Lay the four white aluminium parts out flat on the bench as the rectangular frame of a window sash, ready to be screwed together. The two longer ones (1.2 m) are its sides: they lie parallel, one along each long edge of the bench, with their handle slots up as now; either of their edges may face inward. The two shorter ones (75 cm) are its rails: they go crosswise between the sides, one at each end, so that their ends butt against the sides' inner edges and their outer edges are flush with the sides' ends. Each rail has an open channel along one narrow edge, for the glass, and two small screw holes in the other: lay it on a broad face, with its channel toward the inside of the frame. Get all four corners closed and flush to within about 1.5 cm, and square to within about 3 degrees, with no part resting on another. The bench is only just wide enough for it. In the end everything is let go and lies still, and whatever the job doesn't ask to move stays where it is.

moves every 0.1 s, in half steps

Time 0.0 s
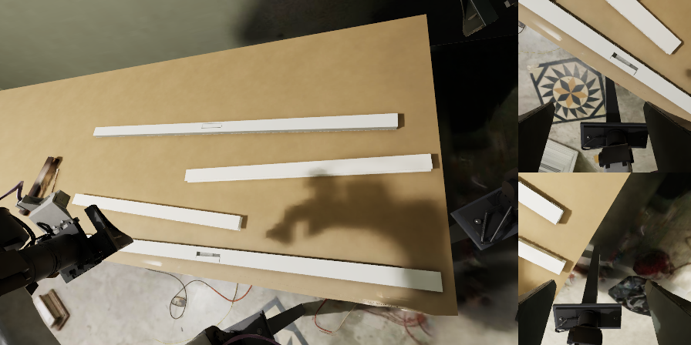C562 R571618360480587546591499542087 L378619267481589541590499544087

R480524499497490496488 L504522500497490496488
R462548500493482492488 L509546500495482493488
R450560498492474489493 L513558500494474490493
R447560499493472488500 L517554497495470491500
R448564502493470486500 L517548497497468492500
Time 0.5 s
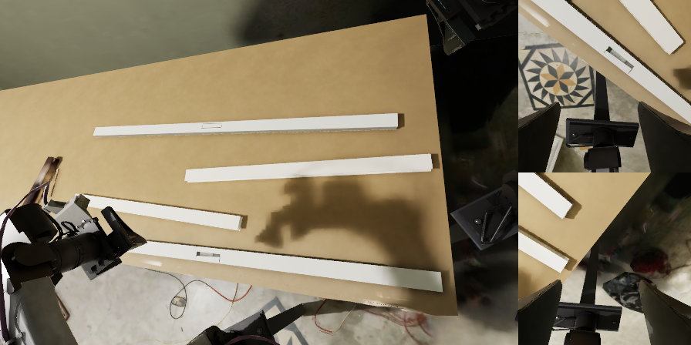C562 R563629359478590537585498553075 L380631267484593533584496554076

R450566503493470483500 L517548497496466494500
R450568503493470483500 L516550499495466493500
R449566505494470484500 L516552499495466493500
R450566503494470484500 L513552500495466493500
R450566503493470486500 L513552500495466493500
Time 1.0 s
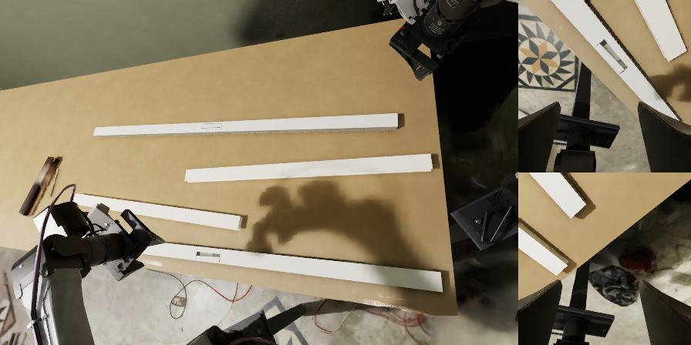C562 R551643359481594526572496569075 L384644267486596523571494570076

R450566503492470485500 L515554501496466494500
R450566503492468485500 L515554501495466493500
R448568502493468486500 L515556501495466491500
R448568502493468486500 L513558502495466491500
R448568502493468486500 L514560502493466492500
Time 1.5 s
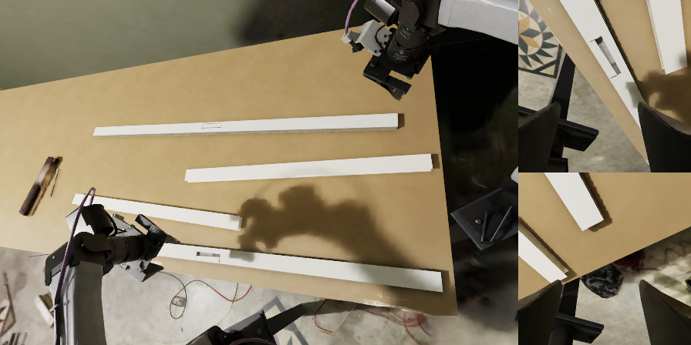C562 R541657359485598516557496582075 L387656266489598516555493583076

R448568502493468486500 L514564502491468491500
R445568503493466486500 L513564504489466490500
R445564505493466486500 L514564502490466489500
R440562509494466488500 L513564504492466489500
R435554516497466492500 L516564503492468489500
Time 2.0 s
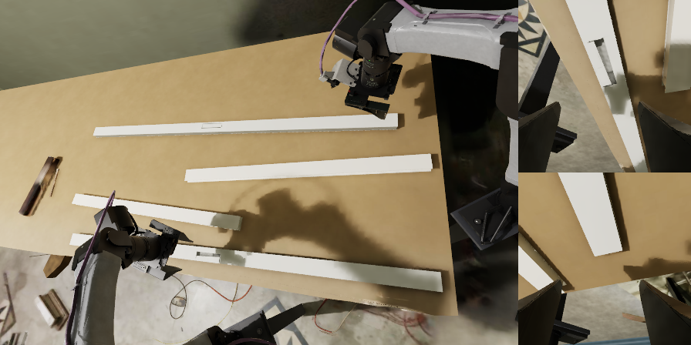C562 R532672357493600504541499591075 L389669266493599508538495592076

R437546516501468494500 L516560503492470489500
R451530514502476496500 L515542505495478493500
R453518515503480499500 L514534507496480494500
R453510520504482500500 L513528510498484495500
R453508515504482500500 L514528509499484493500
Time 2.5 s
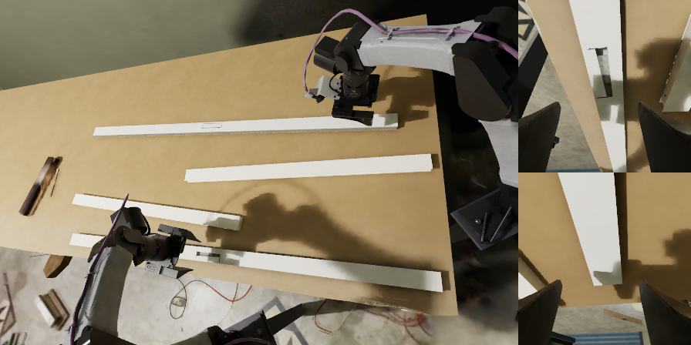C562 R523681358497600501528500596075 L391678266497600502524499597076

R460510510503484499500 L514524507499486493500
R465506508501486498500 L514518507498488495500
R469504510503490499500 L512516508500492496500
R471502510502490501500 L512516508500492496500
R473502509502490501500 L510514507500494496500
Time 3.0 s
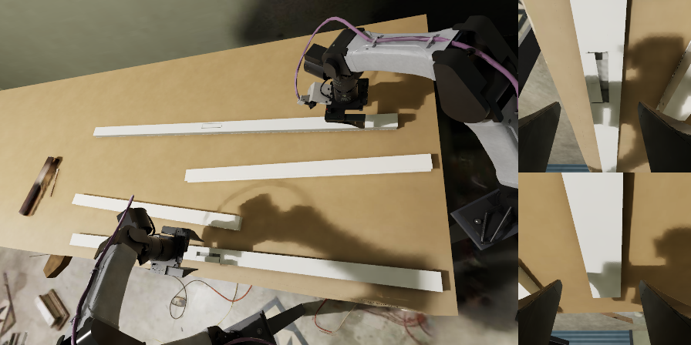C562 R518684359499600499522501598075 L392682266499600500516500599076

R474502508502490501500 L510514507500494496500
R473504505502490501500 L510514507500494496500
R478500505502492501500 L511510505
R482498505502492501500 L508506506
R486496507504494502500 L508504506
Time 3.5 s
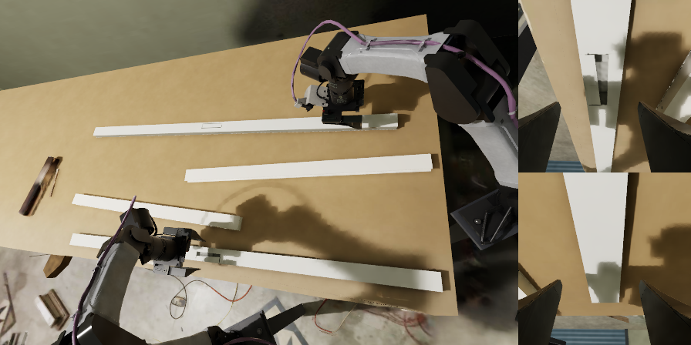C562 R516685359499600499519501598075 L393683266500600499512501599076

R486494507504494502500 L506504505
R487494505 L506504505
R487496505 L505504504
R489498504 L504502502
R496500505
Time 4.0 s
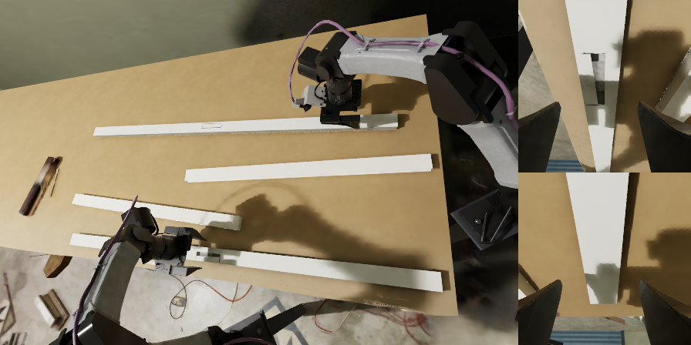C562 R515685360499600500517500599075 L394684267501600500512500599076

R498500504
hold
hold
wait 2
R498524499 L500522500
R496548498 L500546500
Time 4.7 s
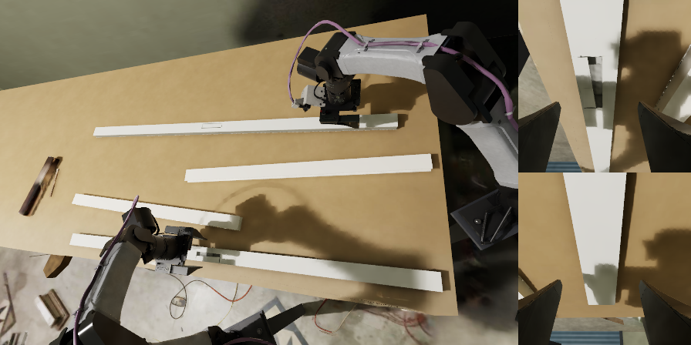C562 R514685360499600500517500599075 L393685268500600501513499599076

R500560496 L503556495
R510564487495500496500 L504552491
R511550485495500496500 L503534495
R510536487 L502520496
R510524489 L501510498
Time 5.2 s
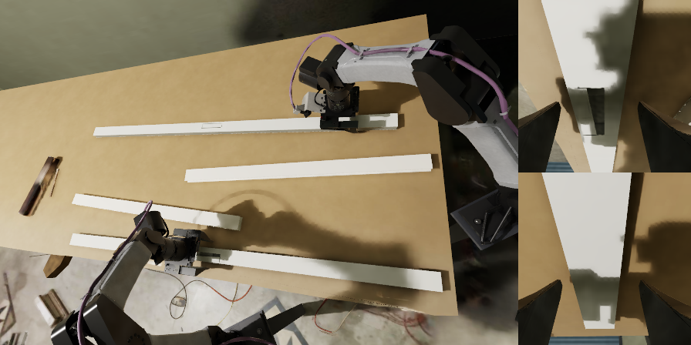C562 R513693361497600501516499599075 L394694267501600500513500599076

R510518489 L498504499
R510516489
R509514491
R509514491497502496460 L498502499500500500460
R509514491497502496460 L500502500500500500460
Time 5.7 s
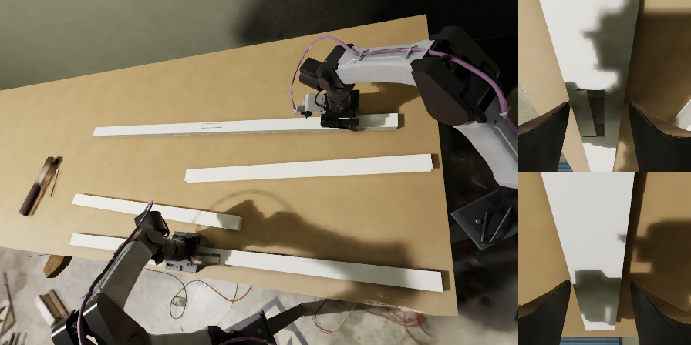C562 R513694360498600501516499599058 L394695267501600500513500599058

R508512493497502496460 L500502500500500500460
R505510494499502497460 L500500500500500500460
R505510494499502497460 L500500500500500500460
R507510495499500497460 L500500500500500500460
R507496495 L500492500
R508482493 L500482500
R529482490 L502478496
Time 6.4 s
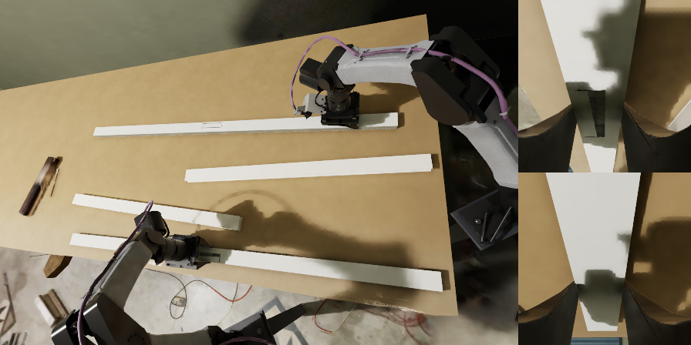C562 R514694360498600501516499599041 L394695267501600500513500599041

R550482488 L501472494
R571482485 L507472486
R579482489 L511474477505502503490
R580480496 L510478474507502503490
R572480499 L508482479505502503490
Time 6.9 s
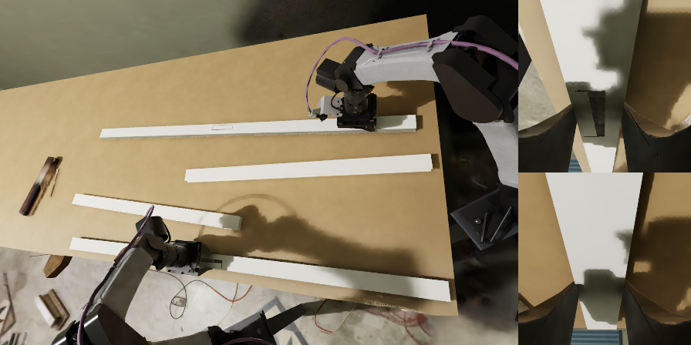C562 R524694356500600500516500599041 L396694262502600498513502599041

R560480500 L504484487505502503490
R539480503 L500484496505502503490
R531480504 L497486501507502503490
R527482504 L496488505507502503490
R530484503 L496490503507502503490
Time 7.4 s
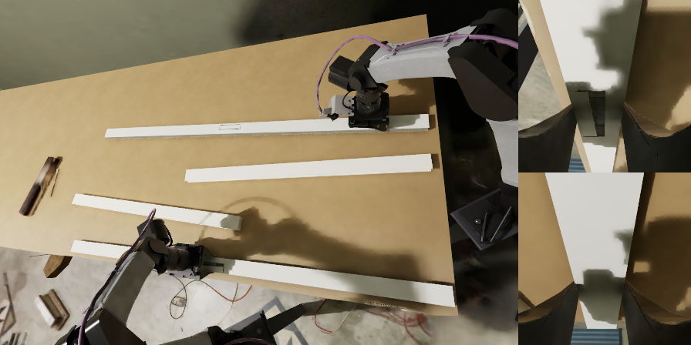C562 R532694355500600499516500599041 L398694260502600498513502599041

R530484503 L496490505505502503490
R524484505 L496490505505502503490
R517490506 L496492505505502503490
R513496506 L494494504505502503490
R511502505 L494498504
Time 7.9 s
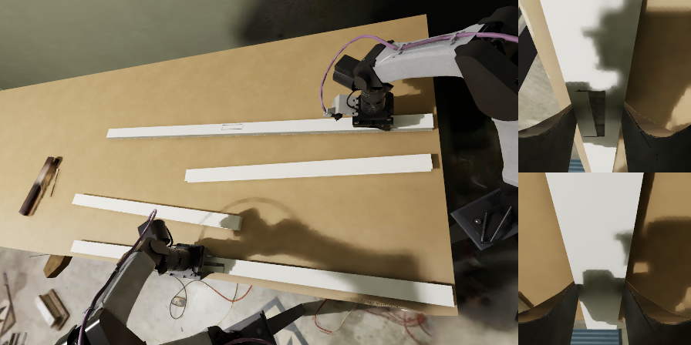C562 R534694355500600500516500599041 L398694260502600498513502599041

R511502505 L496498505
R511502505 L496496503
R511502505 L496496503
R511500505 L495496502
R511500505 L495496502
R511502505 L496496503
R511502505 L496496503
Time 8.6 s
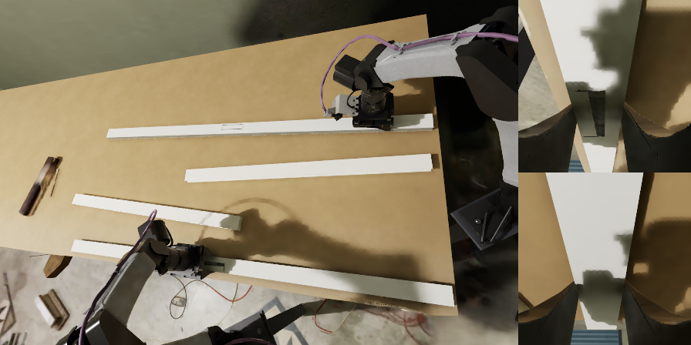C562 R534694355500600500516500599041 L398695260502600499513500599041

R511500505 L497496501
R511502505 L497496501
R511500505 L497496501
R511502505 L496496500
R511502505 L496496500
R511502505 L497496501
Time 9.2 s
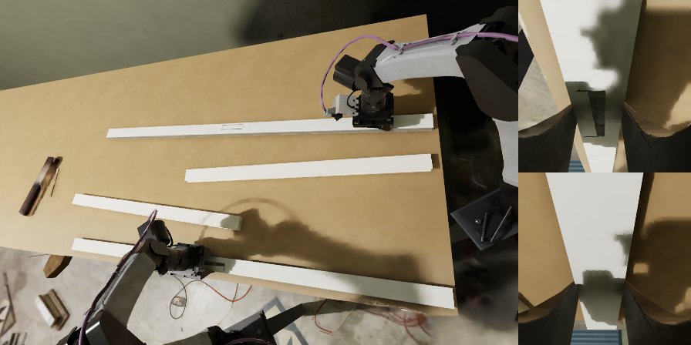C562 R534694355500600500516500599041 L398695260502600500514500599041

R511502505 L497496501
R511500505 L497498501
R511500505
R511502505
R511502505
R511502505499502502524 L497498501499496502524
R511502505499502502524 L497498501499496502524
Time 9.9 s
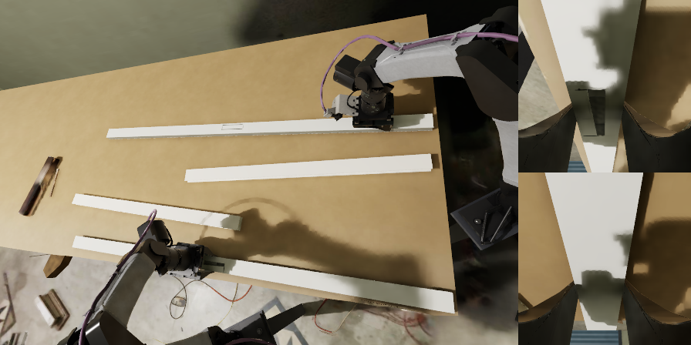C562 R535695355500600500516500599052 L398694261501600501515499599052

R511500505499502502521 L497500501499496502521
R505494504
R498492504
R497492501
R497494501
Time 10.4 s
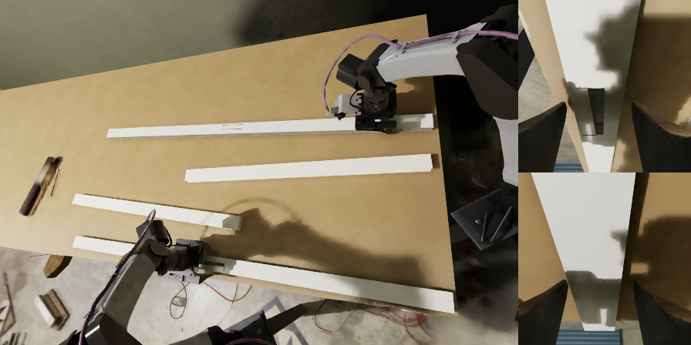C562 R536695355500600500516500599064 L397694261500600501514499599064

R484458497501500503511 L498466504499502502512
R473424492502500505511 L495430506500502504512
R442426486504500511506 L481434531506502516507
R410442484509498518500 L469452552513504528500
R397462469507498519500 L470476548508504530500
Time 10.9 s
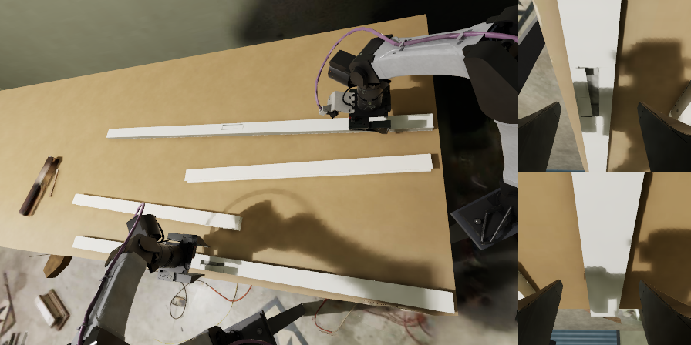C562 R532688354499600500514500599075 L395686262496600500513500599075

R427476472503502512500 L480486533505502522500
R431480474501504512500 L476488537506502525500
R425484471499504511500 L474488541507502528500
R410486461498502513500 L470486550507504532500
R430496466497502507500 L477490535504502524500
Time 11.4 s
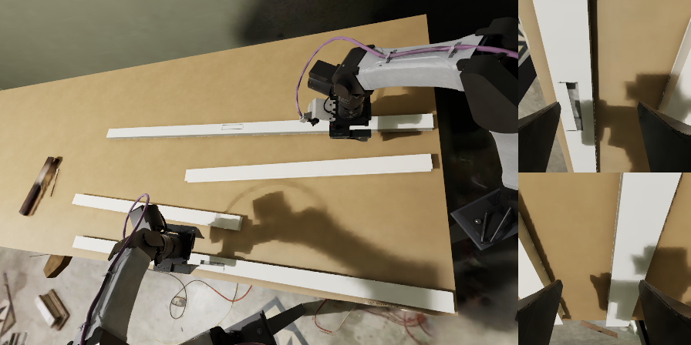C562 R516684348490600502511499599075 L391684269478597505515499599075

R432500465497504507500 L475492534501502525500
R426498465497504507500 L475494539502504528500
R412496458498502510500 L470490548504504533500
R432498465497502507500 L478492536502504523500
R434498466497504507500 L475490534501502525500
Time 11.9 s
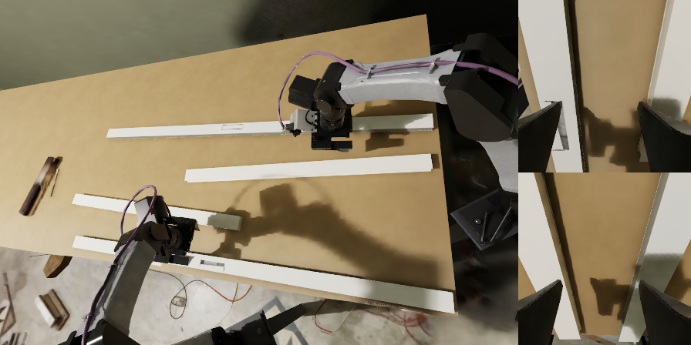C562 R504683342486599502509499600075 L386683275463593506516499599075

R426498465497504507500 L474490541502502528500
R412498458498502510500 L470488548504504533500
R434500462497502507500 L478492536501504525500
R436500463497502505500 L477490534501502525500
R426498465497504507500 L474490541502504528500
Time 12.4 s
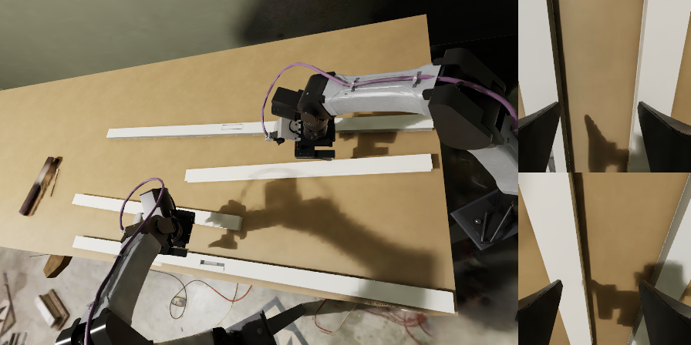C562 R491682337480598502509499600075 L382682281449586509517500599075

R412498458498502508500 L472486549504504533500
R434502462497502505500 L479490534501504525500
R435506465498502508500 L479488534500504527500
R431508467498504508500 L476488537501504529500
R425510467500502509500 L478488542501506529500
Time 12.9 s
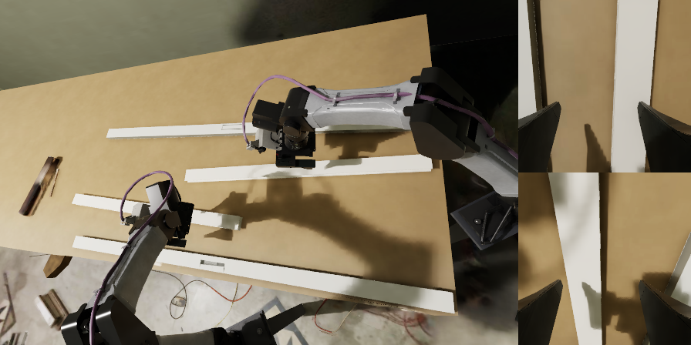C562 R477682332474597503507499600075 L377681289436576512517498599075

R435512465499502506500 L480490533499506526500
R461510475 L480494533498506523500
R478508485 L481496535499506521500
R488506492 L484500534497506521500
R490506493 L488500530496506518500
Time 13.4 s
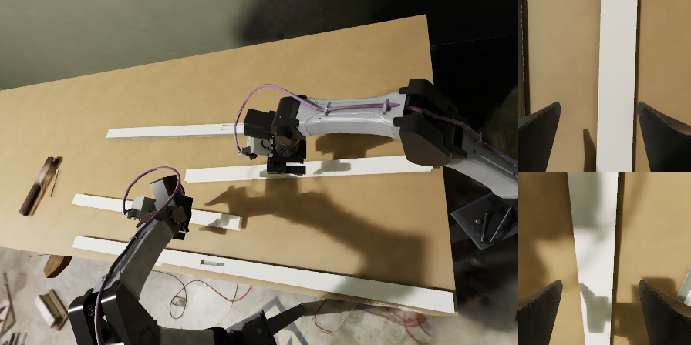C562 R472683329472596503507499600075 L373681294427567514517498598075

R491506491 L490498526495506515500
R491506491 L492498525496506513500
R493506492 L494498526497506512500
R496504494 L494498526497506512500
R497502496 L494500526497506512500
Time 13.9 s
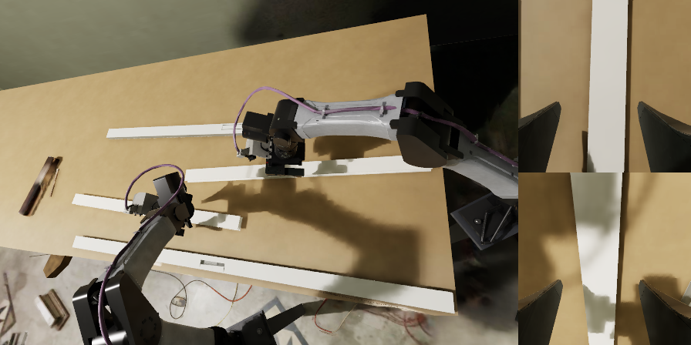C562 R470684328472596503508500600075 L370682297423562515517498599075

L499498520496506509500
L502498514495506506500
L505496513496506505500
L507498514496506505500
L507498514496506503500
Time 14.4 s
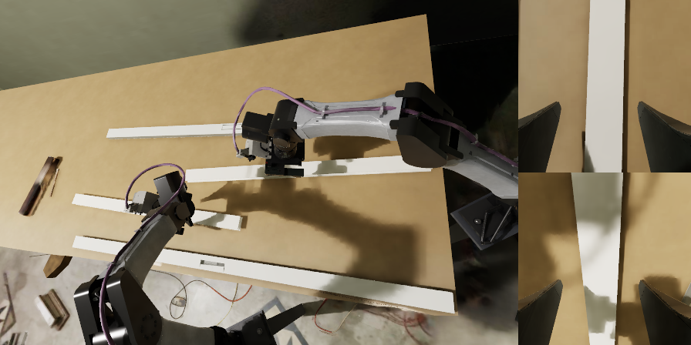C562 R470684328472596503509500600075 L370682298422561515517499598075

L507498514496506503500
L505498509498506504500
L502500505
hold
L502504496
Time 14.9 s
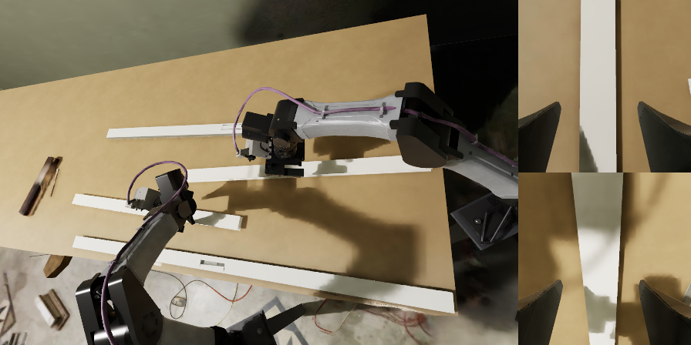C562 R470684328472596503508500600075 L370681300421559517520499598075

L502504496
L502504496
L502504496
L502504496
L502504496
L502504496
L500504496
R500516500 L500522496
R500530500 L500534496
R503542499 L499542493
R512540497498500495500 L500532491
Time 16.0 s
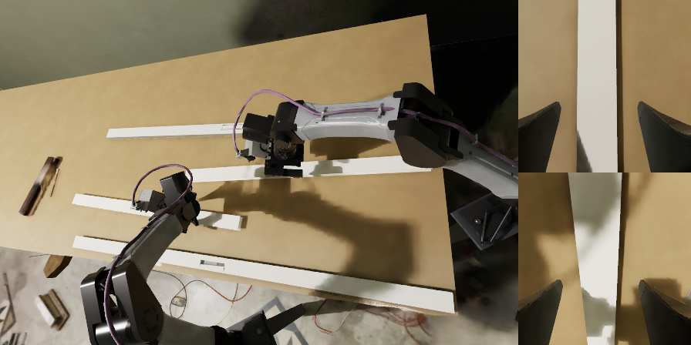C562 R469686328470595503508499600075 L370686300421559517520499598075

R513538495498500495500 L499524493
R511534496 L499520497
R511534496 L499522497
R511532496 L498524495
R511532496 L498522495
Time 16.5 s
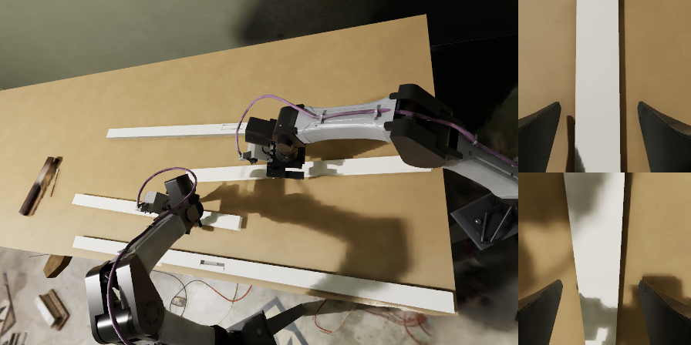C562 R469690328470595503508499600075 L370690299421559517520499598075

R512534497498500495500 L498522495
R513534495498498495500 L498520495
R511528496 L498514495
R512522497 L498508495
R511518496 L497504496
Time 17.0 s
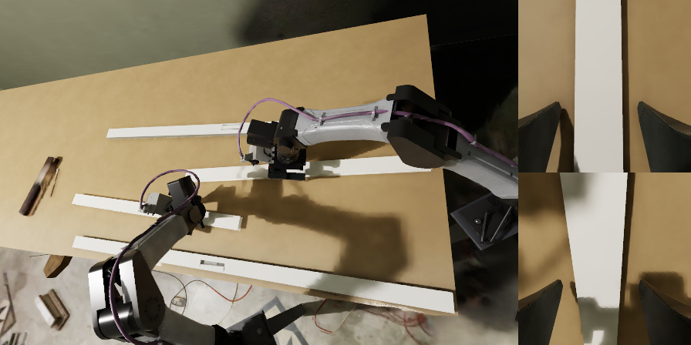C562 R469692328471596503508499600075 L371692299421559517520499598075

R510518498 L497504496
R510518498 L497504496
R510518498 L497504496
R510514498 L497504496
R505508498 L499502497
R502502501 L499502497
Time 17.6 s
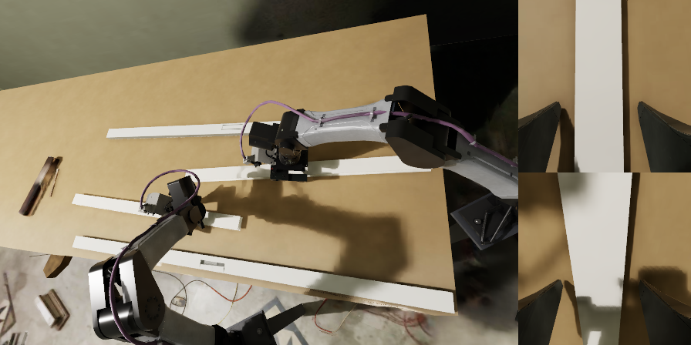C562 R470695328473596502508500600075 L371693299421559517521499598075

hold
hold
R500500500500500500460 L500502500498500499460
R500500500500502500460 L500502500498500499460
R500498500500502500460 L502502501499500497460
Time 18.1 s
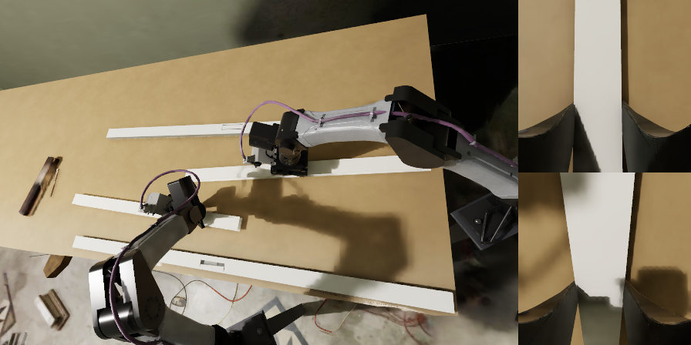C562 R470695327473596502508500600041 L370693299421559517521500598041

R500500500500502500460 L502502501499500497460
R500500500500502500460 L502502501499500497461
R500500500500502500460 L501502503499500497461
R500452500 L500452504502500505490
R500404500 L500404504503500512490
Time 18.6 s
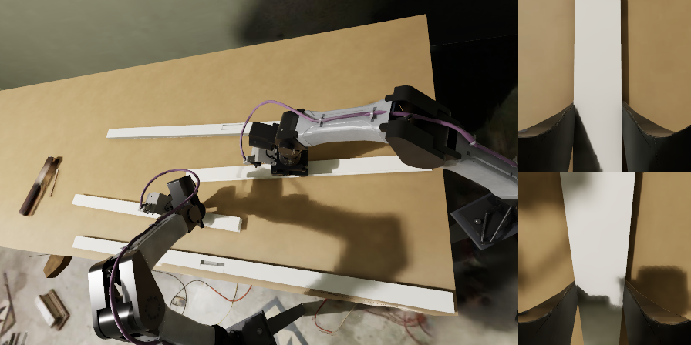C562 R472693327475597501508500600041 L371692297421560514521504598041

R492406503 L499408506507500512490
R479434508504500511490 L493414523518498513490
R480462506502500510490 L491428529520498514490
R488470503501500507490 L490436526516498512490
R487470505503500508490 L491436524516498512490
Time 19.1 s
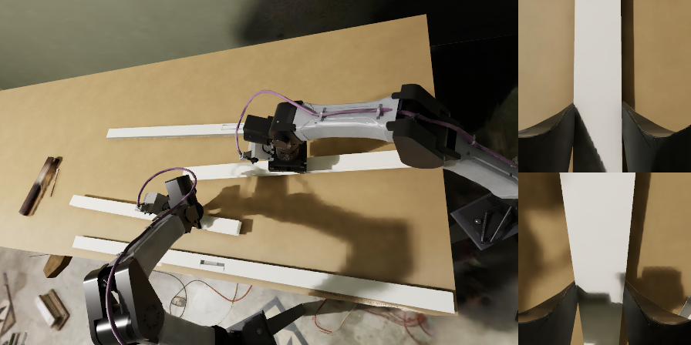C562 R472686327476597501508501600041 L371689296421561513521507598041

R487470505503500508490 L490436526518498513490
R488474506503500508490 L490442522516498512490
R492478503502500505490 L490458513510496511490
R496484500 L492480503503498508490
R496486500 L496496500
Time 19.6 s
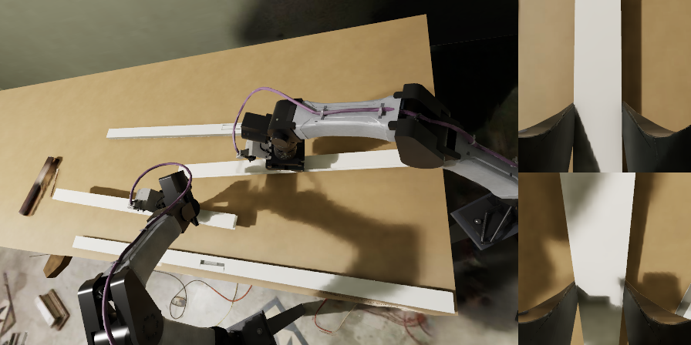C562 R471684327474597502508500600041 L370681299418555517520500598041

R497490501
R500494500 L501504498
R500494500 L501504498
R500494500 L501504498
R500494500 L502504496
R500494500 L502504496
R500494500 L502504496
R500496500 L502504496
R500496500 L502504496
R500494500 L502504496
R500496500 L502504496
R501490494499504502490 L495496491499502497490
R502484490499508502490 L488490488499506497490
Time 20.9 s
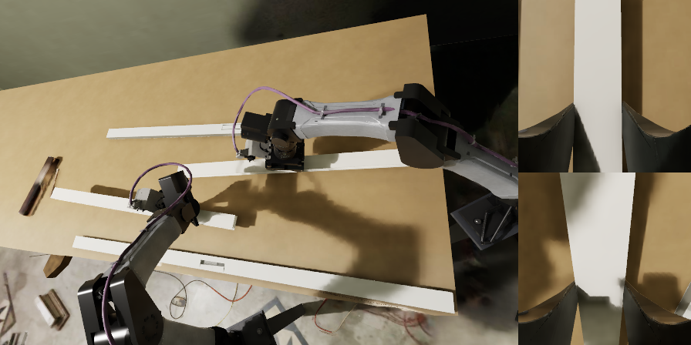C562 R470683327473596502508500600041 L370680299418554517521501598041

R508472475499518502490 L472470475499516497490
R511460463499526502490 L455456465497522496490
R515466465500524500490 L455464463493520497490
R522470459498530499490 L453476460491526496490
R530478455497534496490 L453490455491534496490
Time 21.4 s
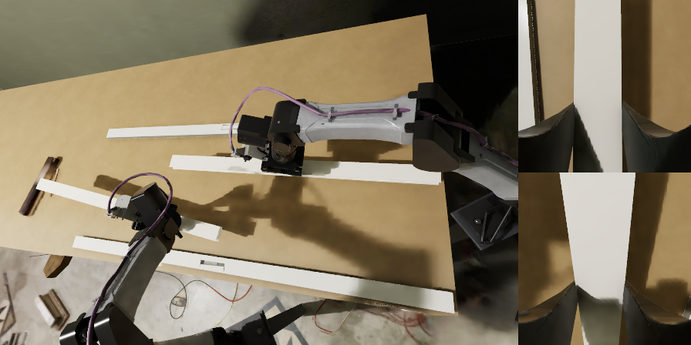C562 R470675321470595505518500598041 L363671294419552526529497596041

R531482453498536495490 L452496453490536493490
R536486442497538496490 L451496454489540495490
R543492434499540497490 L453500460491544496490
R543496434499540497490 L456506461492546494490
R541500433501540498490 L459506465494548495490
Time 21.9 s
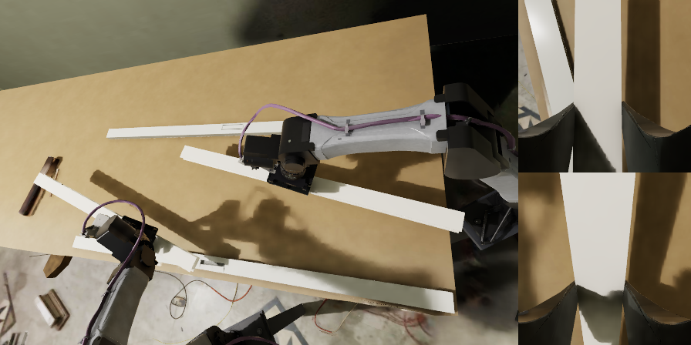C562 R478670307474596510538501593041 L349669279425555536545502589041

R543504434500540500490 L461504470498550495490
R547508434501542498490 L464500474500550496490
R535508455501534498490 L480498491502542496490
R532510456501534498490 L480498495504544497490
R539512450501536498490 L474496490506546496490
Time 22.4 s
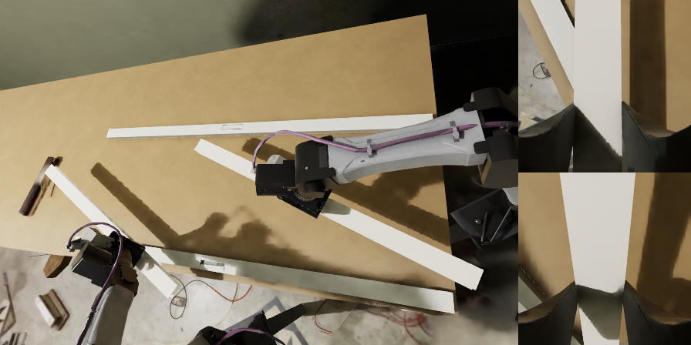C562 R484669294475596513552502585041 L341670271432557546558504581041

R547512438503538499490 L461494479506548496490
R535510455503530499490 L472492493505540498490
R534508456503532499490 L471492504507544499490
R542514454504536497490 L466490506508548497490
R554516444504540497490 L452490493508548497490
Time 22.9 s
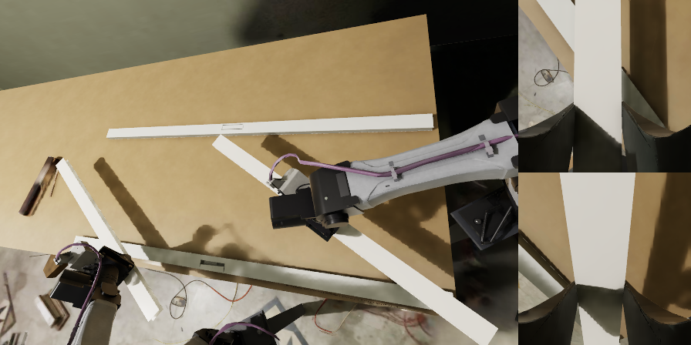C562 R491668280477596517567503574041 L332671262442560555571504570041

R541516460504530497490 L465488503510540498490
R543518465504534497490 L466488506513544502490
R550524464504536495490 L463488504513548500490
R561528456504540495490 L452492493512548499490
R563530448504540497490 L453492491513548502490
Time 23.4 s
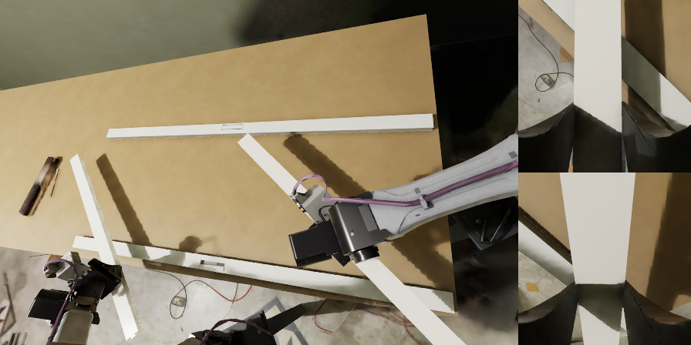C562 R500669267481596519578503563041 L323673255454563562582503558041

R563530451504542497490 L456488495514548502490
R564530455505544498490 L459486498516548503490
R563532457506544496490 L463484502518544504490
R563534457506546496490 L468484507520538505490
R560534458507544499490 L473482509522534506490
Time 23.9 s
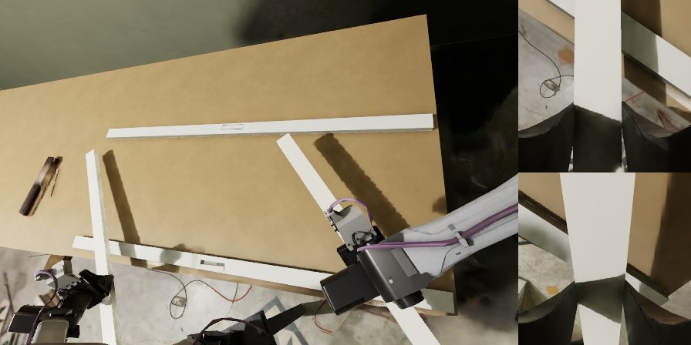C562 R512672254486597521589503545041 L315674249466565568590503542041

R559534460507544499490 L484482515522528504490
R559532460507544499490 L491484518521522501490
R553530468507542499490 L499484521521518499490
R548530474507538499490 L499486521521516497490
R531526490505530498490 L499486521522514495490
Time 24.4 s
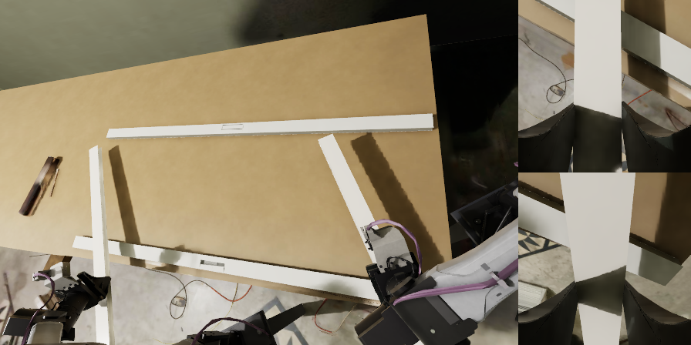C562 R522675243490597523596504527041 L313674249468564570593506537041

R520538505500520496490 L500502522519512493490
R513548515496512494490 L505516522512510493490
R514552518495508491490 L507522523508510493490
R514540518498506490490 L507512523507510495490
R513534519500504491490 L505510522506508496490
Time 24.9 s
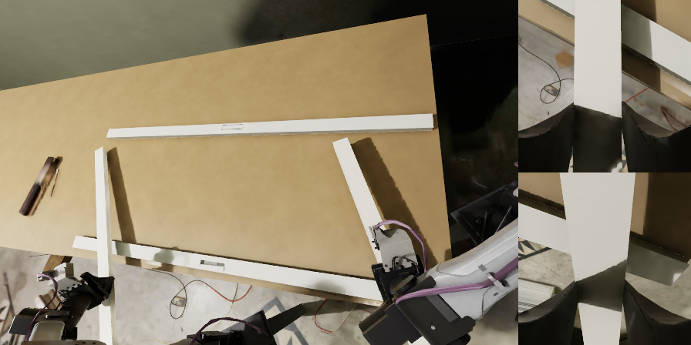C562 R523679242492598520598504521041 L313678249471565570593502536041

R509534518499502493490 L503506521506508496490
R511536519499502493490 L504510524504508495490
R511536519500500491490 L506512525504508495490
R513536519498500490490 L508512526504508495490
R511536519497500492490 L509514527503508495490
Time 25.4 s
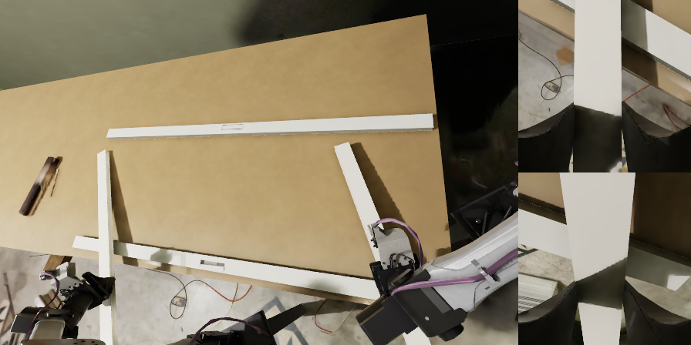C562 R522683242493599515598504519041 L312680249471567568593503536041

R514532518500500491490 L509516527503508495490
R515524516502498492490 L510514525503508495490
R513520515503498493490 L512514521504508495490
R513520515503498493490 L510512520504506495490
R513520515503500493490 L513512519504506495490
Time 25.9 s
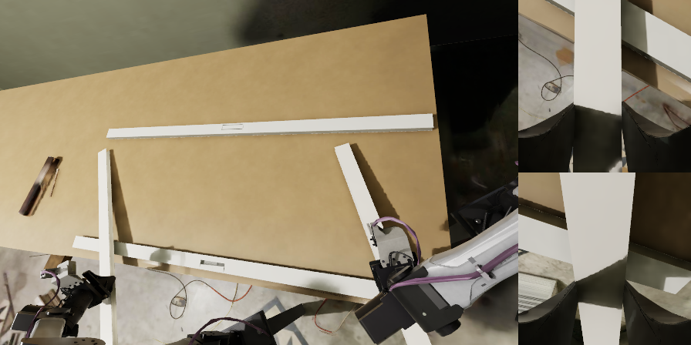C562 R523684243493599515598504520041 L312680249471567568593503536041

R513520515503500493490 L513512519504506495490
R510518511503500495490 L512510517503506493490
R507514508 L512508512504506495490
R505510504 L509504509504504495490
R504506502 L506498505
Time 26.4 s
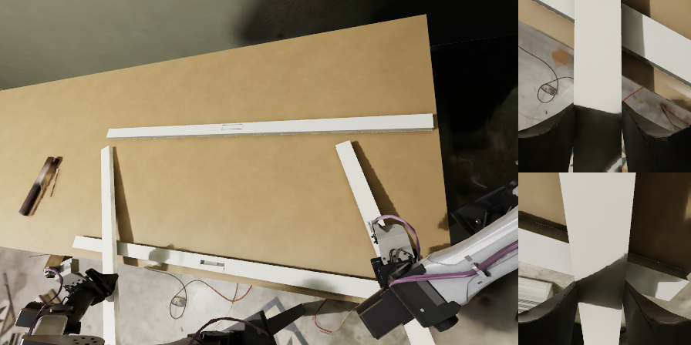C562 R524686244495599516598502521041 L312682251474567569594501534041

R502504501 L505498504
L503498504
L501496503
L499496502
L499496502
L499496502
L499496502
L499496502
L499496502
L499496502
L499496502
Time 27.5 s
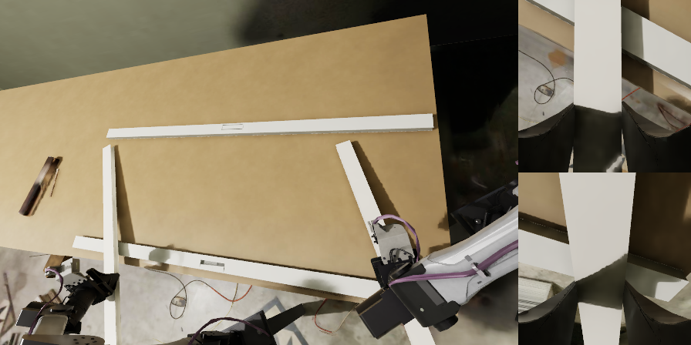C562 R524686245495599516598501521041 L313682252476567570594500533041

R501500507497500496490 L500498509497500501490
R501496516495500497490 L501500516494500499490
R499496520 L502500519
R500494513 L498500514496496500490
R494488517495498502490 L495502515496494500490
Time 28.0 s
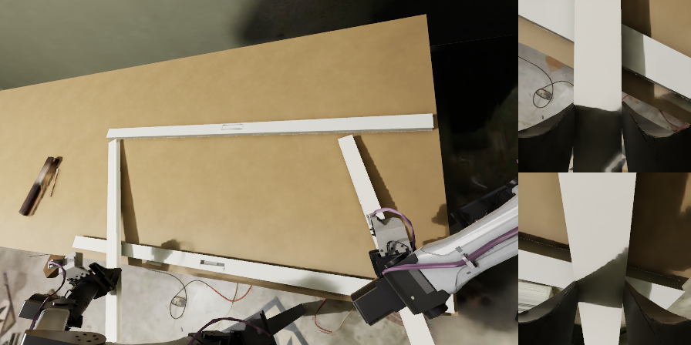C562 R524687248498599516598499518041 L315682256478567571595500530041

R492486527495500502490 L496502522496492500490
R487484547495502502490 L500502542496492500490
R483484558496504505490 L503504555495492497490
R480486570496504505490 L508506566495492496490
R479488576498504504490 L506508571497490496490
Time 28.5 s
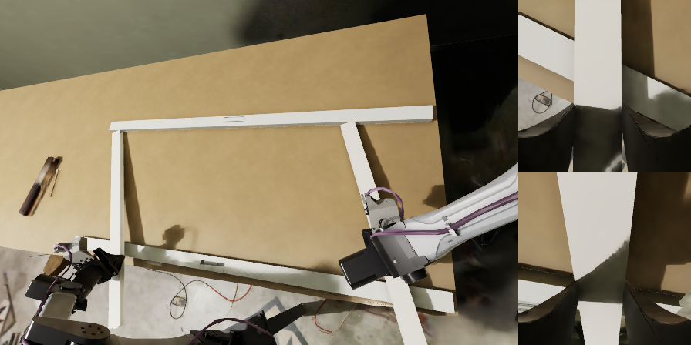C562 R521688259499599514599499513041 L316682266478567571596501529041

R482488565 L501506558496490498490
R482488565500500504490 L499506557495488497490
R480486570500500504490 L498504561495488497490
R480486570500502504490 L494504559494488499490
R478486574500502504490 L497506563496488500490
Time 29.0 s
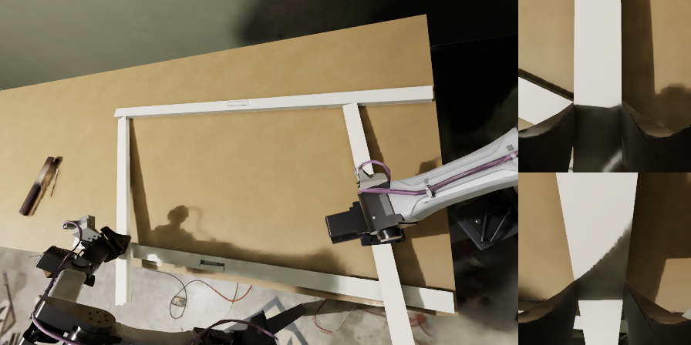C562 R517688275501599512600498505041 L319682283480568571596499528041

R477488576502502505490 L496506564496486500490
R477488571 L494506559496486500490
R475488572503500504490 L495504562496486500490
R470490577503500504490 L494504564496486500490
R465490574505502504490 L492504558495486502490
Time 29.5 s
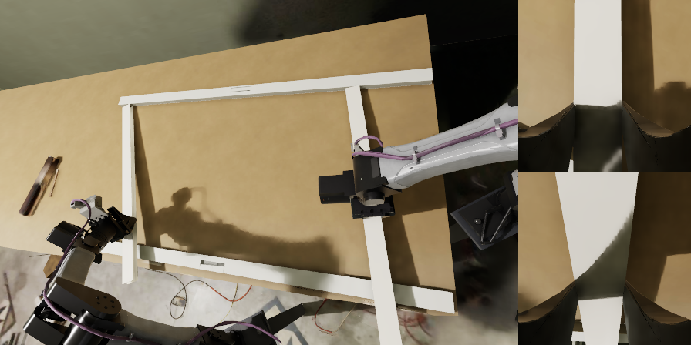C562 R514688291502599511600498499041 L322683298480568571596498528041

R464492576505502504490 L492504563495486502490
R462492579505502504490 L493504565495486502490
R464492576505500504490 L491504560495486502490
R464492580505502504490 L495504562495486502490
R463492582505502504490 L494504564495486502490
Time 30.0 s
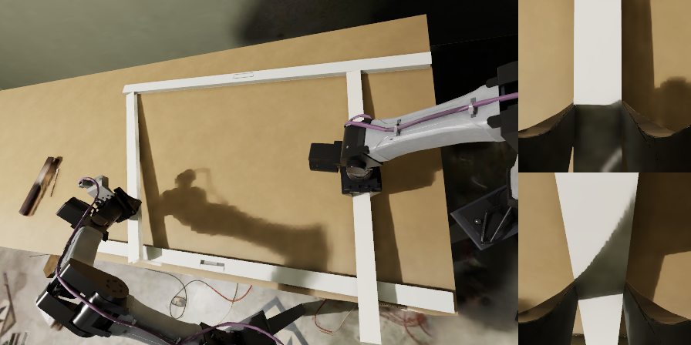C562 R510689306502599511600499492041 L324683314480568571596499528041

R465492578505500504490 L492504558495486502490
R467492579505500503490 L495506562495486502490
R467492584505502503490 L493506565495486502490
R467492578 L493506561496486503490
R470492581504502500490 L494506564496486503490
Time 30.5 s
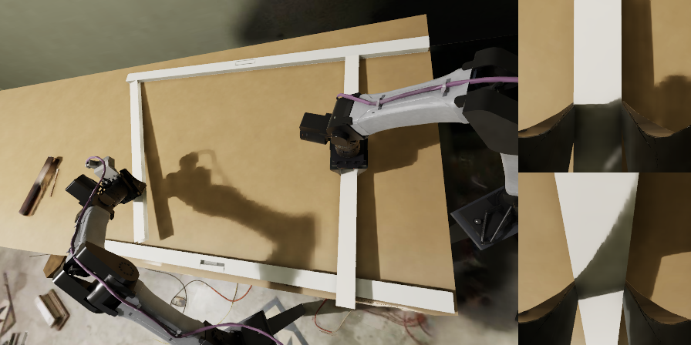C562 R505689320501599511599501486041 L326683328481568570596498528041

R471490584504502500490 L495506566496486503490
R470492581506502501490 L493504561496486505490
R483492569 L492506549494486504490
R493490556504496500490 L490504540494486504490
R497488552503494499490 L485504535494486504490
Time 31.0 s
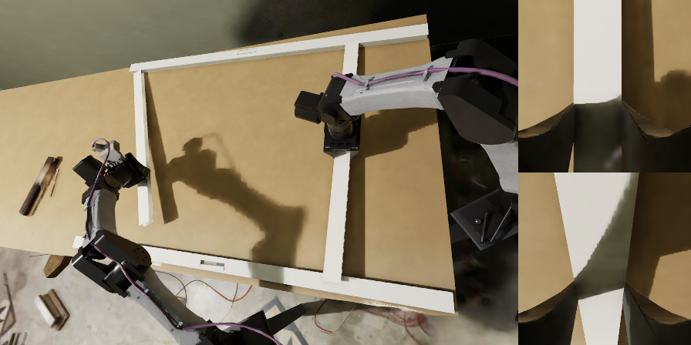C562 R502690334502599511598500482041 L328683342481569570596498528041

R498490555502494501490 L485508535494486504490
R509490537504494502490 L486508520494486504490
R520492518504494502490 L484510506496486505490
R547492500503494499490 L483510494496486505490
R571488492 L482510491494486504490
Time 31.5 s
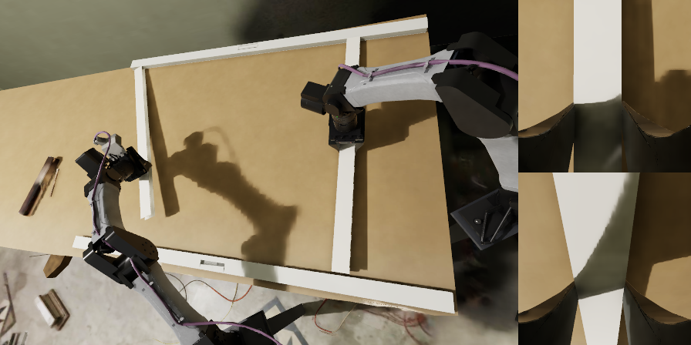C562 R507692339503599510599499484041 L329683346481569570596497528041

R575478491 L482510491494488504490
R574474493 L482508491495488506490
R572476492505496504490 L482510491496488505490
R570476493505496504490 L485510490496490505490
R570476493505494504490 L487510490496492503490
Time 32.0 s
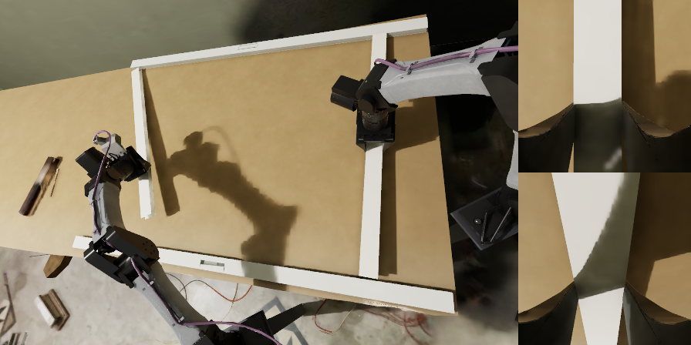C562 R523692336504600508598498482041 L328683346478570568595499531041

R571478494506494505490 L491510491497494501490
R567480494507494503490 L496510494
R571482496507494503490 L500508496
R569484495505492503490 L500506496
R569484495505492503490 L500506496
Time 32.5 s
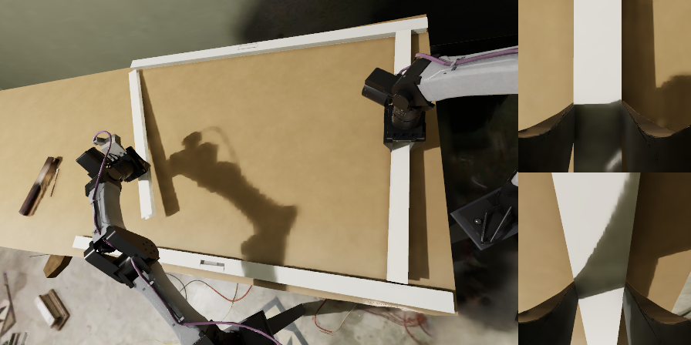C562 R539691333503600508598498481041 L327683346476570568594500533041

R542484500505492503490 L500506496
R532486502507492503490 L500506496
R530488501506492501490 L502504496
R533488500506494501490 L502502496
R528486502506494501490
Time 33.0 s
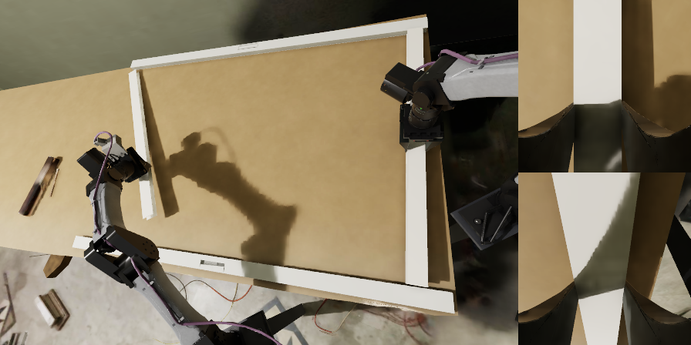C562 R549690332503600508598499482041 L327684346476570567594500533041

R523488502506494501490
R521488503506494501490
R519490502506494501490
R518488504506494501490
R518488504506494501490
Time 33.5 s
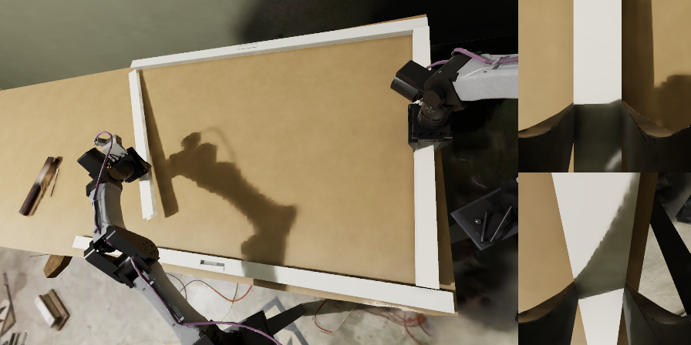C562 R553690331503600508598499482041 L327684346476570567594500533041

R513488506506494501490
R508490506505496503490
R502490505505496503490
R502490505506496501490
R499490506506496501490
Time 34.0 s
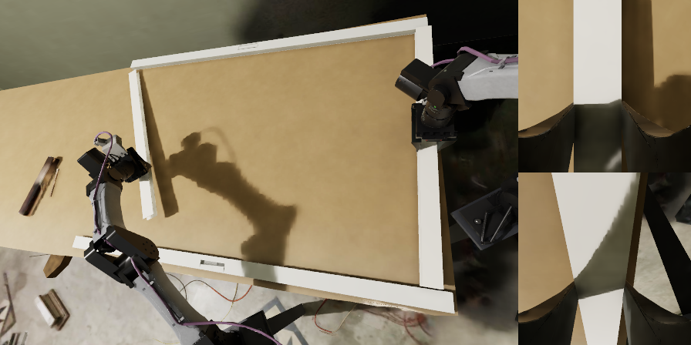C562 R554690331502600508598499483041 L327684346476570567594500533041

R499490506506496501490
R499492506504496500490
R500494504
R500496504
R500496504
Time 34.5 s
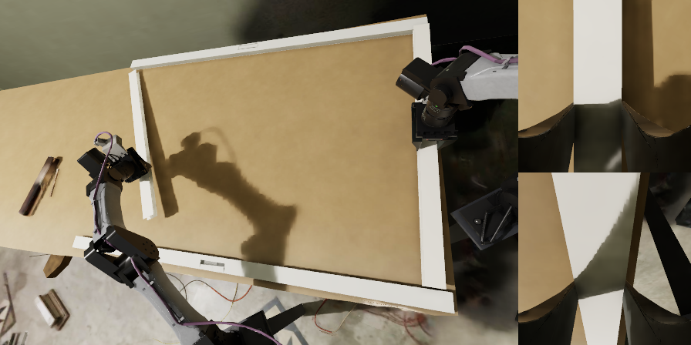C562 R554689331501600510599500484041 L327684346477570567594500533041

R500496504
R500496504
R500496504
R500496504
R500498504
R498498504
R498498504
R498498504
R497492492 L501508503498500499490
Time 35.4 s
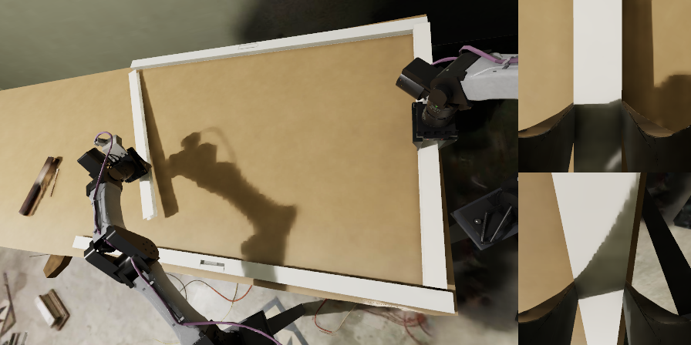C562 R555689331502599510599500484041 L327684346477570567594500533041

R497488479499500502490 L502518505
R496490480 L499518506
R494498484 L498526508
R497506488 L498532510497500501490
R499506488 L499538511
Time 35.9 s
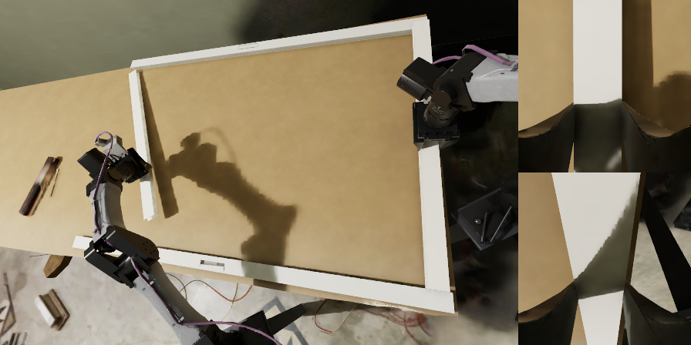C562 R554687330501599512599501485041 L327685345477571566594500533041

R499506488 L498536510
R503512488493502501490 L499538511
R507516490491500500490 L500540513498500499490
R511520490487498500490 L500544513
R512524488484496501490 L499546515496500500490
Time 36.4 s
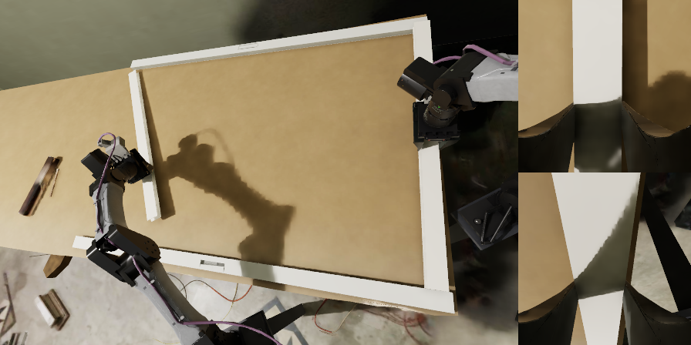C562 R554687330501599511599501485041 L327688346477572566594500533041

R510524487487496500490 L500536513
R507520486488496501490 L501528512
R505518485491496500490 L502522510
R507518486491498500490 L502522510
R507518486491498500490 L502522510
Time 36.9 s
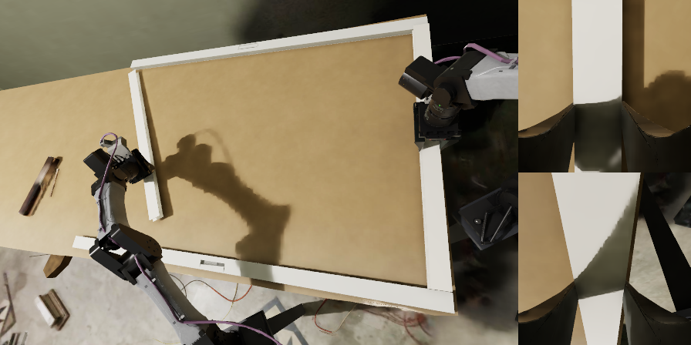C562 R555688330501600509599501485041 L327690346477572565594500533041

R506518487491498500490 L502522510
R505514489492498498490 L502518510
R502508492 L501512507
R502504496 L502504505
R502504496 L503500504
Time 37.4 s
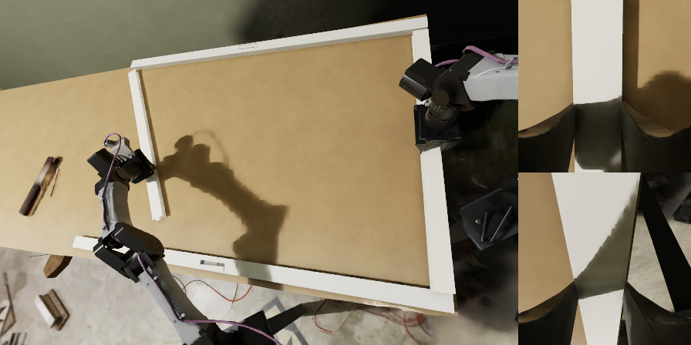C562 R556689329501600506599500486041 L327692347477573564594501534041

R502504496
R502502496
R502502496
R502502496
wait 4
L500500500500500500535
L500500500500500500535
L500500500500500500530
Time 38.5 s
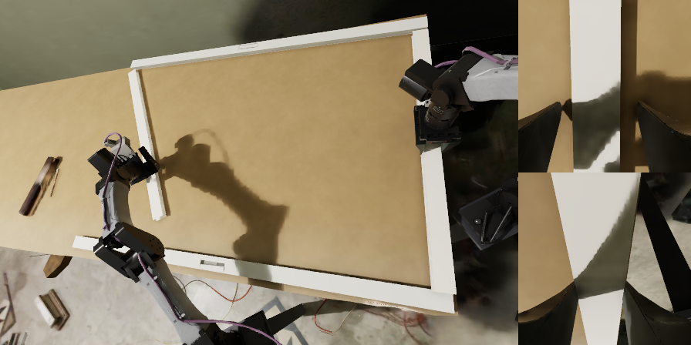C562 R556690329501600506599500486041 L327692347477573564594501534073

hold
L496498498
L496498498
L496498498
R500500504 L499470493
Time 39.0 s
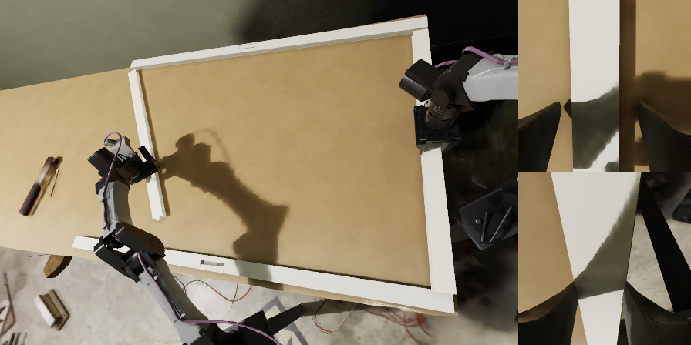C562 R556690329501600506599500486041 L327692348476573565594501533075

R501500512 L501442489
R502500514 L499426493
R501498521499502502490 L499410484507500503500
R499496526 L504408469507500503500
R494494526 L508416464
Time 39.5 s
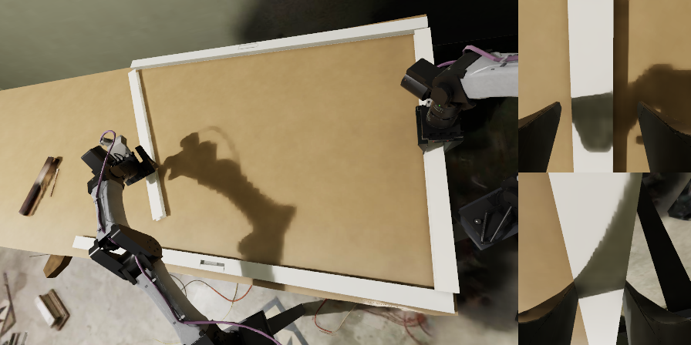C562 R558691329503600503599497487041 L330687344479576562594500533075

R489490523502502505490 L514398462510496507500
R487488523504502506490 L520394454514492509500
R488488521504502506490 L541418442517480510500
R488488521504500506490 L556440443521468512500
R486492520506500505490 L568466437521458512500
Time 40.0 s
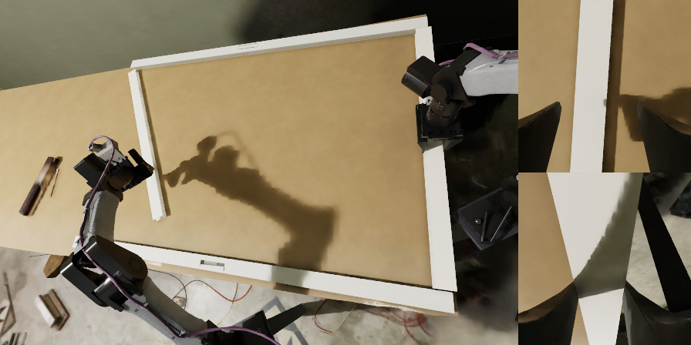C562 R558691330502600502599498486041 L336675336467566567591502542075

R490500517510500502490 L582486439519456511500
R494502513510500502490 L556490452511466505500
R498506510511500501490 L542492445513462506460
R500510504510500498490 L535490441521456512460
R504514502511500496490 L536500424521450512460
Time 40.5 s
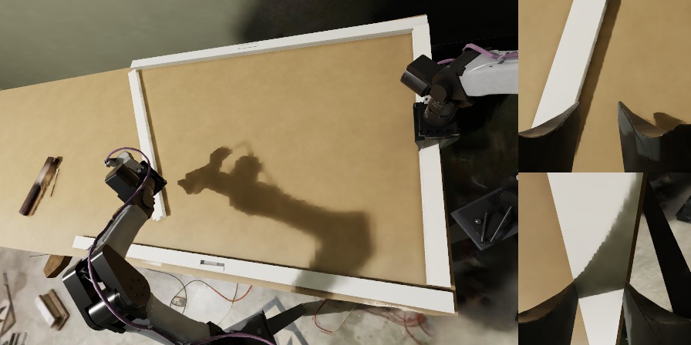C562 R556692332499600505599502486041 L348678329451557565581503559036

R504516500513500495490 L538508425521452512465
R507512499512502494490 L517522433514458507474
R509506500510502494490 L500528440507466503495
R508500506509502495490 L491520454504474502500
R505498507509502495490 L490522466501484498500
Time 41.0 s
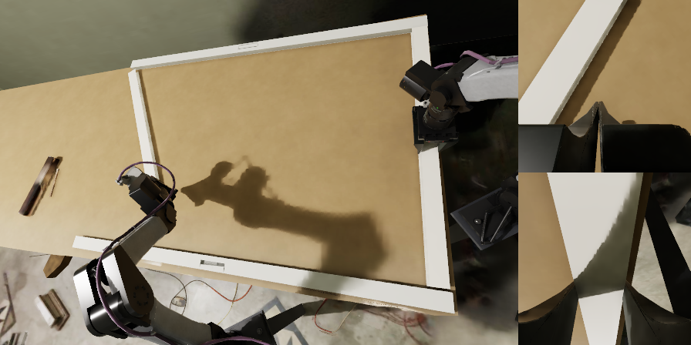C562 R556694331499600506599502486041 L353683320435549558567500575000

R505498507509502495490 L491528473497490496500
R507498508509502495490 L492534476495494496500
R507498508509502495490 L493536477494496495500
R505498507508502497490 L491532478495496496500
R503498508505502498490 L488526479495496496500
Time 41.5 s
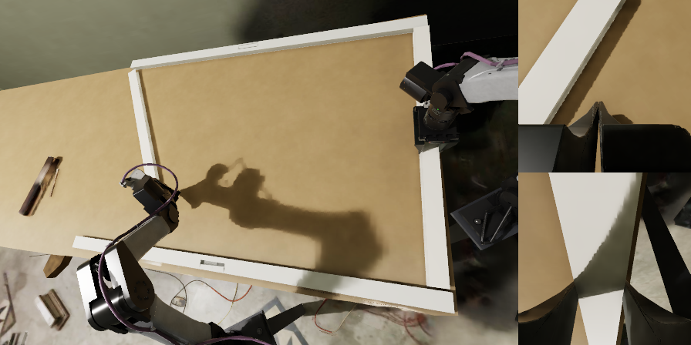C562 R556694331501600508599501486041 L353688319434551555565500576000

R503498508 L486526478495496496500
R502500505 L485524480497496496500
R500500504 L488518483
L489510486
L491504487
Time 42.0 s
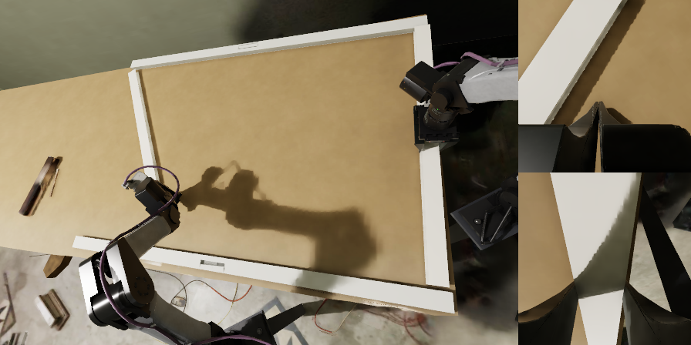C562 R557694332502600510599500485041 L352691318434553554564501577000

L491502487
L492502489
L493502488
L494504488
L498504490
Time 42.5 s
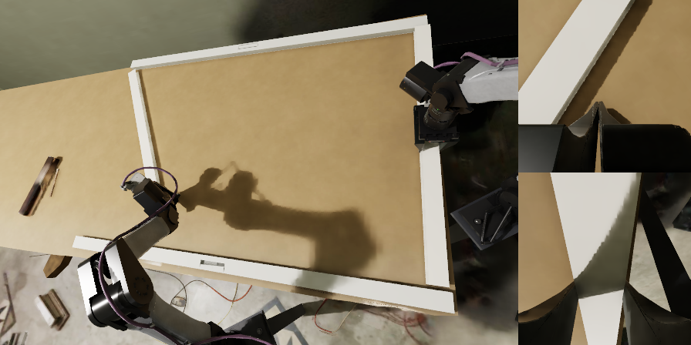C562 R557694332502600510599500485041 L350691318434553553563501577000

L502504492
L503502495
hold
L500496500
L500494500
L499494502
L499494502
L500494500
L500494500
L500494500
L499496502
R499500497 L497496501
R498502495500498500490 L494496499
R499502493 L487496496
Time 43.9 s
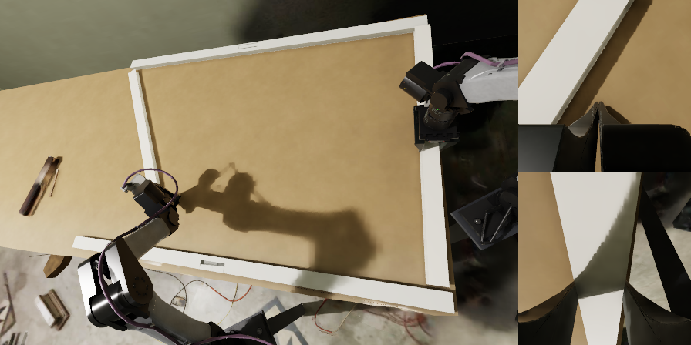C562 R557694332502599510599500485041 L351692317435554553563501577000

R500502491 L477496493
R500504491 L467496491500500500500
R500504491 L460496490498500499500
R502504492 L452496490
R502502492 L443496490496500503500
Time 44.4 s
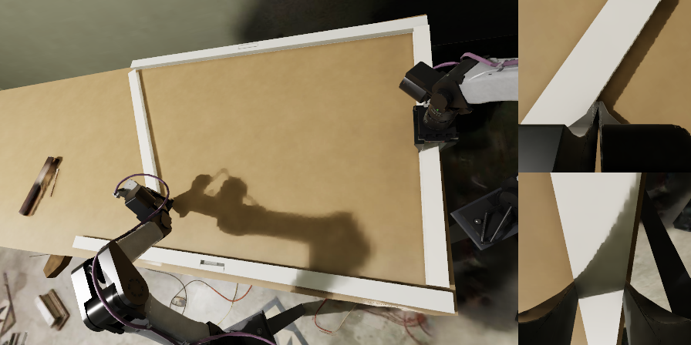C562 R556694332501600510599500486041 L344692313434554552561498579000

R502502492500498500526 L428496488
R503502495500498500526 L419498488496500503500
R502502496500500500523 L414508486495500502500
R504504495 L415516484493500501500
R504504495 L442518492491502500500
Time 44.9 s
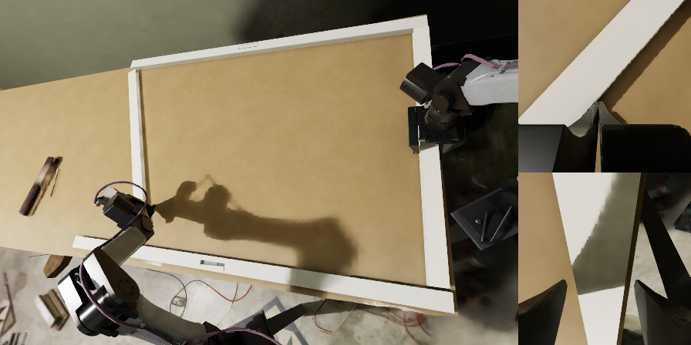C562 R556694331501599511599501486066 L327690308431553549557498582000

R504502497 L441516494493504501500
R503502499 L431514496495502502500
L442514497495502502500
R501472498 L435516493494500504500
R501442498 L427516494494500504500
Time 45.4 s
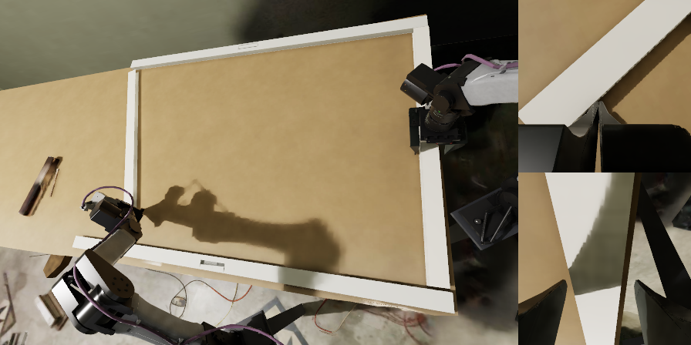C562 R558693329503600507599498486066 L316690306430553548556498583000

R494444508 L441516498494502504500
R476430533514494507521 L436516494496500505500
R476422531513490504521 L431516496
R480436528512492503512 L446518501
R474434541520484505500 L444518497496500503500
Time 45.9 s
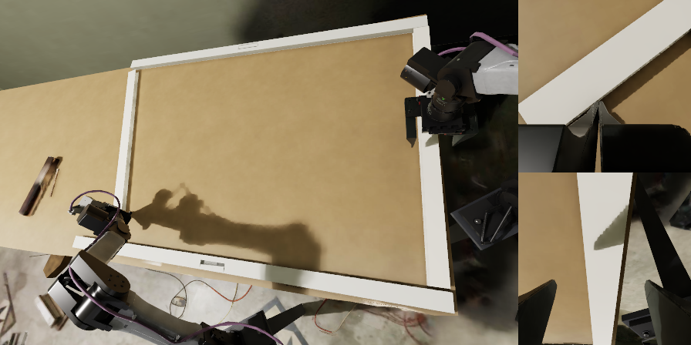C562 R556682331501599511599500488086 L304690304428551547553498585000

R472430544521476501500 L440518500497500505500
R475436539521478501500 L447518504
R471430546523476502500 L443520499497500505500
R471426546524472500500 L438518499497500507500
R475434543523474502500 L448518502497500505500
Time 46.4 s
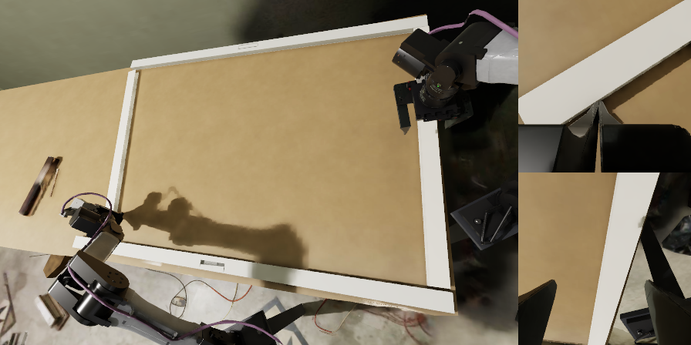C562 R550670337497597522600503502086 L293690304425547546552498586000

R475432543524472500500 L446518501497500505500
R475428543523470498500 L444518502499500506500
R473432543522474500500 L452518504497500505500
R472432544523474498500 L452522499497500505500
R475432543522472495500 L448520502497500507500
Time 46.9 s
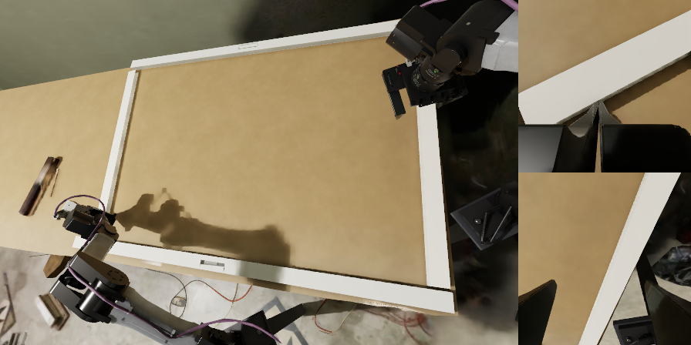C562 R545658344491593534598503518086 L284689303422543546550498587000

R477440540520474496500 L456520503497500505500
R487464527513482495500 L454520503497500507500
R495486515507490495500 L450520503498500508500
R498492510504494495500 L445520503498500508500
R498492510504496497500 L446522501498500508500
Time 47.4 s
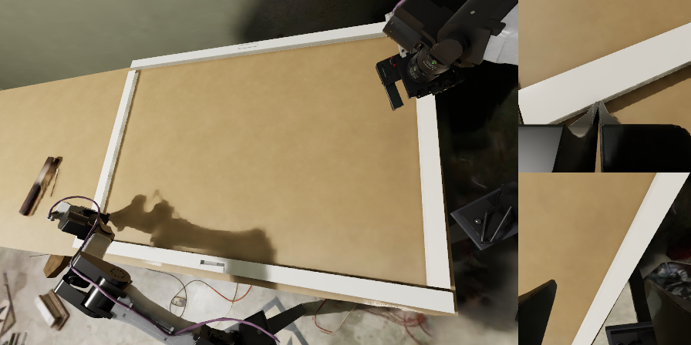C562 R543654347488591539597502525086 L275689304419537545548498588000

R498492510 L463524502497500505500
R496492509 L470526503496500505500
R496492509 L471526504
R497494505 L470526503496500505500
R498498504 L477528498
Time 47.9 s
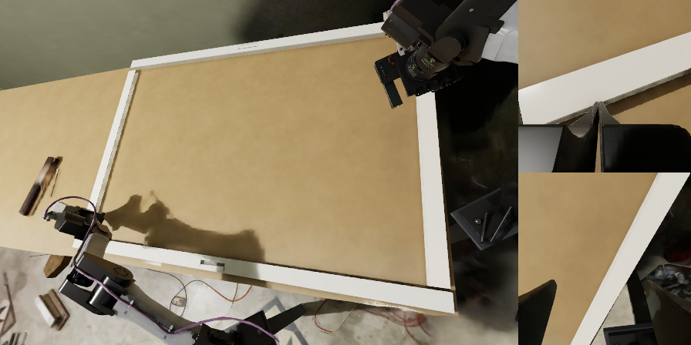C562 R543653348488591540596501527086 L269688305417534545547498588000

L479530497
L479528499495500502500
L478526500
L476528500496500503500
L480530499
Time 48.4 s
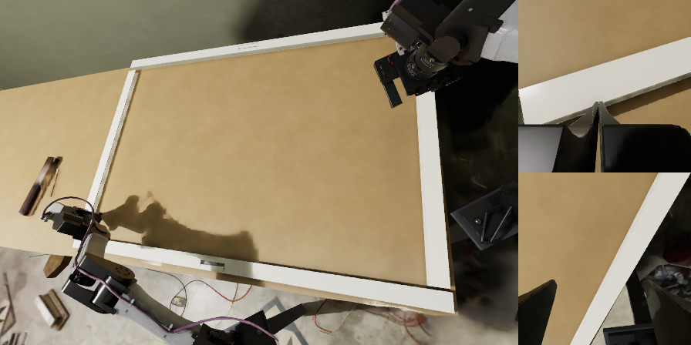C562 R543653348488591540596500527086 L266688305416531545546498589000

L486532498
L492532498493502501500
L494530499493502501500
L494528499494502499500
L494528499
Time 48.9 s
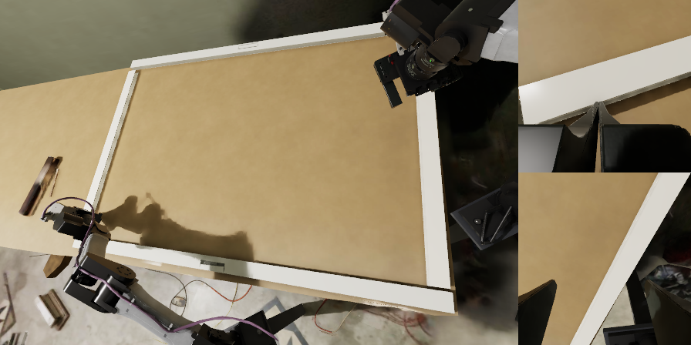C562 R543653348488591540596500527086 L264689305416531545547499588000

L496526498
L499520497
L499506502
hold
hold
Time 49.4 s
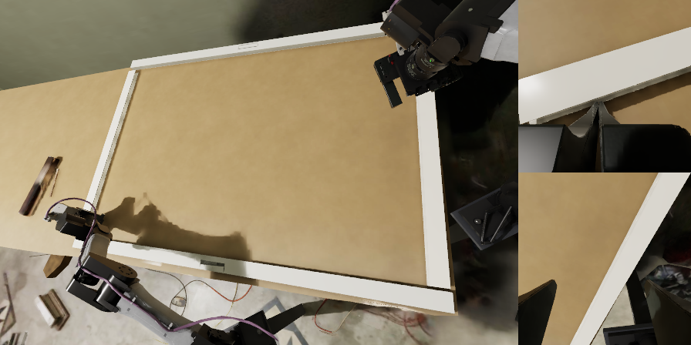C562 R543653348488591540596500527086 L264692305416532544547501588000

hold
hold
L515488496
L530474492
L534458470499504497500
L531440453496508494500
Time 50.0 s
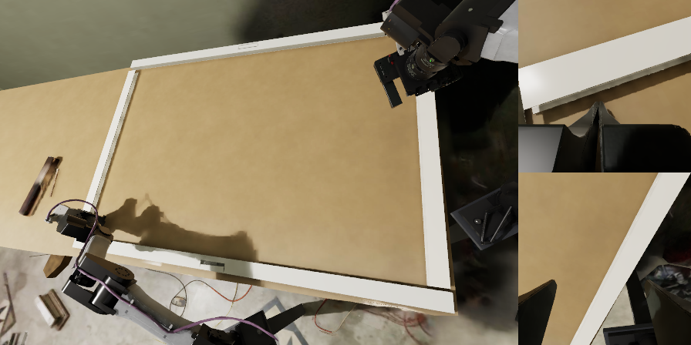C562 R543653348488591540596500527086 L267692302418535545548501588000

L519424436495512496500
L508408422496514498500
L506410417498518499500
L509422420498522499500
L513442444497520501500
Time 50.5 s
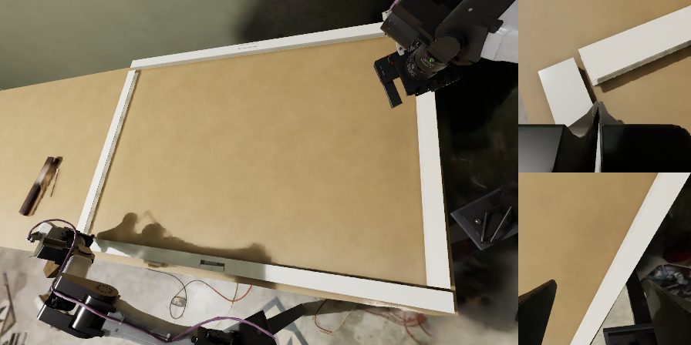C562 R543653348488591540596500527086 L267685284424543548554501584000

L519458447498522499500
L523468442496524498500
L520464448496522498500
L516458439497520501500
L515460441497520501500
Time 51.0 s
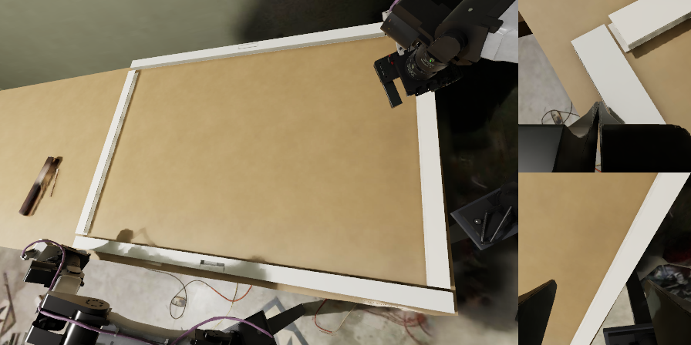C562 R543653348488591540596500527086 L269688271432549554562500578000

L517462455497520501500
L514474480500516504500
L510480502501512507500
L510486516501510507500
L509494518502506505500
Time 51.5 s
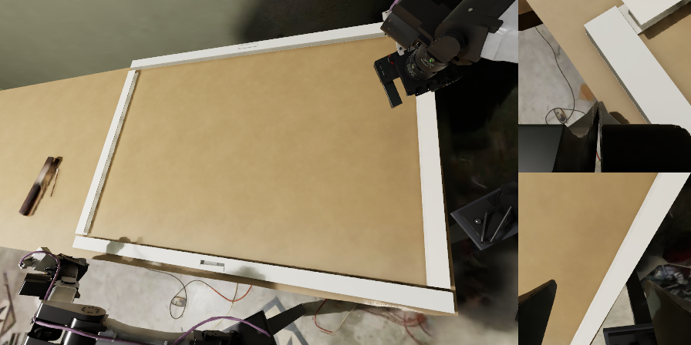C562 R543653348488591540596500527086 L269688266435550558567500574000

L511504519501504503500
L514512518
L515522516
L515528516
L516534518
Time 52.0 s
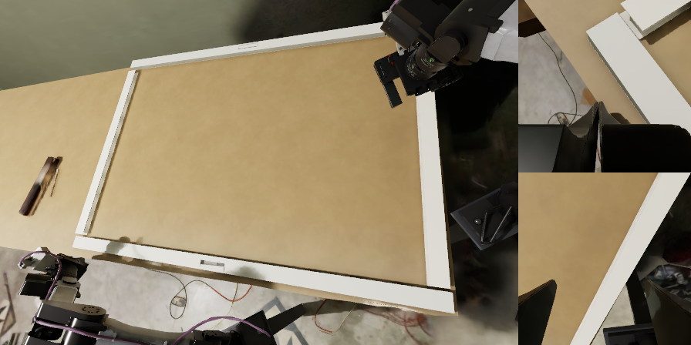C562 R543653348488591540596500527086 L268688266434548558567502574000

L516532518
L516524518
L516514518
L516510518
L516508518
L516508518
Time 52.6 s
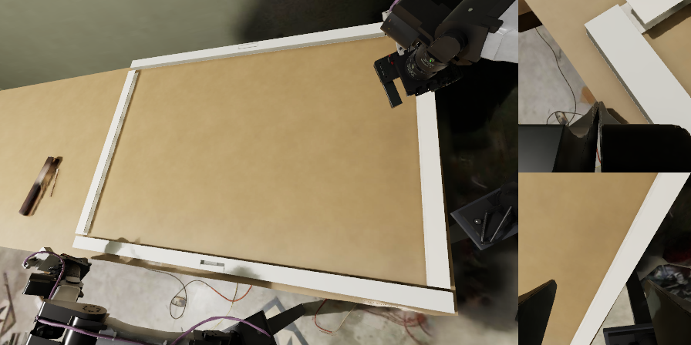C562 R543653348488591540596500527086 L268691266435549558567501574000

L516508518
L515510516
L509506509
hold
hold
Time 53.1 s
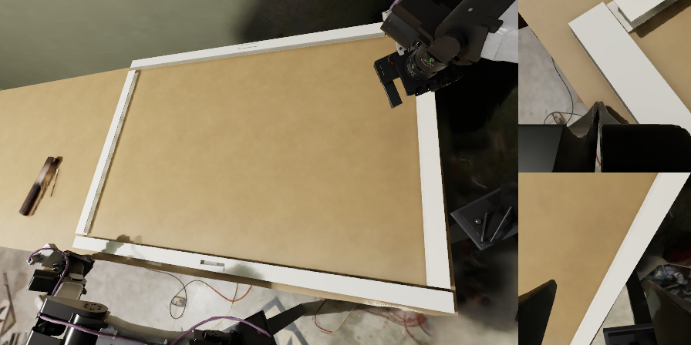C562 R543653348488591540596500527086 L270692269436549559568501573000

L500498496
L500498496
L502498496
hold
hold
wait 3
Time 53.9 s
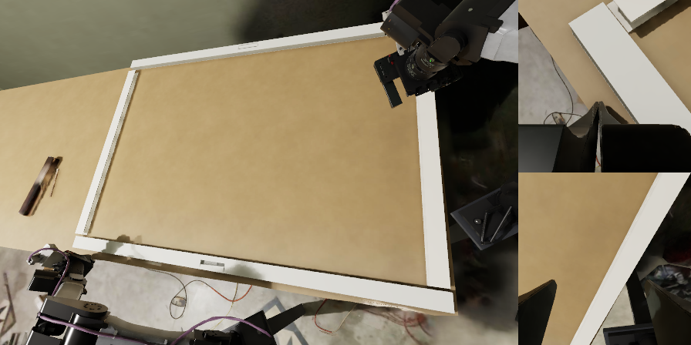C562 R543653348488591540596500527086 L270692269436549559568501573000

hold
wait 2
L499498506
L500498513
L501498521
L501498525
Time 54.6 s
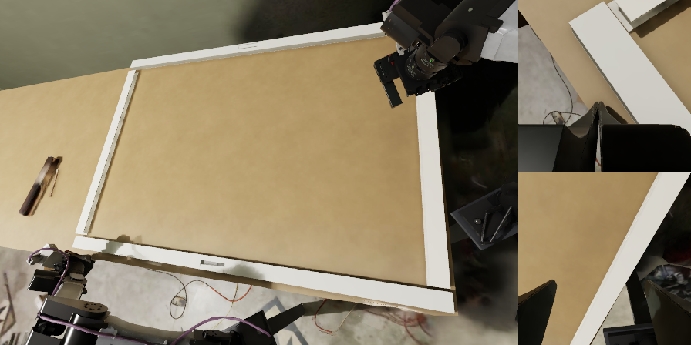C562 R543653348488591540596500527086 L270692269435549558567501574000

L502498532
L502498537
L503498539
L503498541
L501498536
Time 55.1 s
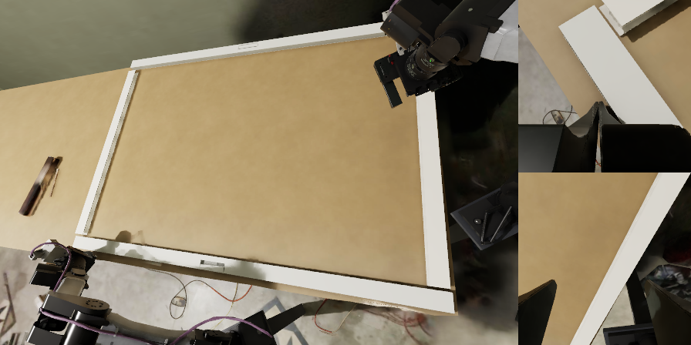C562 R543653348488591540596500527086 L271692272435550557567501575000

L499498535
L497498534
L497498534
L495498533
L495498529503504504500
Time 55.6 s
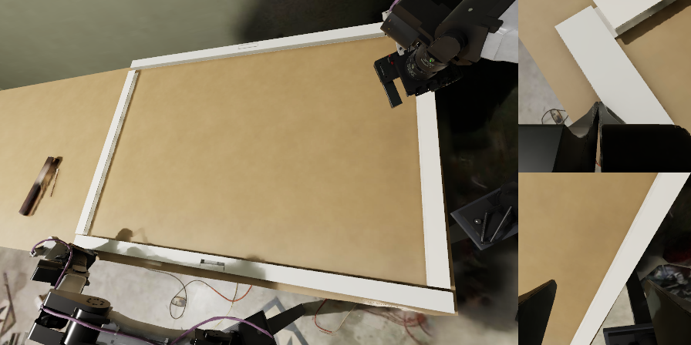C562 R543653348488591540596500527086 L272692274435551556566501575000

L494498526503504504500
L493498523503506504500
L493498523503506504500
L494498522503504504500
L497498516
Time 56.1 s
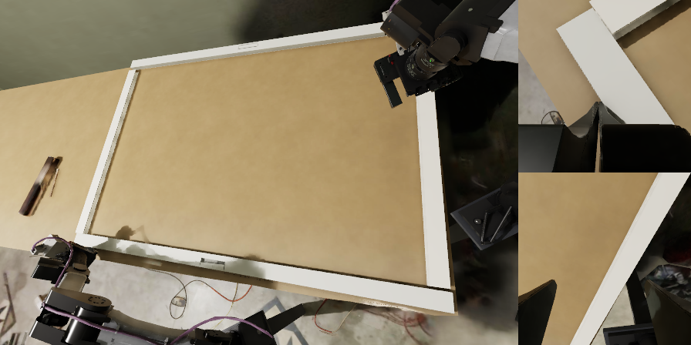C562 R543653348488591540596500527086 L271692275435550557566502575000

L498498513
L500500509
L500500504
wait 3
L502500505
L502500510
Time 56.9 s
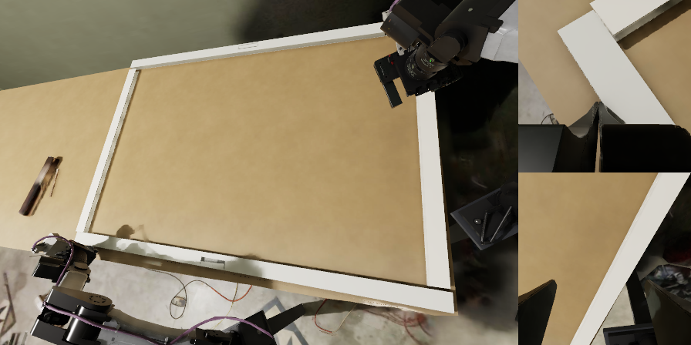C562 R543653348488591540596500527086 L271692277435549558567502574000

L503500512
L502500514
L502500510
L501500503
L500500500
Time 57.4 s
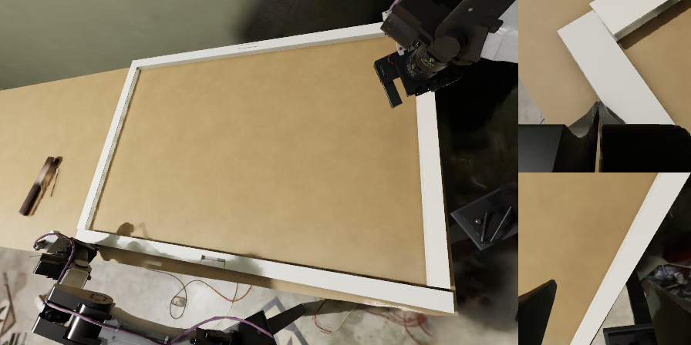C562 R543653348488591540596500527086 L271692279435549559568501573000

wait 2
L501492480
L504484464
L523452447
L547420434
L564390422498500499500
L562366417498498504500
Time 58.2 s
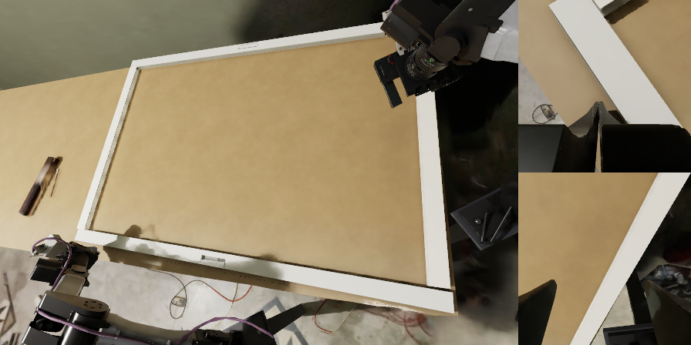C562 R543653348488591540596500527086 L281686274440553560569497572000

L570362418493496505540
L583378420490496502540
L591396421487498500540
L592404420485498499540
L591408417485496499540
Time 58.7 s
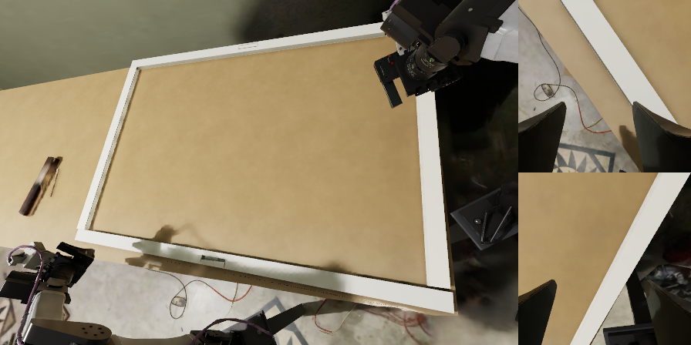C562 R543653348488591540596500527086 L300665264444560557569496572073

L591406417487496500522
L591408417486496502506
L592412418484496501500
L560440435488496503500
L523468451490494506500
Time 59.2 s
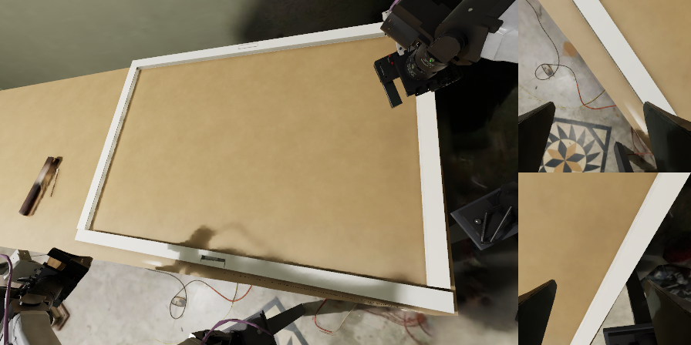C562 R543653348488591540596500527086 L317649256447565555570497571087

L504494460491494505500
L500504462492494503500
L500502462491494505500
L500502462491494505500
L501500470494494504500
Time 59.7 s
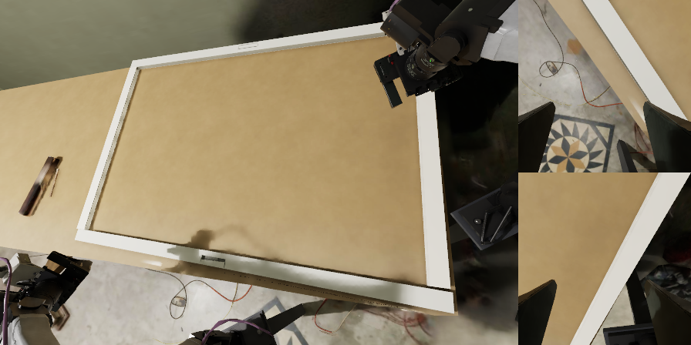C562 R543653348488591540596500527086 L317649253446566553569498572087

L502494481496496505500
L502494490
L502496496
hold
hold
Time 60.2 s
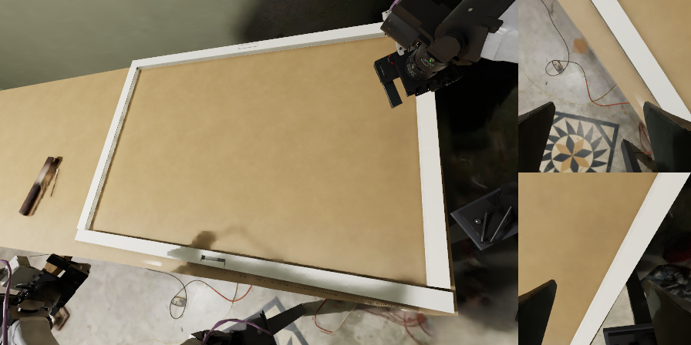C562 R543653348488591540596500527086 L317648251444566551568501573087

hold
hold
hold
hold
hold
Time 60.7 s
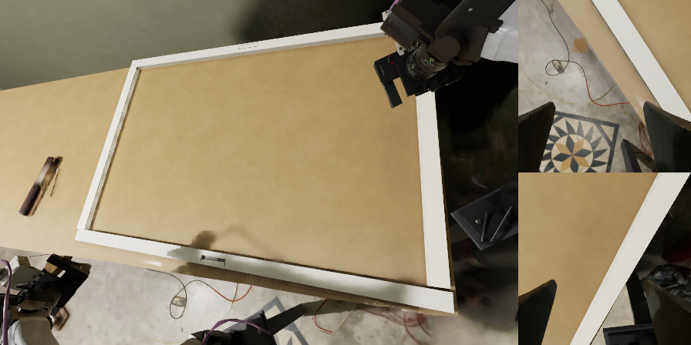C562 R543653348488591540596500527086 L317648251444566551568501573087

hold
hold
hold
hold
hold
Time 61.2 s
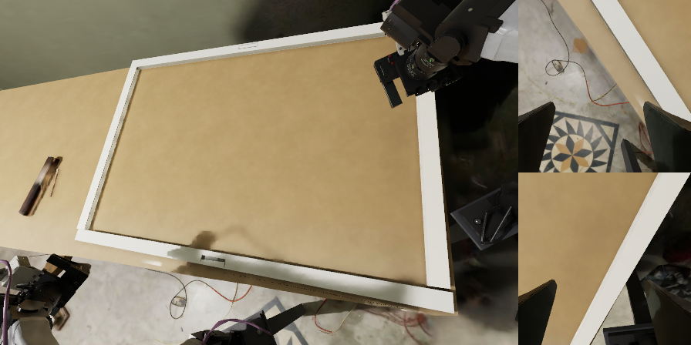C562 R543653348488591540596500527086 L317648251444566551568501573087

done
